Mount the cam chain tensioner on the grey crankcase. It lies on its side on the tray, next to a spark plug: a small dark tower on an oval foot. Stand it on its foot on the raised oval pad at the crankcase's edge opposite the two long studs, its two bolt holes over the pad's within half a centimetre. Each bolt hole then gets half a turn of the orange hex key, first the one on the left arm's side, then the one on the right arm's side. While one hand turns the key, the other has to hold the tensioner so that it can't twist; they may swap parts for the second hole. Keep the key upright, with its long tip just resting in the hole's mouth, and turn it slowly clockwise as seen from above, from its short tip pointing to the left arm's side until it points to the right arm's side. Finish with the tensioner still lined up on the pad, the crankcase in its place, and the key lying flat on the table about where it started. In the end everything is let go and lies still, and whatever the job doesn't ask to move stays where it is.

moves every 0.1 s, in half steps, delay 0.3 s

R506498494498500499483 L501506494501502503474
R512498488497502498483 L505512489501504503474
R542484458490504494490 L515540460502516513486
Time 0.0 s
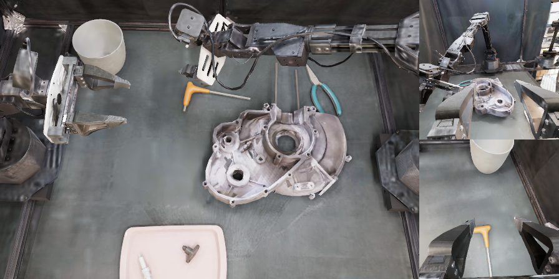C565 R481676387436568534534485593062 L463635332600502500500498400062

R569466430485506491500 L524568430506526520500
R591448405483508490500 L531592407510534530500
R602450394481510489500 L531604395511536532500
R611458392481510486500 L532608393512536531500
R612464393482508484500 L534604394513536529500
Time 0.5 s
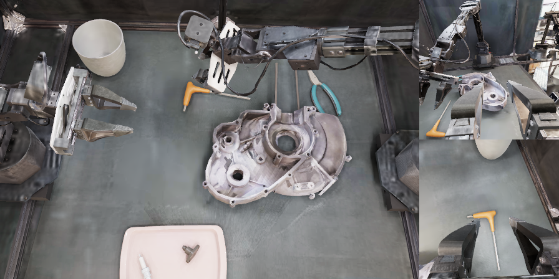C565 R492676377443576530536490593046 L467646323598513488488499401037

R614468394483506485500 L535602397512534526500
R614474394483506485500 L534602401511532523500
R614480394484502483500 L531606407509530520500
R615484392484500483500 L531610411507528519500
R614490394487496483500 L523608427504526516500
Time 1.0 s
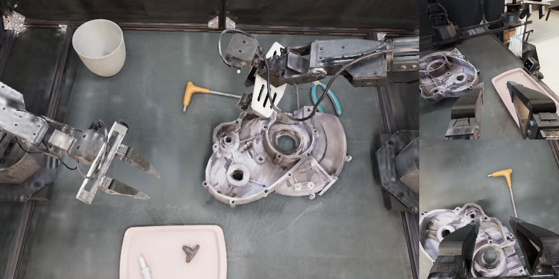C565 R517669353454586522541499591046 L474672300586539466463502407037

R617492393490492482500 L518604440502522513500
R617498393491488480500 L511568462499514506500
R617500393492484479500 L506534478499508502500
R609504402495478478500 L506506487
R604508411499476478500 L505494491
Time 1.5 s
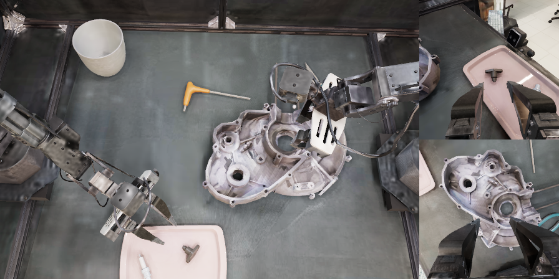C565 R543667329465593511538503593046 L479698287572553455447499415037

R571508441500482484500 L504488493
R542506465502488489500 L504486493
R518506490501498494500 L504486493
R505506499 L504486493
R502506501 L503488495
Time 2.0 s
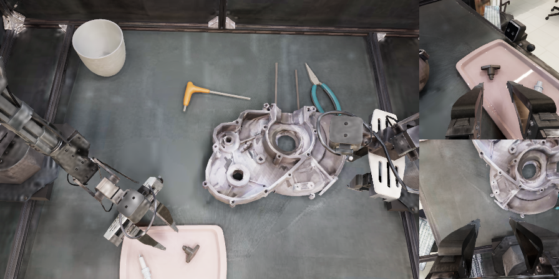C565 R562667311475597504524502597046 L479700286571553454446499416037

R500506500 L502490497
R499506502 L504492498
R500506500 L501494498
R500506500
hold
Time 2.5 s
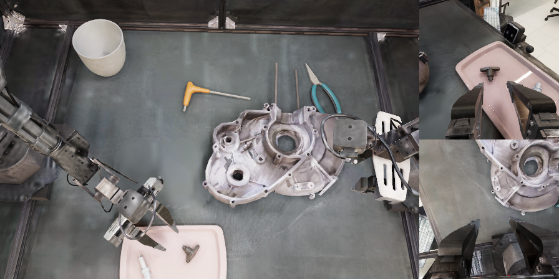C565 R562667311476597504524502597046 L479699285571552453446499416037

hold
hold
hold
hold
L505506499
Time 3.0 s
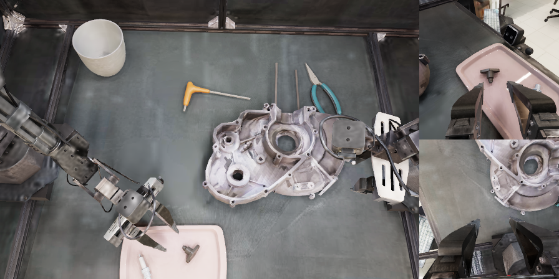C565 R562668311477597504524501597046 L480699285572552453446499416037

L510512499
L526532492499498502500
L540550489499496502500
L541548487
L533540488
L521528489
L513518494
L507510497
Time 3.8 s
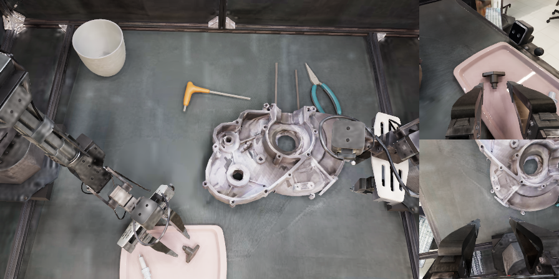C565 R562668311477597504524501597046 L486706282572551454447498415037

L503506499
L500504500
L500506500
L500506500502500501463
L500504500502498501463
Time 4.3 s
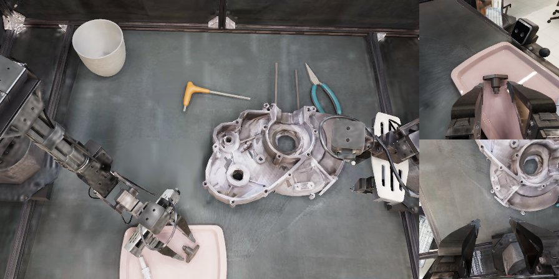C565 R562668311477597504524501597046 L488707282572551454447498415037

L499504502502500501478
L499504502502500501485
L499502502500500500485
L501502503500500500485
L499502502502498501490
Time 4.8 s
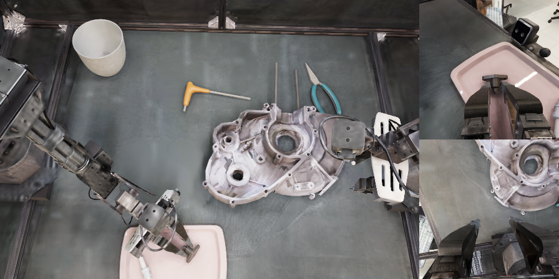C565 R562668311477597504524501597046 L488707281573551454447498415016

L501500503
L506488506496490507490
L511478509493484512490
L529454518483468520490
L546430524474454524490
L568410530462440531490
L580402535455432536490
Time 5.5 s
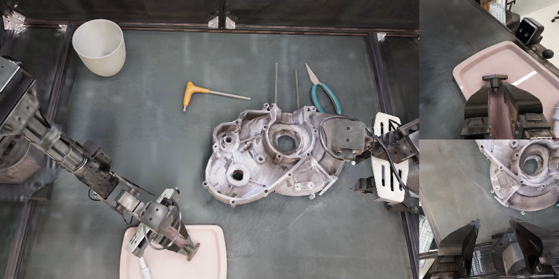C565 R562668311477597504524501597046 L489707283572557460456491410016

L594408546451426538490
L607414556448424539490
L613426560444424541490
L620434561443426540490
L621452562442430542490
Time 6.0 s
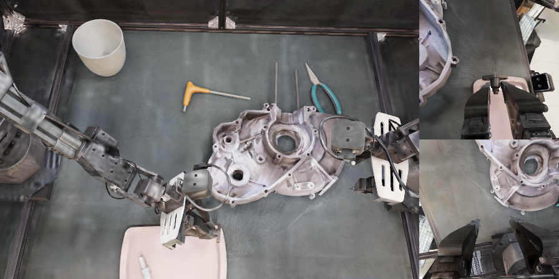C565 R562668311477597504524501597046 L505692292569569476513456411016

L621462562442434542490
L618470560442438542490
L613474557441444539490
L601484550444450538490
L591488546444456538490
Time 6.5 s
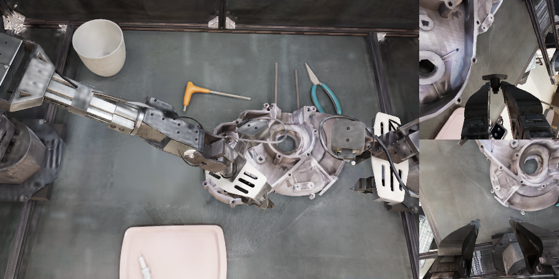C565 R562668311477597504524501597046 L532686306552582475574443466016

L575494539448464536490
L560498532451470534490
L544498524459478529490
L527498517464486525490
L515488509475492515490
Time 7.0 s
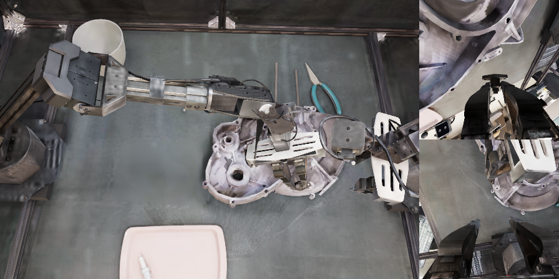C565 R562668311477597504524501597046 L547691313536583457593464509016

L510480506483494508490
L510474504490496501490
L508470502494498499490
L507468504496498495490
L507466507499498495490
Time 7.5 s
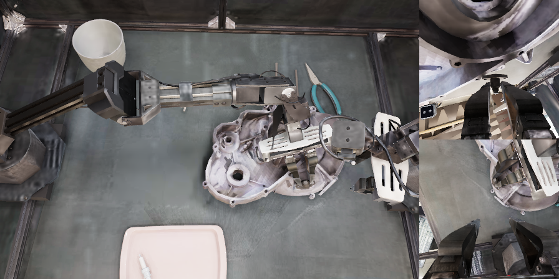C565 R562668311477597504524501597046 L549696315526579445596482520016

L506466509499496495490
L506466509499496495490
L507466507499498495490
L507462507499498495490
L505466503
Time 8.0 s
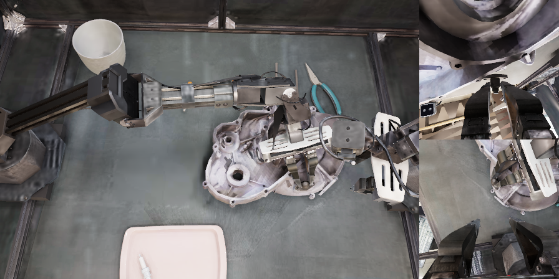C565 R562668311477597504524501597046 L549697315526578444596483521016

L506474501
L503484499
L499496497
hold
hold
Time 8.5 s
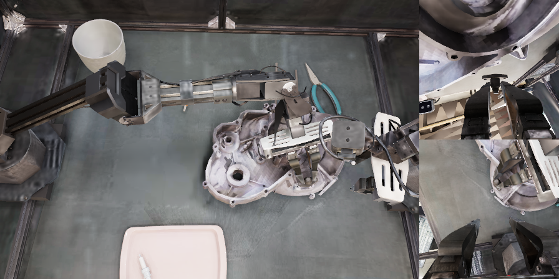C565 R562668311477597504524501597046 L550692316528578444596481522016

hold
hold
hold
L499504497
hold
hold
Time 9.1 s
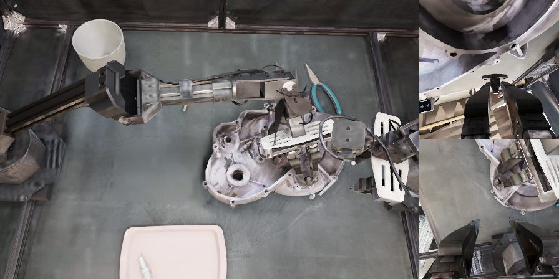C565 R562668311477597504524501597046 L550692316529577444596481522016

L500500500500504500490
L500502500500506500490
L498524499
L498544499
L498546499
L497548501
L496538500
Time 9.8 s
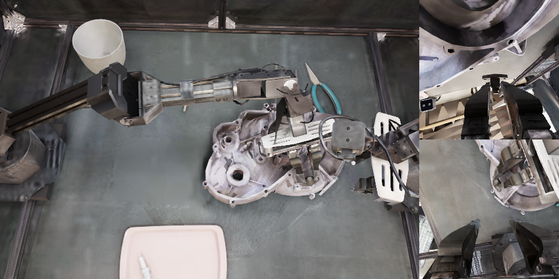C565 R562668311477597504524501597046 L551692315528577443596480520016

L496526500
L496522502
L497518501
L496516500
L497518501
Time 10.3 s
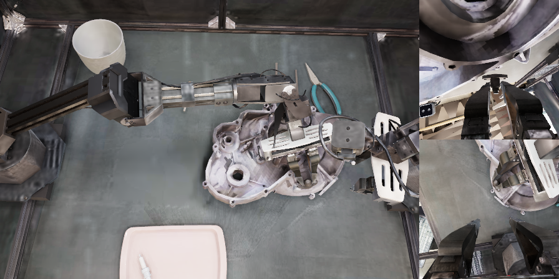C565 R562668311477597504524501597046 L551695315528577443596480520016

L497514501
L500508500
hold
hold
hold
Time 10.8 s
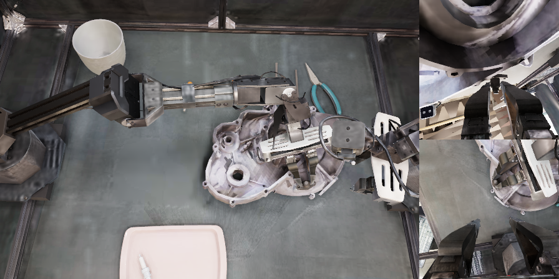C565 R562668311477597504524501597046 L550697315527577443596481520016

hold
L500500500500500500514
L499500502500500500513
L499500502500500500511
hold
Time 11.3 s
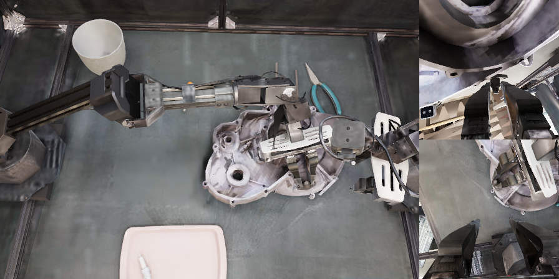C565 R562668311477597504524501597046 L550697315527577443596481520017

hold
hold
hold
L499496502
L500494504
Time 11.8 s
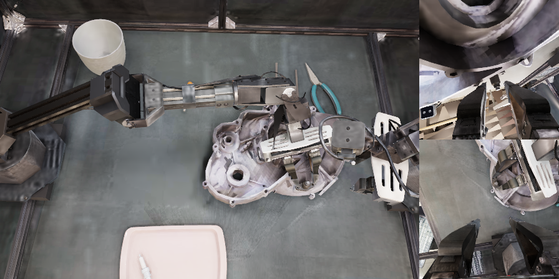C565 R562668311477597504524501597046 L550697315527577442596481520028

L499482506502500497500
L498466508501500494500
L494454513506504490508
L494440517509508485508
L476436535525530475505
L456440553539548467500
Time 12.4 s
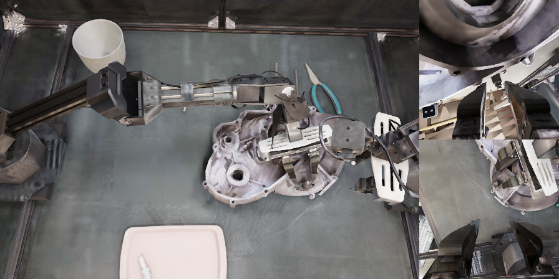C565 R562668311477597504524501597046 L549696316527578443596480518031

L429452578547556470500
L414462600548558475500
L403476612545554483500
L399486616541550487500
L399494616536546491500
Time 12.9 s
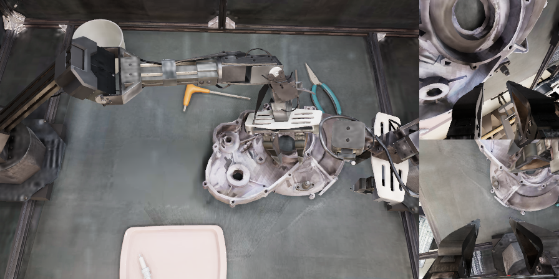C565 R562668311477597504524501597046 L537688330524587457589463474036

L400498615534544495500
L400506615532544498500
L398510613531546500500
L400516615529552502500
L402520614529556502500
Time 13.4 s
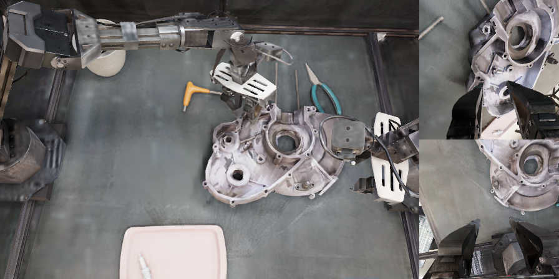C565 R562668311477597504524501597046 L514688356515596476568472432036

L409524606527566505500
L416530596528576508500
L438528570525580508500
L458528549520578510500
L482516526515554507500
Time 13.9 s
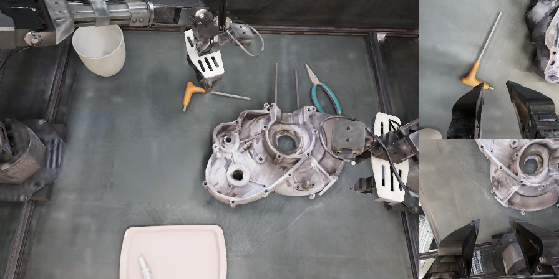C565 R562668311477597504524501597046 L492694381504600494525493403036

L495512509507530504500
L502506501503512502500
L505504499
L505504496
L506504494
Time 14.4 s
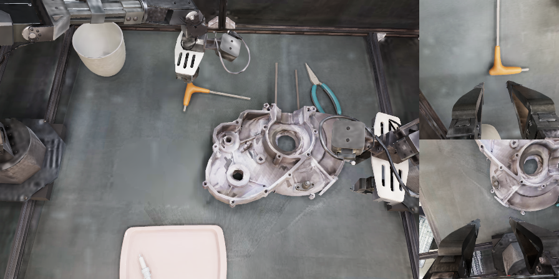C565 R562668311477597504524501597046 L486697388498600504487503401036

L506504494
L506504494
L506504494
L506504494
L504502498
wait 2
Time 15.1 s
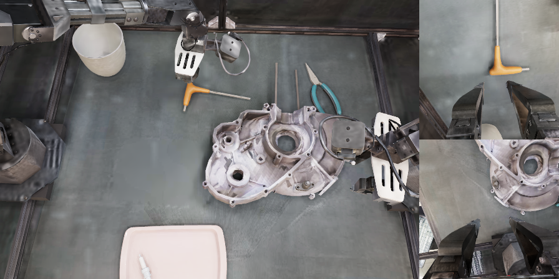C565 R562668311477597504524501597046 L487697387498600504486504401036

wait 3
L508506498
L516510493
L534536486501502498500
L551556477501504498500
L540562480
L526556488
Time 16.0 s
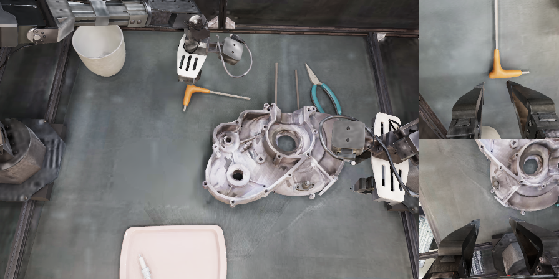C565 R562668311477597504524501597046 L489700387498600504486504401036

L511536497
L504518500
L502506501
hold
hold
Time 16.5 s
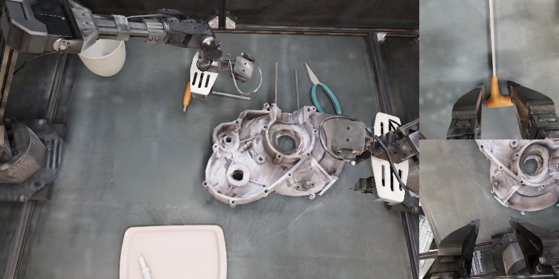C565 R562668311477597504524501597046 L495711384498600504484504401036

hold
L498504499500498500464
L498504499500498500464
L498504499499500502478
L497504501499500502490
L497502501499500502490
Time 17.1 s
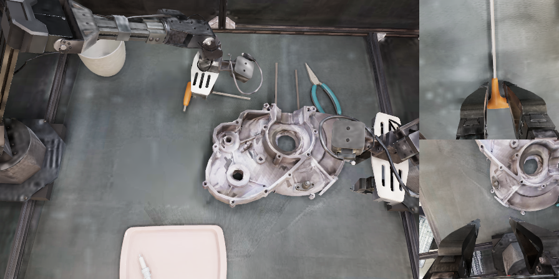C565 R562668311477597504524501597046 L496711384499600504485504401011

L497502501500500500490
L496494502
L496486500
L497444501
L497402501
L506360501507506497490
L509338501513512494490
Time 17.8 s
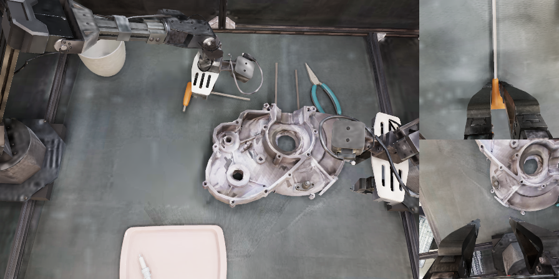C565 R562668311477597504524501597046 L495710383497600503485503401011

R500496500501494498500 L518346483531536495490
R498494499503490499500 L525356466547556496490
R496480495507466497500 L542374434558574498490
R494464491511442497500 L552388415561580500490
R491452488514424497500 L559408395560582501490
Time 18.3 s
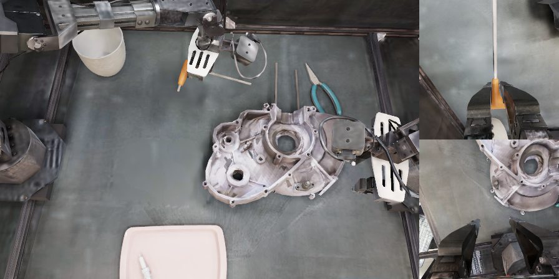C565 R563668311478597505522500598046 L496683382498598519468517407011

R488448486515414495500 L565418390558582500490
R486448484514410492500 L570428381557578502490
R486450484514412492500 L572436378556574501490
R483452485514412492500 L579444375555568498490
R482454487512412491500 L584456373555566498490
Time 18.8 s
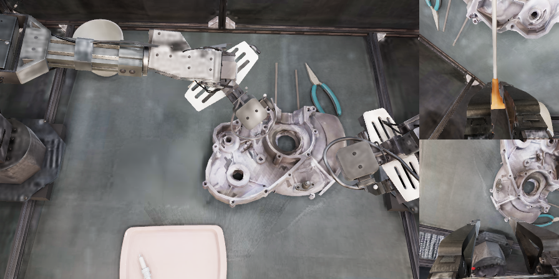C565 R561659307480598503455488588046 L512665355523579556420548464011

R480458487512412488500 L587464373556562497490
R478458486509412489500 L588466371557558495490
R477460488507412488500 L591472370561554493490
R477462488507412488500 L594476372562552491490
R474466489506412487500 L596482381569550491490
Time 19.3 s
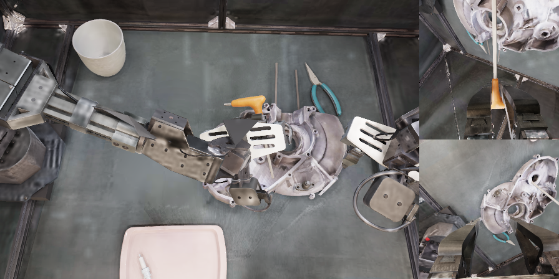C565 R558651302487599502406487532046 L530659326553553566417549528011

R474468489503412488500 L597488391578548491490
R475472492500418488500 L587496419581542493490
R476474490498426487500 L576498445580536495490
R484480492498452492500 L548492471557522495490
R490486496498474496500 L527484491534512495490
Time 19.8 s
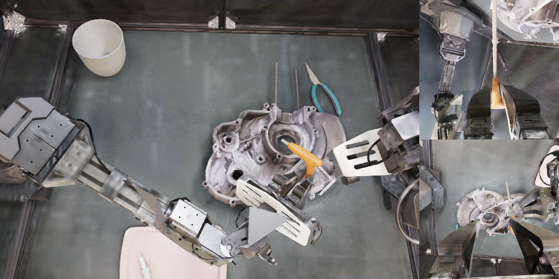C565 R555646299495600501406496467046 L548662303577520561436524573011

R497490498498490499500 L512476503516504493490
R497492501 L506474509508500495490
R500492500 L504474509505498496490
R500492500 L503474511503498495490
R500492500 L503474511501498494490
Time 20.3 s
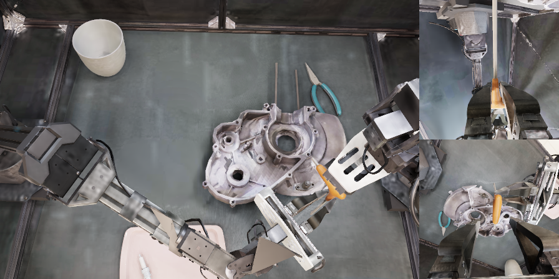C565 R553645298499600501416500446046 L554665298584505554446504584011

R500492500 L503476511501498494490
R500494500 L501478510
R500494500 L500480504
R500496500 L500486504
L499486502
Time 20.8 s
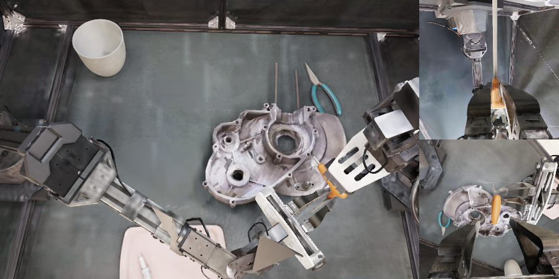C565 R553644298499600500416499446045 L554664299584503555445503584011

L500486500
L500488500
L499490502
L500492500
L500496500
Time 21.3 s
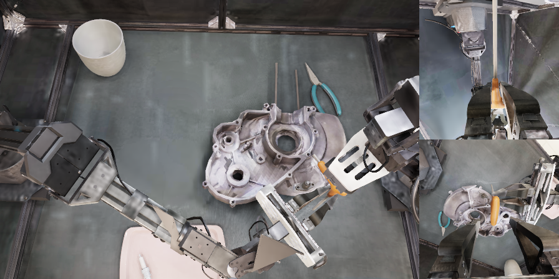C565 R553644298499600500416499446045 L554663299583502555445503583011

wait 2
R498506499
R498512499502502501500
R497536493502506501500
R498560492503510502500
R499564490503508502500
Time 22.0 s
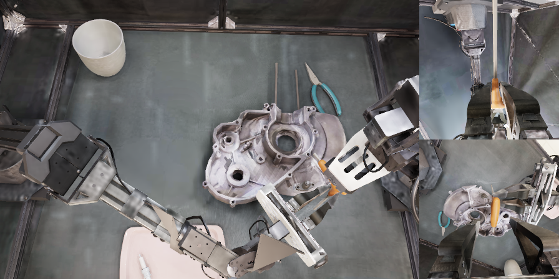C565 R553644298498600500416498446045 L554662300583502555445504583011

R502560492
R503542495
R505528499
R507518497
R507512497
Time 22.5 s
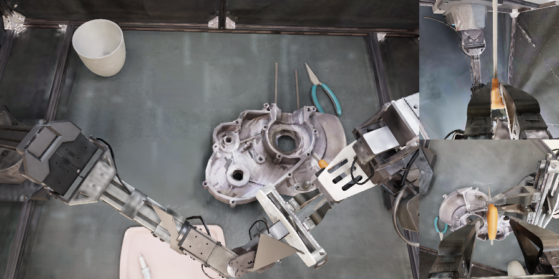C565 R551654297496600501413497451045 L554662300583502555445504583011

R508512498
R507510497
R505510499502500497460
R505508499501500498460
R503504499501502498469
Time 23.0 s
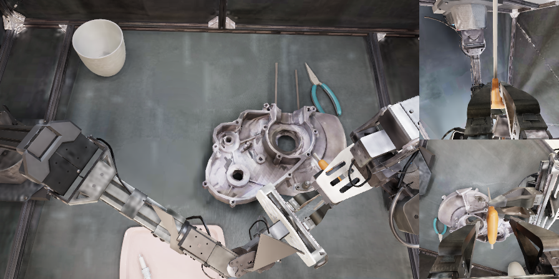C565 R551655297496600501413497451038 L554662300583502555445504583011

R501502498500500500484
R501502498501500498484
R500502500501500498484
L500500500502500501520
L500498500502500501520
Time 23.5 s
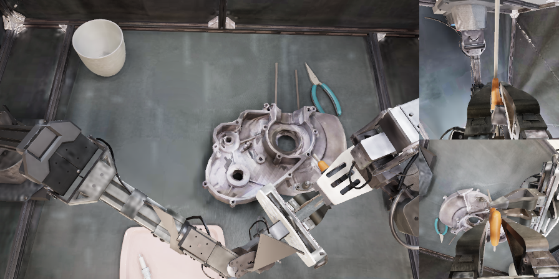C565 R552656297497600502413498451017 L554662299583502555445504583011

L500500500500500500515
hold
hold
hold
hold
L493502496
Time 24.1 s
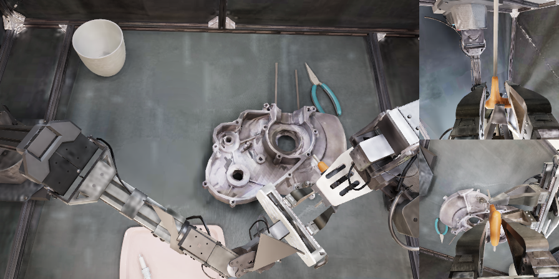C565 R552656297497600502413499451017 L554662300584502555445504583029

L487502490
L462506474499500509500
L440512456497502517500
L437534454489512545500
L444552468481520570500
L461574507469528582500
L470590542460532585500
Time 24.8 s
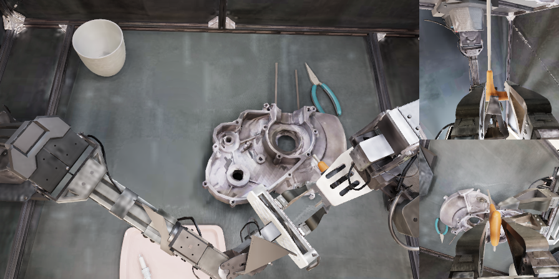C565 R552656297497600502413499451017 L546663295583518553447498585030

L480598579455528571500
L487598595452524552500
L490574566464514532500
L491550537476506516500
L490534501488504509500
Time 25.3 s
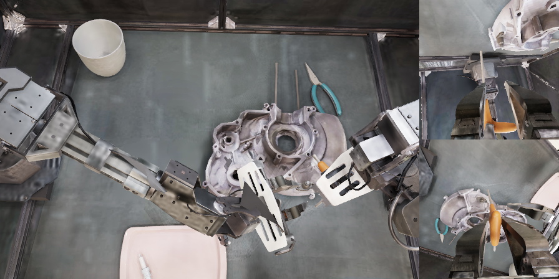C565 R552656297497600502413499451017 L541677308569569523469499595030

L492526486492504505500
L495522490
L494522491
L493522493
L493520493
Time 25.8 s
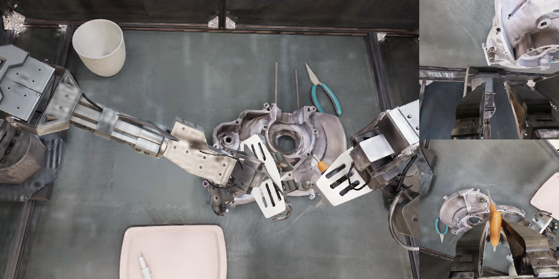C565 R552656297497600502413499451017 L541680311567573516471505596030

L494518494
L496514495
L499510497
L499510497
L498508499
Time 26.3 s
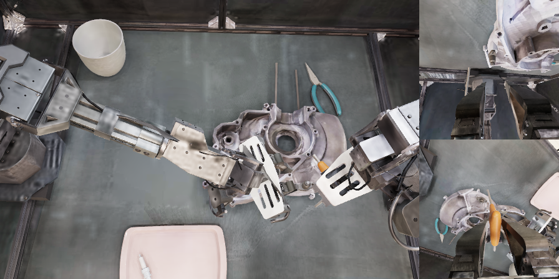C565 R552656297497600502413499451017 L540681311566573516471506596030

L498508499
L498508499
L499506497
L500506500
hold
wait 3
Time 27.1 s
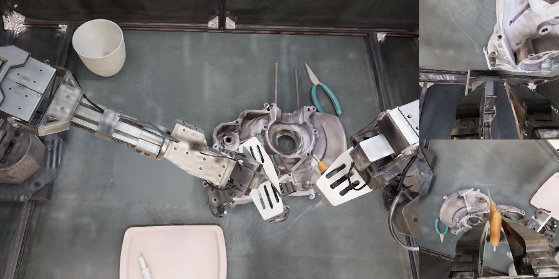C565 R552656297497600502413499451017 L540682311566574516471505596030

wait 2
R499500506499502502490
R500500512
R494498536496506507490
R491498558494508510490
R485514566494506510490
R482528560495498509490
R488530539495494504490
R495524520
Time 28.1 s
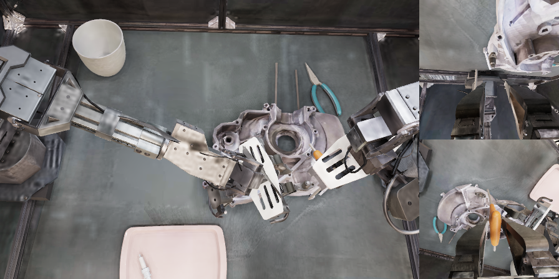C565 R549656304492600499412492454017 L540682311566574516471505596030

R503516507 L504506500502500501506
R506512501 L511510502500500500506
R506510501 L528528508
R506510501 L545542511
R506510501 L549546516501500498496
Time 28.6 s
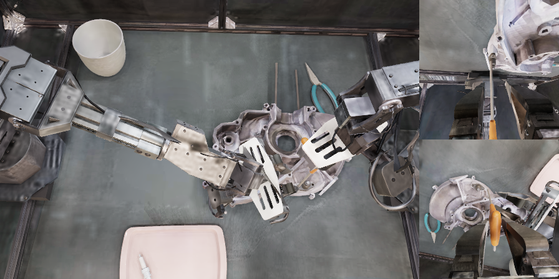C565 R546659309489599496413489452017 L540684311565574516471505596035

R508510502 L546542524
R505506503 L538532523
R503504502 L532526520
R500500500502472501490 L525516517
R500500500503446499490 L521516515
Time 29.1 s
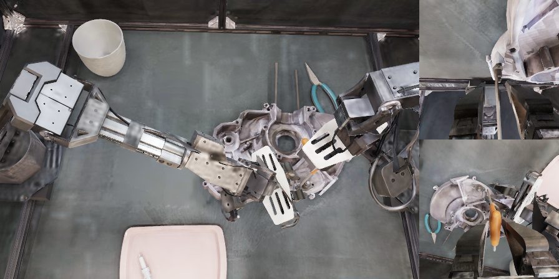C565 R547660309490599497413490452017 L549695311565574515473504596032

R500500500503424499490 L517508515
R498498499503412499490 L511502516
R498498499504412498490 L509494515
R497496498504416500490 L508494514
R495494497502438501490 L506492513
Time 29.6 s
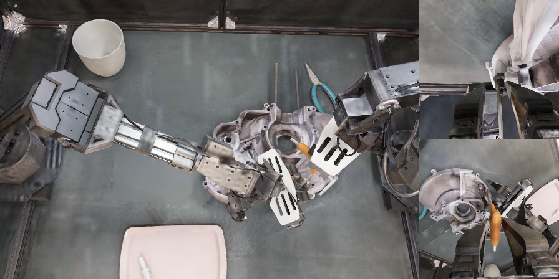C565 R549660310492600495444491418017 L551699312565574515473504596032

R494492499502458501490 L506492513
R496492500500482500490 L508490514
R493492500502494501490 L506492513
R495494501 L503496511
R495494501
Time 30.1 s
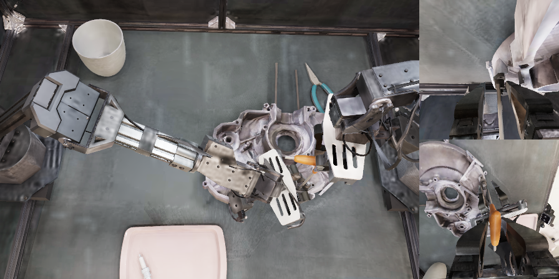C565 R550661310496600494485493401017 L552698312566574515473505596032

R495494501
R495494501
R496494500
R497496501
hold
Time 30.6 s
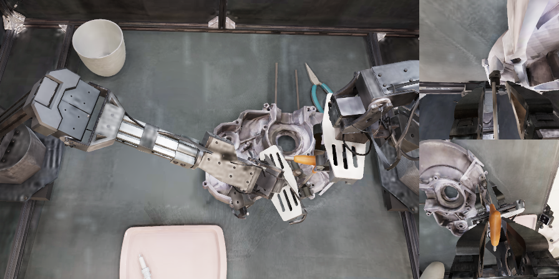C565 R549660310495600494486494401017 L552698314566574516472505596032

hold
hold
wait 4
L499500497500502500468
L501498498500502500468
L501498498500500500483
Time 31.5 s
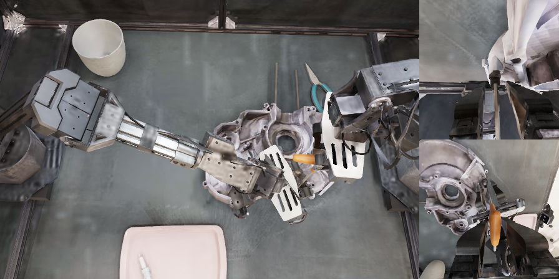C565 R549660310495600495486494401017 L552698314566574516472505596032

L500498500500500500486
L500500500500500500486
L501500498498500499486
R500502500 L500502500
R500504504 L500502500
R499504506
R500506507 L497504501
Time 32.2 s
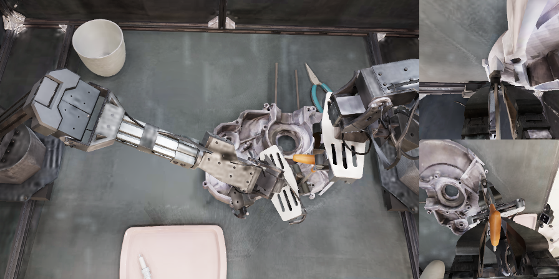C565 R549660310495600495486494401017 L552698314566574515472505596015

R500506507 L497504501
R500506507 L497504501
R504506505 L497502501
R504506505 L496504502
R504506505
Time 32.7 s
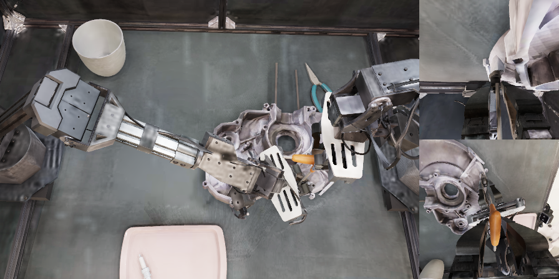C565 R549660310494600494487494401017 L552698314566573515472505596015

R504506505
R502504504
hold
hold
hold
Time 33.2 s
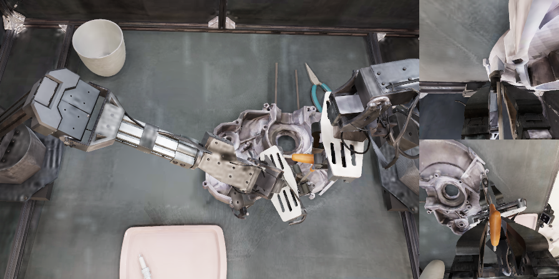C565 R549661311495600495486494401017 L552698313567573515473505596015

hold
R500498500 L501492498
R502498501 L501484498
R499496502497500501490 L500488504502504501490
R501496503 L504486505501508498490
R501494503 L503490507501508498490
R499496502 L504490509501508498490
R499494502 L503490507
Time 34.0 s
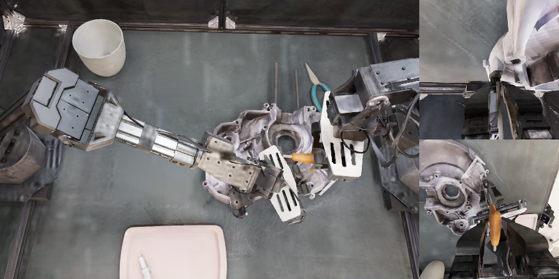C565 R549661311495600494486493401017 L551698313566574514474505596015

R497494501 L505488508
R497494501 L505488508
R498494499 L504488505
R500496500 L506488506
R498496499 L504490505
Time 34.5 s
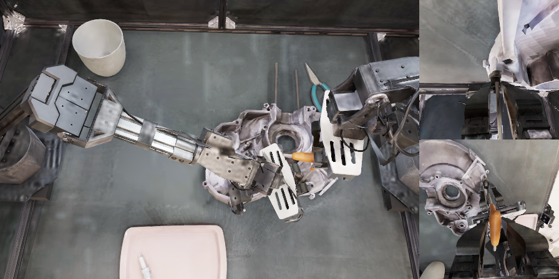C565 R549661311496600494486493401017 L551698314566574512477505597015

R497496501 L506488506
R498496499 L503490507
R497496501 L505490508
L503490502
L503492499
L503492495
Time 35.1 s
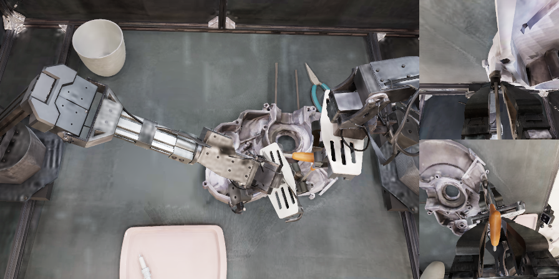C565 R549660311495600494486493401017 L551698315566574512477504597015

L501494494
L501494494
L502496497
hold
hold
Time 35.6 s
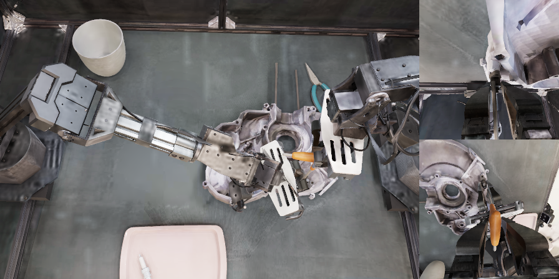C565 R549660311495600493486493401017 L552697315566574512477504597015

hold
R500502500 L501504498
R502504501 L501506498
R499506502 L498510499
R499506502 L498512499
R499506502 L498512499
R502506501 L497514498
R502506501 L495514497
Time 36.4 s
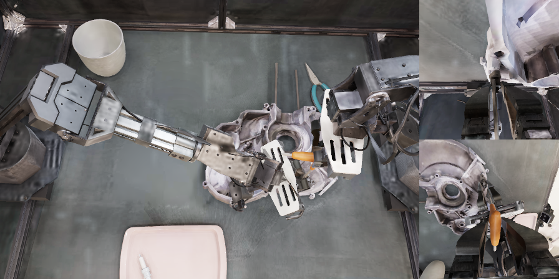C565 R549660312495600493486493401017 L552697315567573512478504597015

R502506501 L497514498
R503506499 L496514500
R502506501 L496512500
R502506501 L497512498
R502506501 L498510499
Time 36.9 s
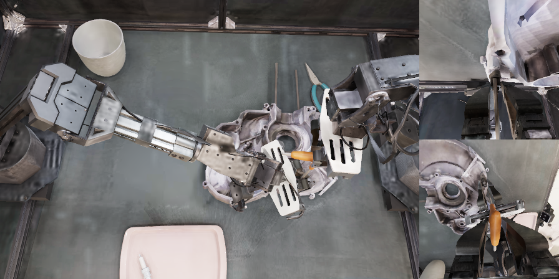C565 R548660312494600493486493401017 L552697315567573512477504597015

R502504501 L498510499
L498506499
L498506499
L498506499
hold
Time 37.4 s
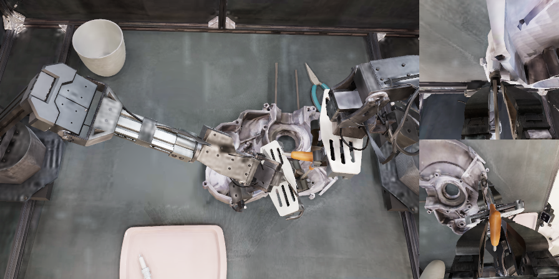C565 R548660312494600493486493401017 L552698315567573512477504597015

hold
hold
R503504502
R507506504
R509506508
R511506509
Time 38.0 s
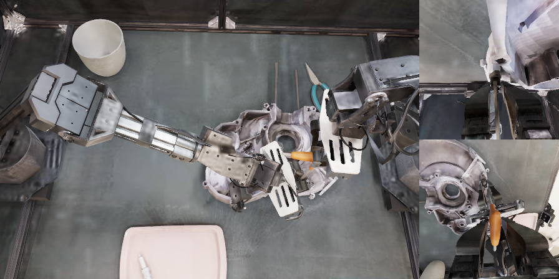C565 R549661312495600493486493401017 L552698315567574512477504597015

R506500506
R502498504
hold
R502498501
hold
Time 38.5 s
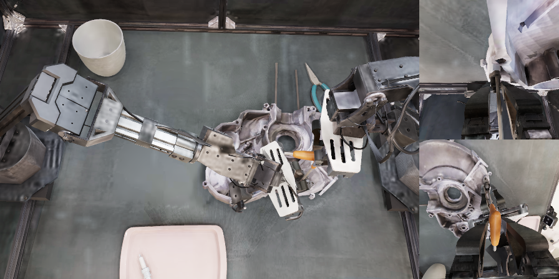C565 R550663313496600494486493401017 L552698315567574512477504597015

R500498500
hold
R500500500
R500502500
R500504500
R500500500
hold
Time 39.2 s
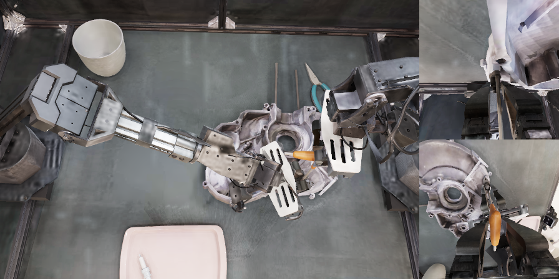C565 R550663313495600494486493401017 L552698315567574512477504597015

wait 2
R500492500
R500482500
R501480494500500504490
R502476489498500511490
R498478487499500513490
R498486487498500511490
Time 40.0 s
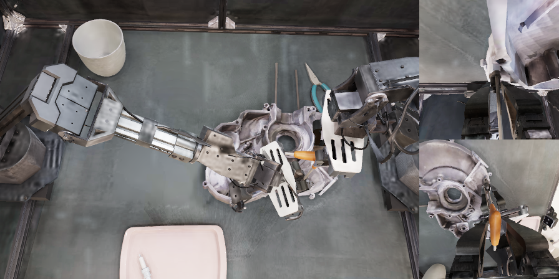C565 R551663313496600494486493401017 L552698315567574512477504597015

R498494492
R499494495
R499494497
R500496500
R499498502
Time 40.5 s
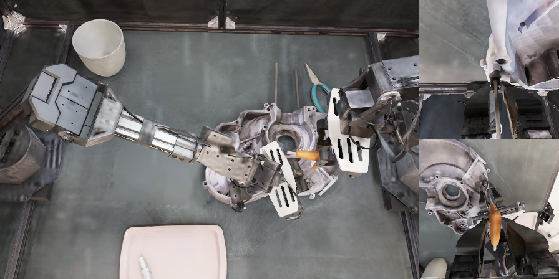C565 R551661312490599493486492401017 L552698315567574512477504597015

R501500503
hold
R499496502
R499494502
R497494501
R500494500
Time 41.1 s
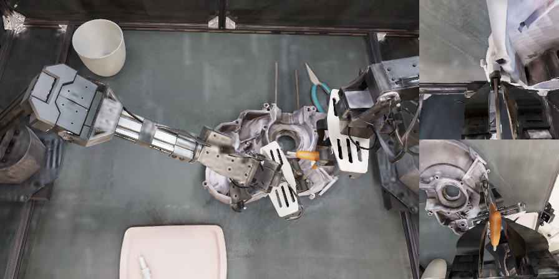C565 R551662313490599493486491401017 L552698315567574512477504597015

R498494499
R498496499
R498496499
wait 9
R501500503
R501504503501502498490
R502506504
R504510505500502496490
R502508504
R502508504
R503508502
R503508502
R503508502
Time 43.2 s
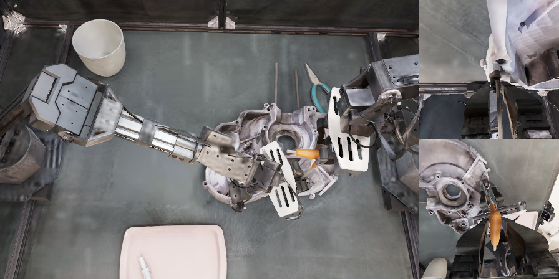C565 R551662313490599493486491401017 L552698315567574512477504597015

R502508501
R502506501
R502506501
R502504501
R502504501
R503504499
hold
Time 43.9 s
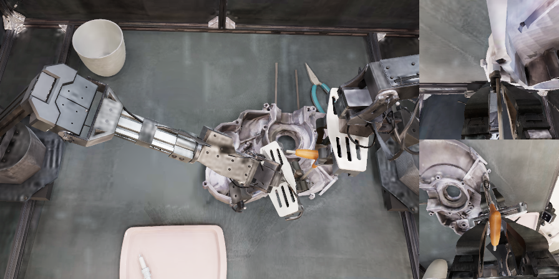C565 R551662313491599493485492401017 L552698315567574512477504597015

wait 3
R500502500
R500504500501500498490
R498504499 L501496498
R500506500499500497490
R498506499
R499506502
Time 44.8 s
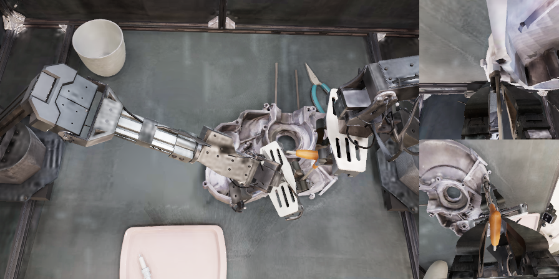C565 R551663313492599493484492402017 L552698315567574512477504597015

R497504501501498498490
R498504499
hold
hold
hold
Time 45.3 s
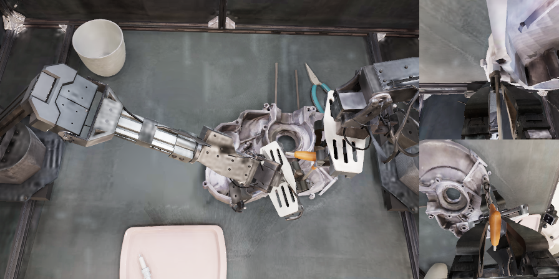C565 R551665313493600493484492402017 L552698315567574512477504597015

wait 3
R499498502500506500490
R499500502500512500490
R497500501498528499490
R497500501498538499490
R497500501497546498490
R495498501497550498490
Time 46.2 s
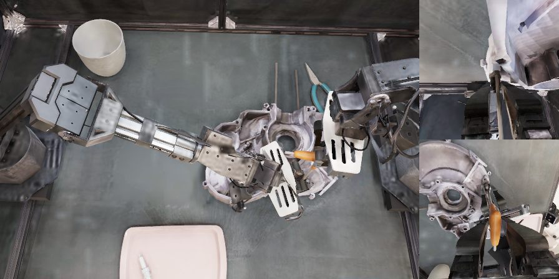C565 R550665313493600493473492404017 L552698315567574512477504597015

R495498501497552498490
R496498502498552499490
R495498501497552501490
R496498502497552501490
R495496501497552501490
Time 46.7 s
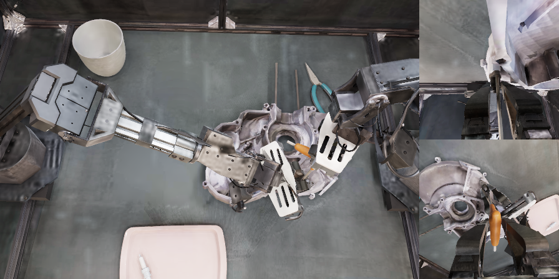C565 R549665313493600494441491420017 L552698315567574512477504597015

R496496502498552499490
R496498502498552499490
R496498502497550501490
R496496502497550501490
R498498503496552500490
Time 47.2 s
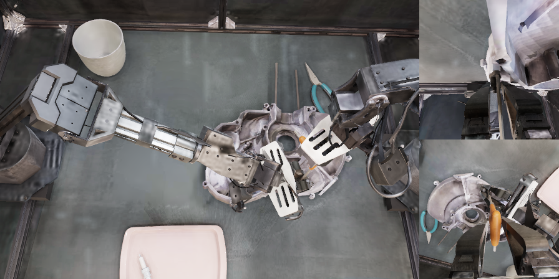C565 R548665313492600495413491452017 L552698315567574512477504597015

R498498503497552498490
R498496503498552499490
R498496503497552501490
R498496503497552501490
R498496503497552501490
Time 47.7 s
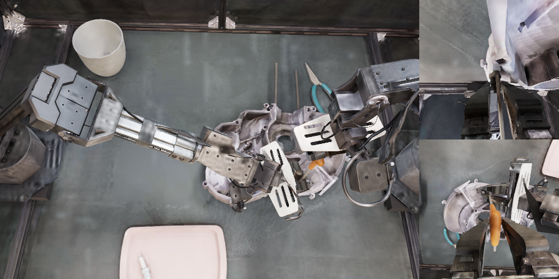C565 R546665314492600496400492495017 L552698315567574512477504597015

R498496503497552501490
R499496502497552501490
R501496503497552501490
R501496503497552501490
R499496502497552501490
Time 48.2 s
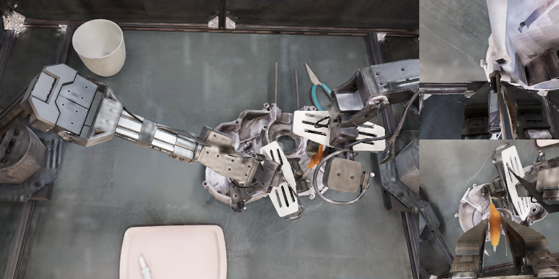C565 R546665316492600498406493533017 L552698315567574512477504597015

R501498503496552500490
R502496501496552500490
R500496500497552501490
R499496502497552501490
R499496502497552501490
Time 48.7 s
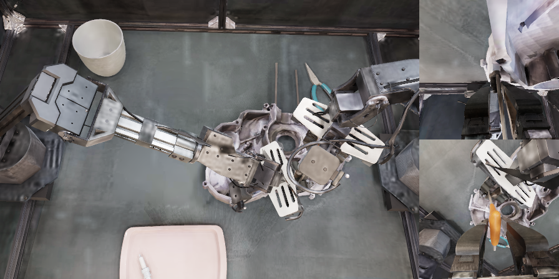C565 R546665317493600498427496568017 L552698315567574512477504597015

R502496501497552501490
R500496500497552501490
R500496500497550501490
R500496500497550501490
R500496500498552499490
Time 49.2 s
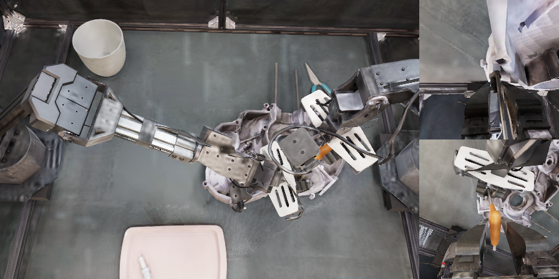C565 R546665319494600499466499594017 L552698315567574512477504597015

R498496499498552499490
R497496498498550499490
R497496498500548500490
R497496498499546502490
R497496498499534502490
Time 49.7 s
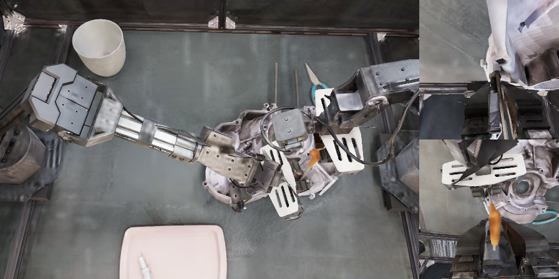C565 R547665319496600499503501600017 L552698315567574512477504597015

R497496501500524500490
R496496500502514501490
R495496501501506503490
R495496501
R495496501
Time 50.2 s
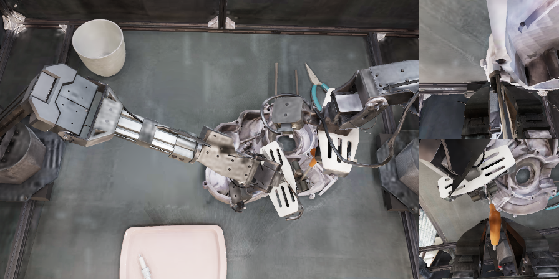C565 R548665319497600499528501596017 L552698315567574512477504597015

R495496501
R495496501
R495496501
R495496501
R495496501
R497498501
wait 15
R500484500
R500470500
R493456496506462494490
R486452489510424487490
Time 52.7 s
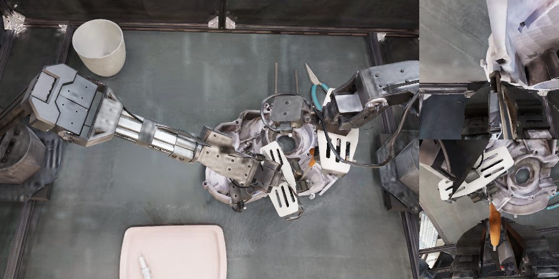C565 R548664320496600500528501596017 L552698315567574512477504597015

R492460486511392490490
R501466487508378495490
R520478491505374499490
R532486494504374500490
R540496496504372500490
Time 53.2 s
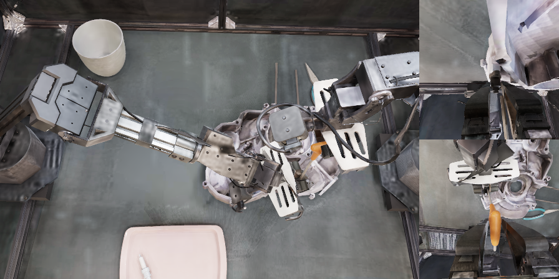C565 R545655318498600505469495595017 L552698315567574512477504597015

R542508500504372498490
R536516510504374498490
R531520519502374497490
R519526523503376495490
R511530521504378493490
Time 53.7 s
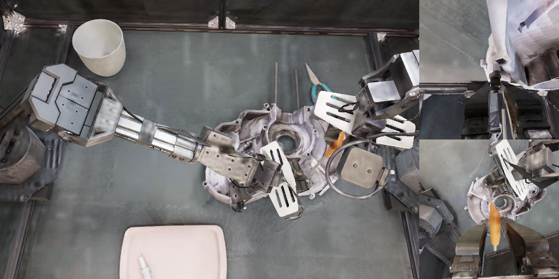C565 R552652316489599504403489519017 L552698315567574512477504597015

R506528509502378492490
R508528502502376492490
R508526498504384490490
R509526496504392490490
R510526495502418489490
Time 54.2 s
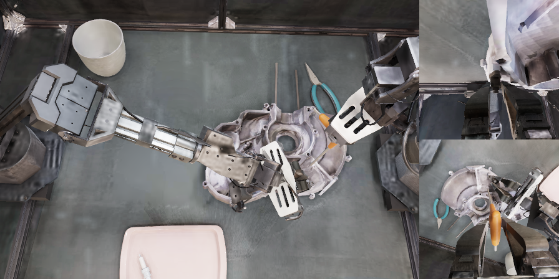C565 R556654320488599499434491426017 L552698315567574512477504597015

R510524495501442491490
R510524495499470490490
R510524495499488490490
R509524494499496490490
R510524492498498492490
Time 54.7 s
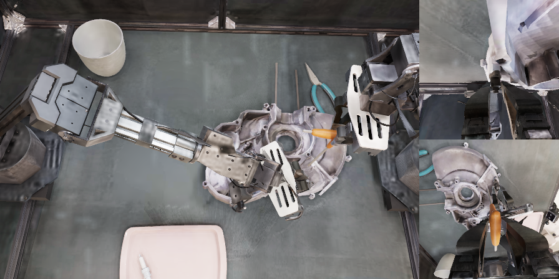C565 R557655321490599496488495401017 L552698315567574512477504597015

R511526490498498492490
R510526487498498492490
R508524486498498492490
R511522486498498492490
R510520487498498492490
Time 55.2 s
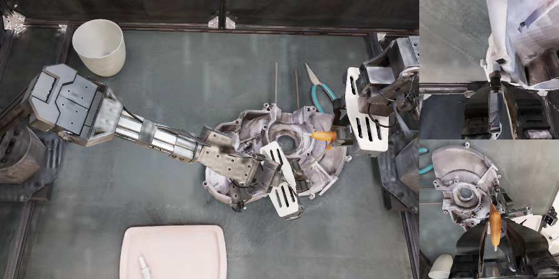C565 R557657320491599496489495401017 L552698315567574512477504597015

R511520490498498492490
R510520492498500492490
R511520493498500492490
R511518493498500492490
R508514495500498493490
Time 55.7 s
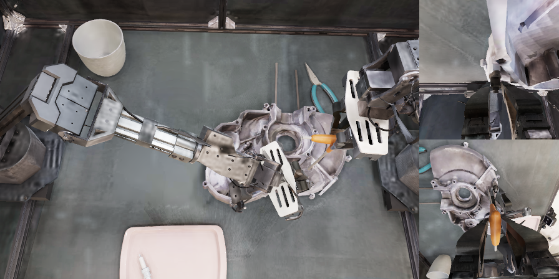C565 R557658319491600496489495401017 L552698315567574512477504597015

R504508498
R504504498
hold
hold
hold
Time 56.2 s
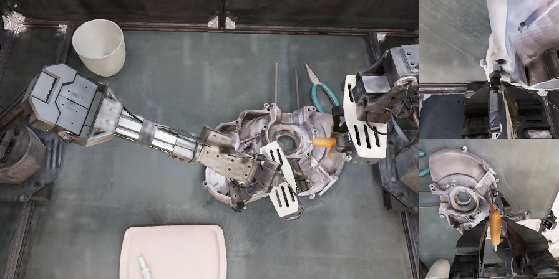C565 R558660318494600496489495401017 L552698315567574512477504597015

hold
R499502495
R497504489500496500490
R497502489
R497504489500494500490
R496506488
R496504488500494500490
R496506488500494500490
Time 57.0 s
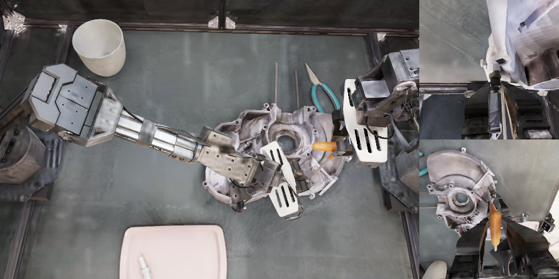C565 R558660317495600496491495400017 L552698315567574512477504597015

R496506488501494498490
R497508489
R495506492
R495502497
hold
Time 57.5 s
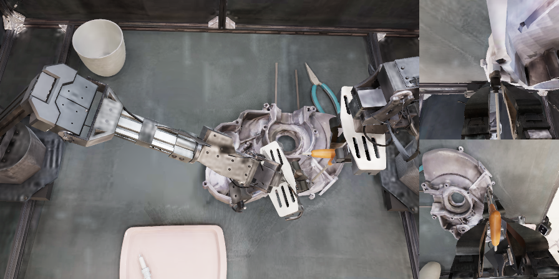C565 R558662314497600496496495400017 L552698315567574512477504597015

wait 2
R499502502500500500490
R500504500499498497490
R502506501
R501506503
R501506503501500498490
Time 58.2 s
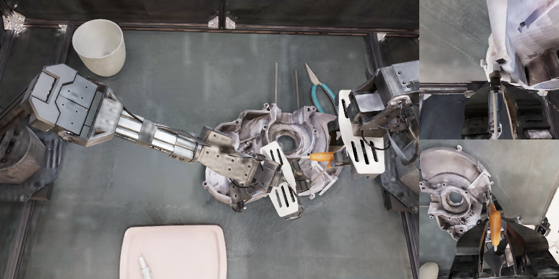C565 R558663313497600496496496400017 L552698315567574512477504597015

R499506502500500496490
R499506502
R497504501
hold
hold
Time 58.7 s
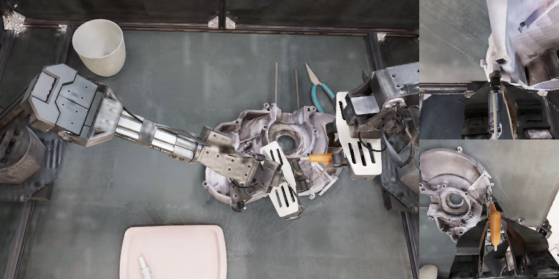C565 R558664313499600496496496400017 L552698315567574512477504597015

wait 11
R500500500500506500490
R500500500500514500490
R497500501500530500490
R497500501500540500490
R497500501500548500490
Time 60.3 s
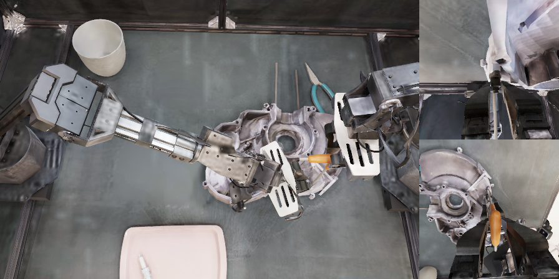C565 R558664313500600496493496400017 L552698315567574512477504597015

R496500502500552500490
R496500502500554500490
R497500501500554500490
R496500502500554500490
R497500501500554500490
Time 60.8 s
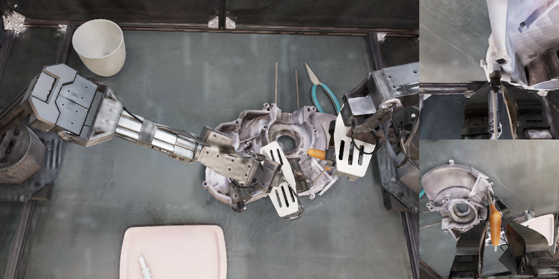C565 R556664313499600496457496410017 L552698315567574512477504597015

R496500502502554501490
R496500502500554500490
R498500503500554500490
R499500502500554500490
R499500502500554500490
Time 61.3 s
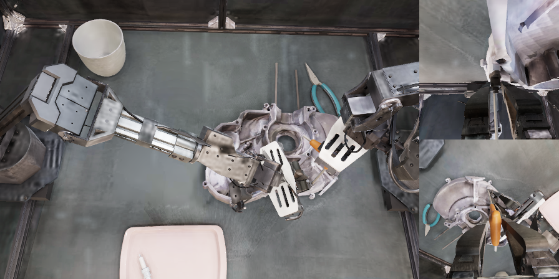C565 R555664313498600497423497437017 L552698315567574512477504597015

R499500502500554500490
R499500502500554500490
R499500502500554500490
R499500502500554500490
R499500502500554500490
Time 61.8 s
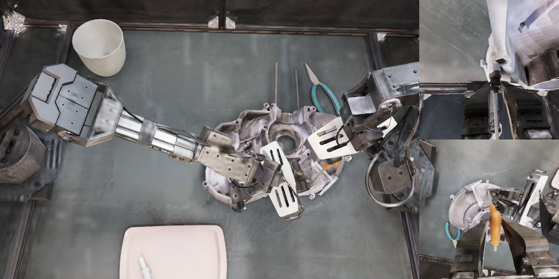C565 R553664314497600498403497476017 L552698315567574512477504597015

R498500503502554501490
R499500502500554500490
R501500503500552500490
R501500503500554500490
R499500502500554500490
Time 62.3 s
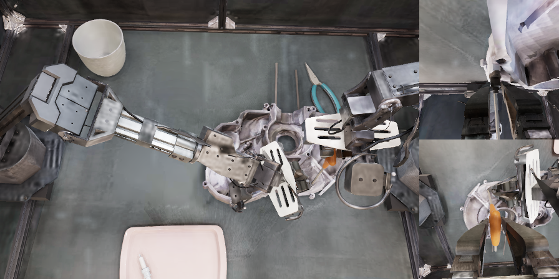C565 R552664315497600499402497519017 L552698315567574512477504597015

R501500503500554500490
R502500501500554500490
R502500501502554501490
R502500501502554501490
R502500501499552502490
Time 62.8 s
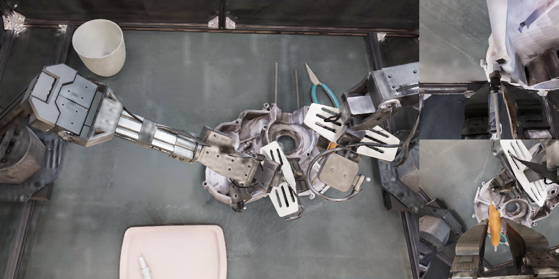C565 R552664316498600500419498559017 L552698315567574512477504597015

R503500499500552500490
R502500501500554500490
R504500500500554500490
R502500501500554500490
R502500501502554501490
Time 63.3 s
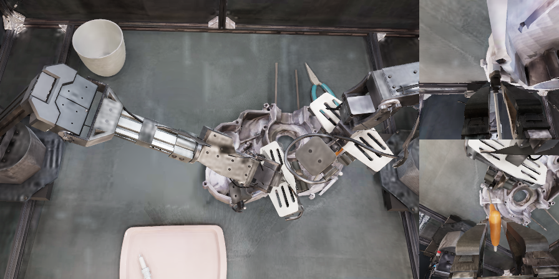C565 R552664318499600501452498587017 L552698315567574512477504597015

R503500499500554500490
R503500499500552500490
R503500499500552500490
R503500499500552500490
R503500499502548501490
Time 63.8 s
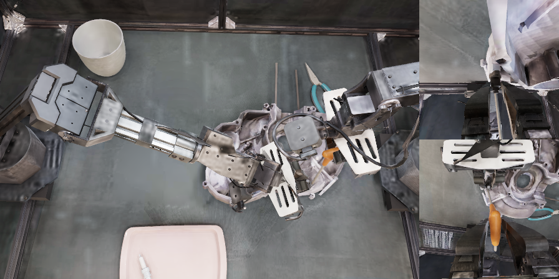C565 R553665319500600502497498600017 L552698315567574512477504597015

R501500498502536501490
R500500500502526501490
R501500498499512502490
hold
hold
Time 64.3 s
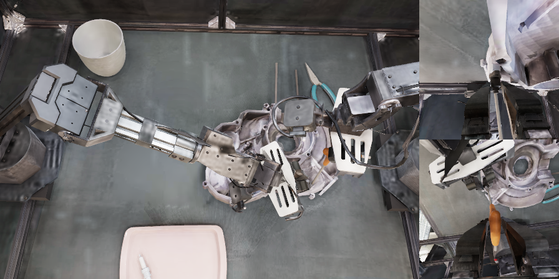C565 R554665320501600502526498596017 L552698315567574512477504597015

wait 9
R500492500
R500482500
R500478500
R497474501502496501490
R500468496501462505490
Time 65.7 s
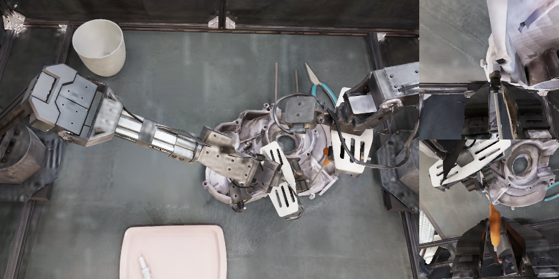C565 R554664320501600502528498596017 L552698315567574512477504597015

R504460493499428509490
R509462482500400512490 L500502500498500499516
R508466475502386513490 L501500498500500500516
R505474465504380509490 L500498500500500500513
R503482460505378508490 L502492501
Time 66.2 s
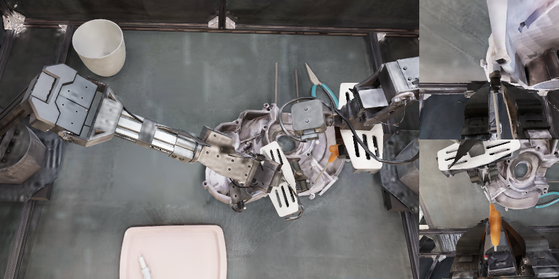C565 R555658319497600501491498600017 L552698315567574512477504597017

R498486457506378506490 L499484502
R493488454506378506490 L495472501
R484490450507378504490 L485454498
R477494449508378502490 L479434496
R467502450508382498490 L469418474506498494500
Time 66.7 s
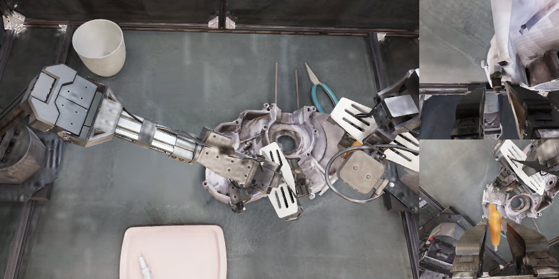C565 R557655308490599499408491539017 L550698315566574512477504597030

R459508452508384498490 L462410455510496492500
R464508464507414497490 L467402424522488479500
R473506474504444498490 L474392404535480465500
R484500483501474498490 L489390411542472443500
R490498489500488500490 L502386424543468426500
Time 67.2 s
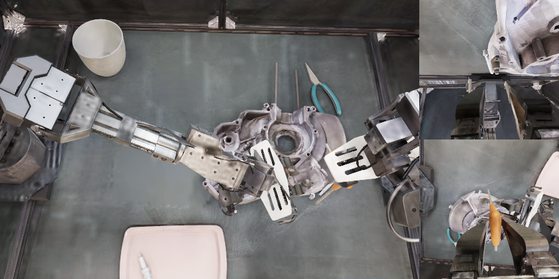C565 R553656299492600498408491461017 L544684309568571520471500596030

R496498491 L520408460538470415500
R498498492 L528424489533472412500
R498498492 L540448515523482435500
R498498492 L545464525516492458500
R497498493 L549478535509496477500
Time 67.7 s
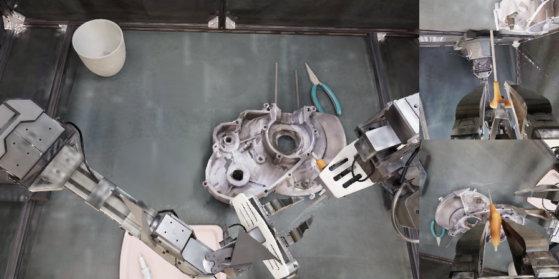C565 R551656298492600498413492452017 L544666293583521551448500585030

L550486545505496489500
L539490540501496494500
L526492527
L514492516
L508490510
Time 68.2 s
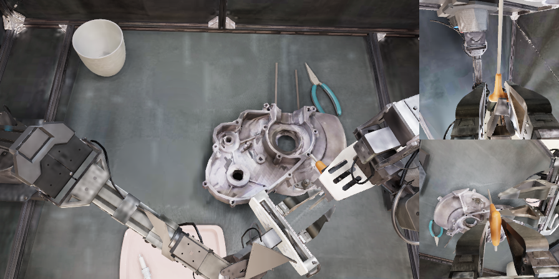C565 R551656297492600498413492450017 L552663298583504555445504583030

L506490509
L506488509
L506490509
L506490509
L504494509501498498470
L502496508501498498470
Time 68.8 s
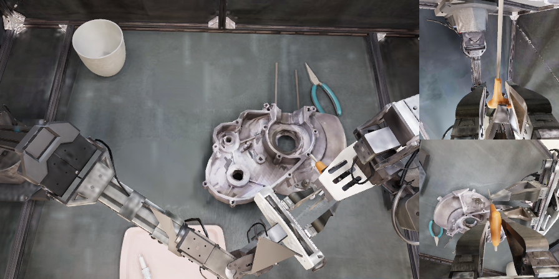C565 R551656297492600498414492450017 L554663298584503555445504583030

L501496505501500498484
L501498503500500500489
L501498503502500501489
L500498500500500500489
hold
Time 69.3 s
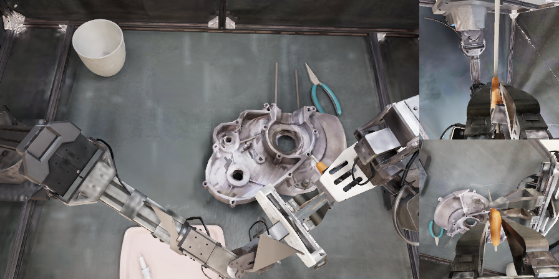C565 R551656297493600498414492450017 L554662299583503555444504583012

hold
hold
hold
R500498500500502500524
R500498500500502500524
R500500500500500500519
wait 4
R503492499
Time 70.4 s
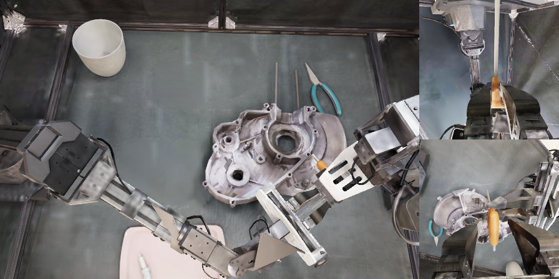C565 R551656297492600498414492450040 L554662300583502556444504583012

R501480498
R514452504 L497496498494500499490
R527428509 L494494499489498498490
R568438523 L472486511463488499490
R602460532 L451476522441480497490
R593484528 L427470551426468499490
R566502519 L409478576422462504490
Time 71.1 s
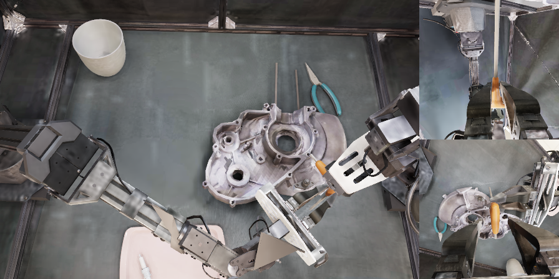C565 R556646299492600498414492450040 L553663301581508558442510581012

R534510509 L403494602426454506490
R518512504 L402504626431450505490
R509512501 L407516638439446505490
R507510500 L408522636443444505490
R507510500 L410530632446442504490
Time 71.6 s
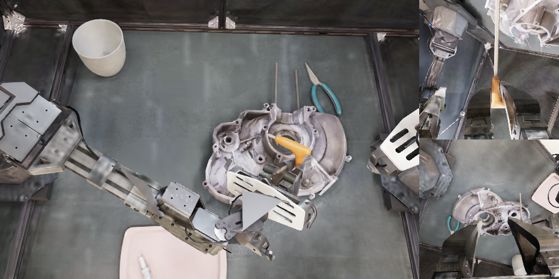C565 R568643303490599497414490451040 L534658320560546565421548539012

R507510500 L410534628447440503490
R505508499 L413540627446436500490
R503506499 L415544624446432500490
L419554622444428499490
L420560620444424496490
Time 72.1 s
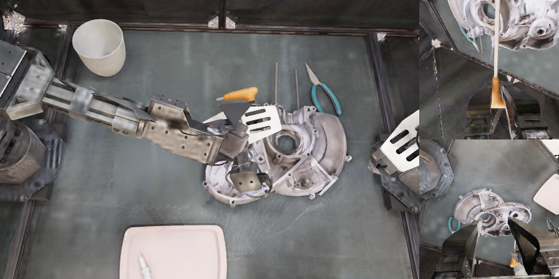C565 R569644303492600498414491450040 L518662347534571562416552486012

L426570610442420495490
L432574599442420495490
L446590577441420497490
L460602558438422497490
L479614531447438498490
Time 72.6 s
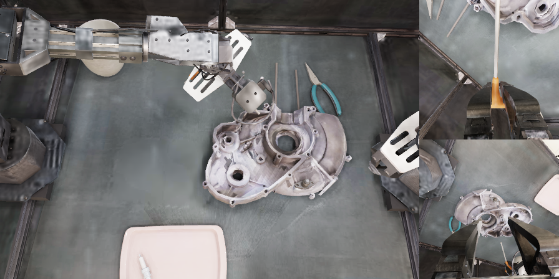C565 R569644303492600498414492450040 L501673374507592538445535425012

L491622515459454498490
L500626500475476499490
L499630490486490501490
L496610488492496502490
L492586490493496503490
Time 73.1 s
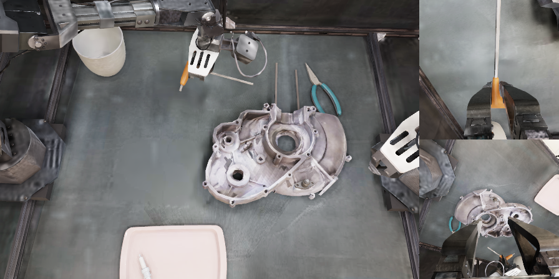C565 R569644303492600498414492450040 L496695385499600507483507402012

L493554493
L493538493
L493526493
L491522495
L491520495
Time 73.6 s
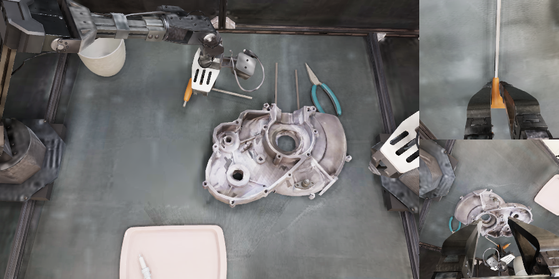C565 R569644303492600498414492450040 L496708384499600505483505402012

L490520494
L493514496499498502521
L495508497499498502521
L498504499500500500517
L498504499
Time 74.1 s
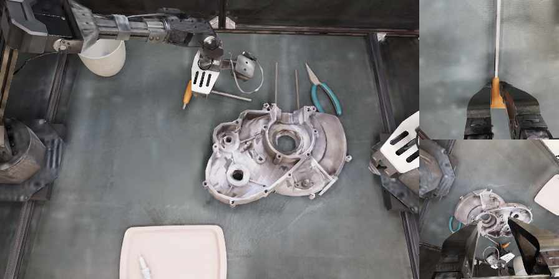C565 R569644303492600498414492450040 L496710384499600504485504401015

hold
hold
hold
L498486499
L498474499
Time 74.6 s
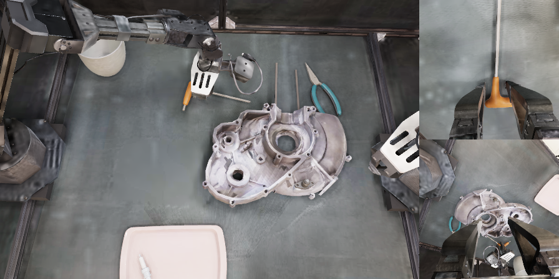C565 R569644303492600498414492450040 L495711384499600504485504401032

L500432500
L504390500
L511388505
L512412503503500495500
L511448502
L511466502
L511474502501500494500
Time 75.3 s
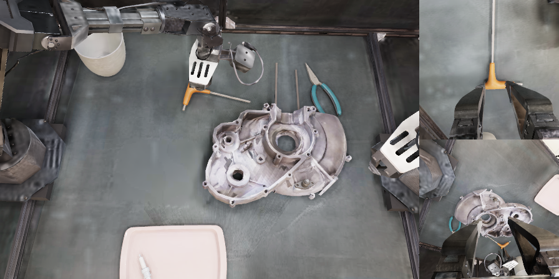C565 R569644303492600498414492450040 L494698383496600503485502401032

L511476502501500494500
L511476502503502495500
L510476504504500493500
L510480504503500495500
L506488501
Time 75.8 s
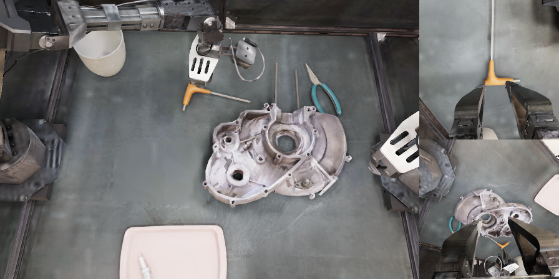C565 R569644303492600498414492450040 L494696383496600503485502401032

L503494499
hold
hold
hold
hold
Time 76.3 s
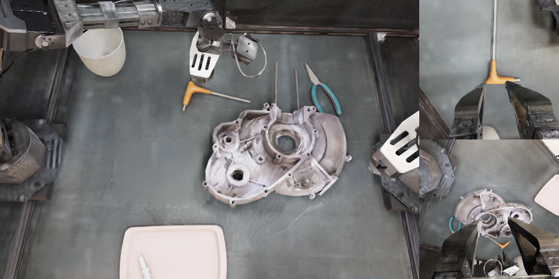C565 R569644303492600498414492450040 L495693384498600504485504401032

hold
hold
hold
hold
hold
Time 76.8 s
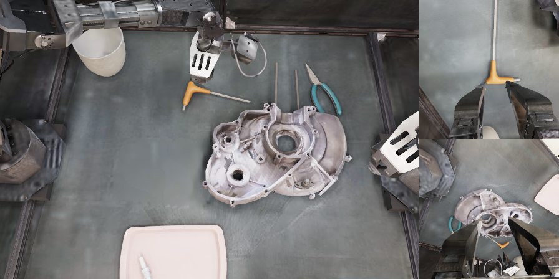C565 R569644303492600498414492450040 L495693384498600504485504401032

hold
hold
hold
hold
hold
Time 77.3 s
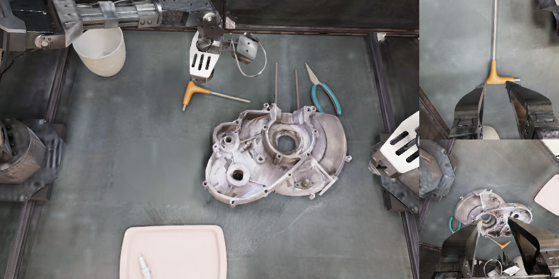C565 R569644303492600498414492450040 L495693384498600504485504401032

done
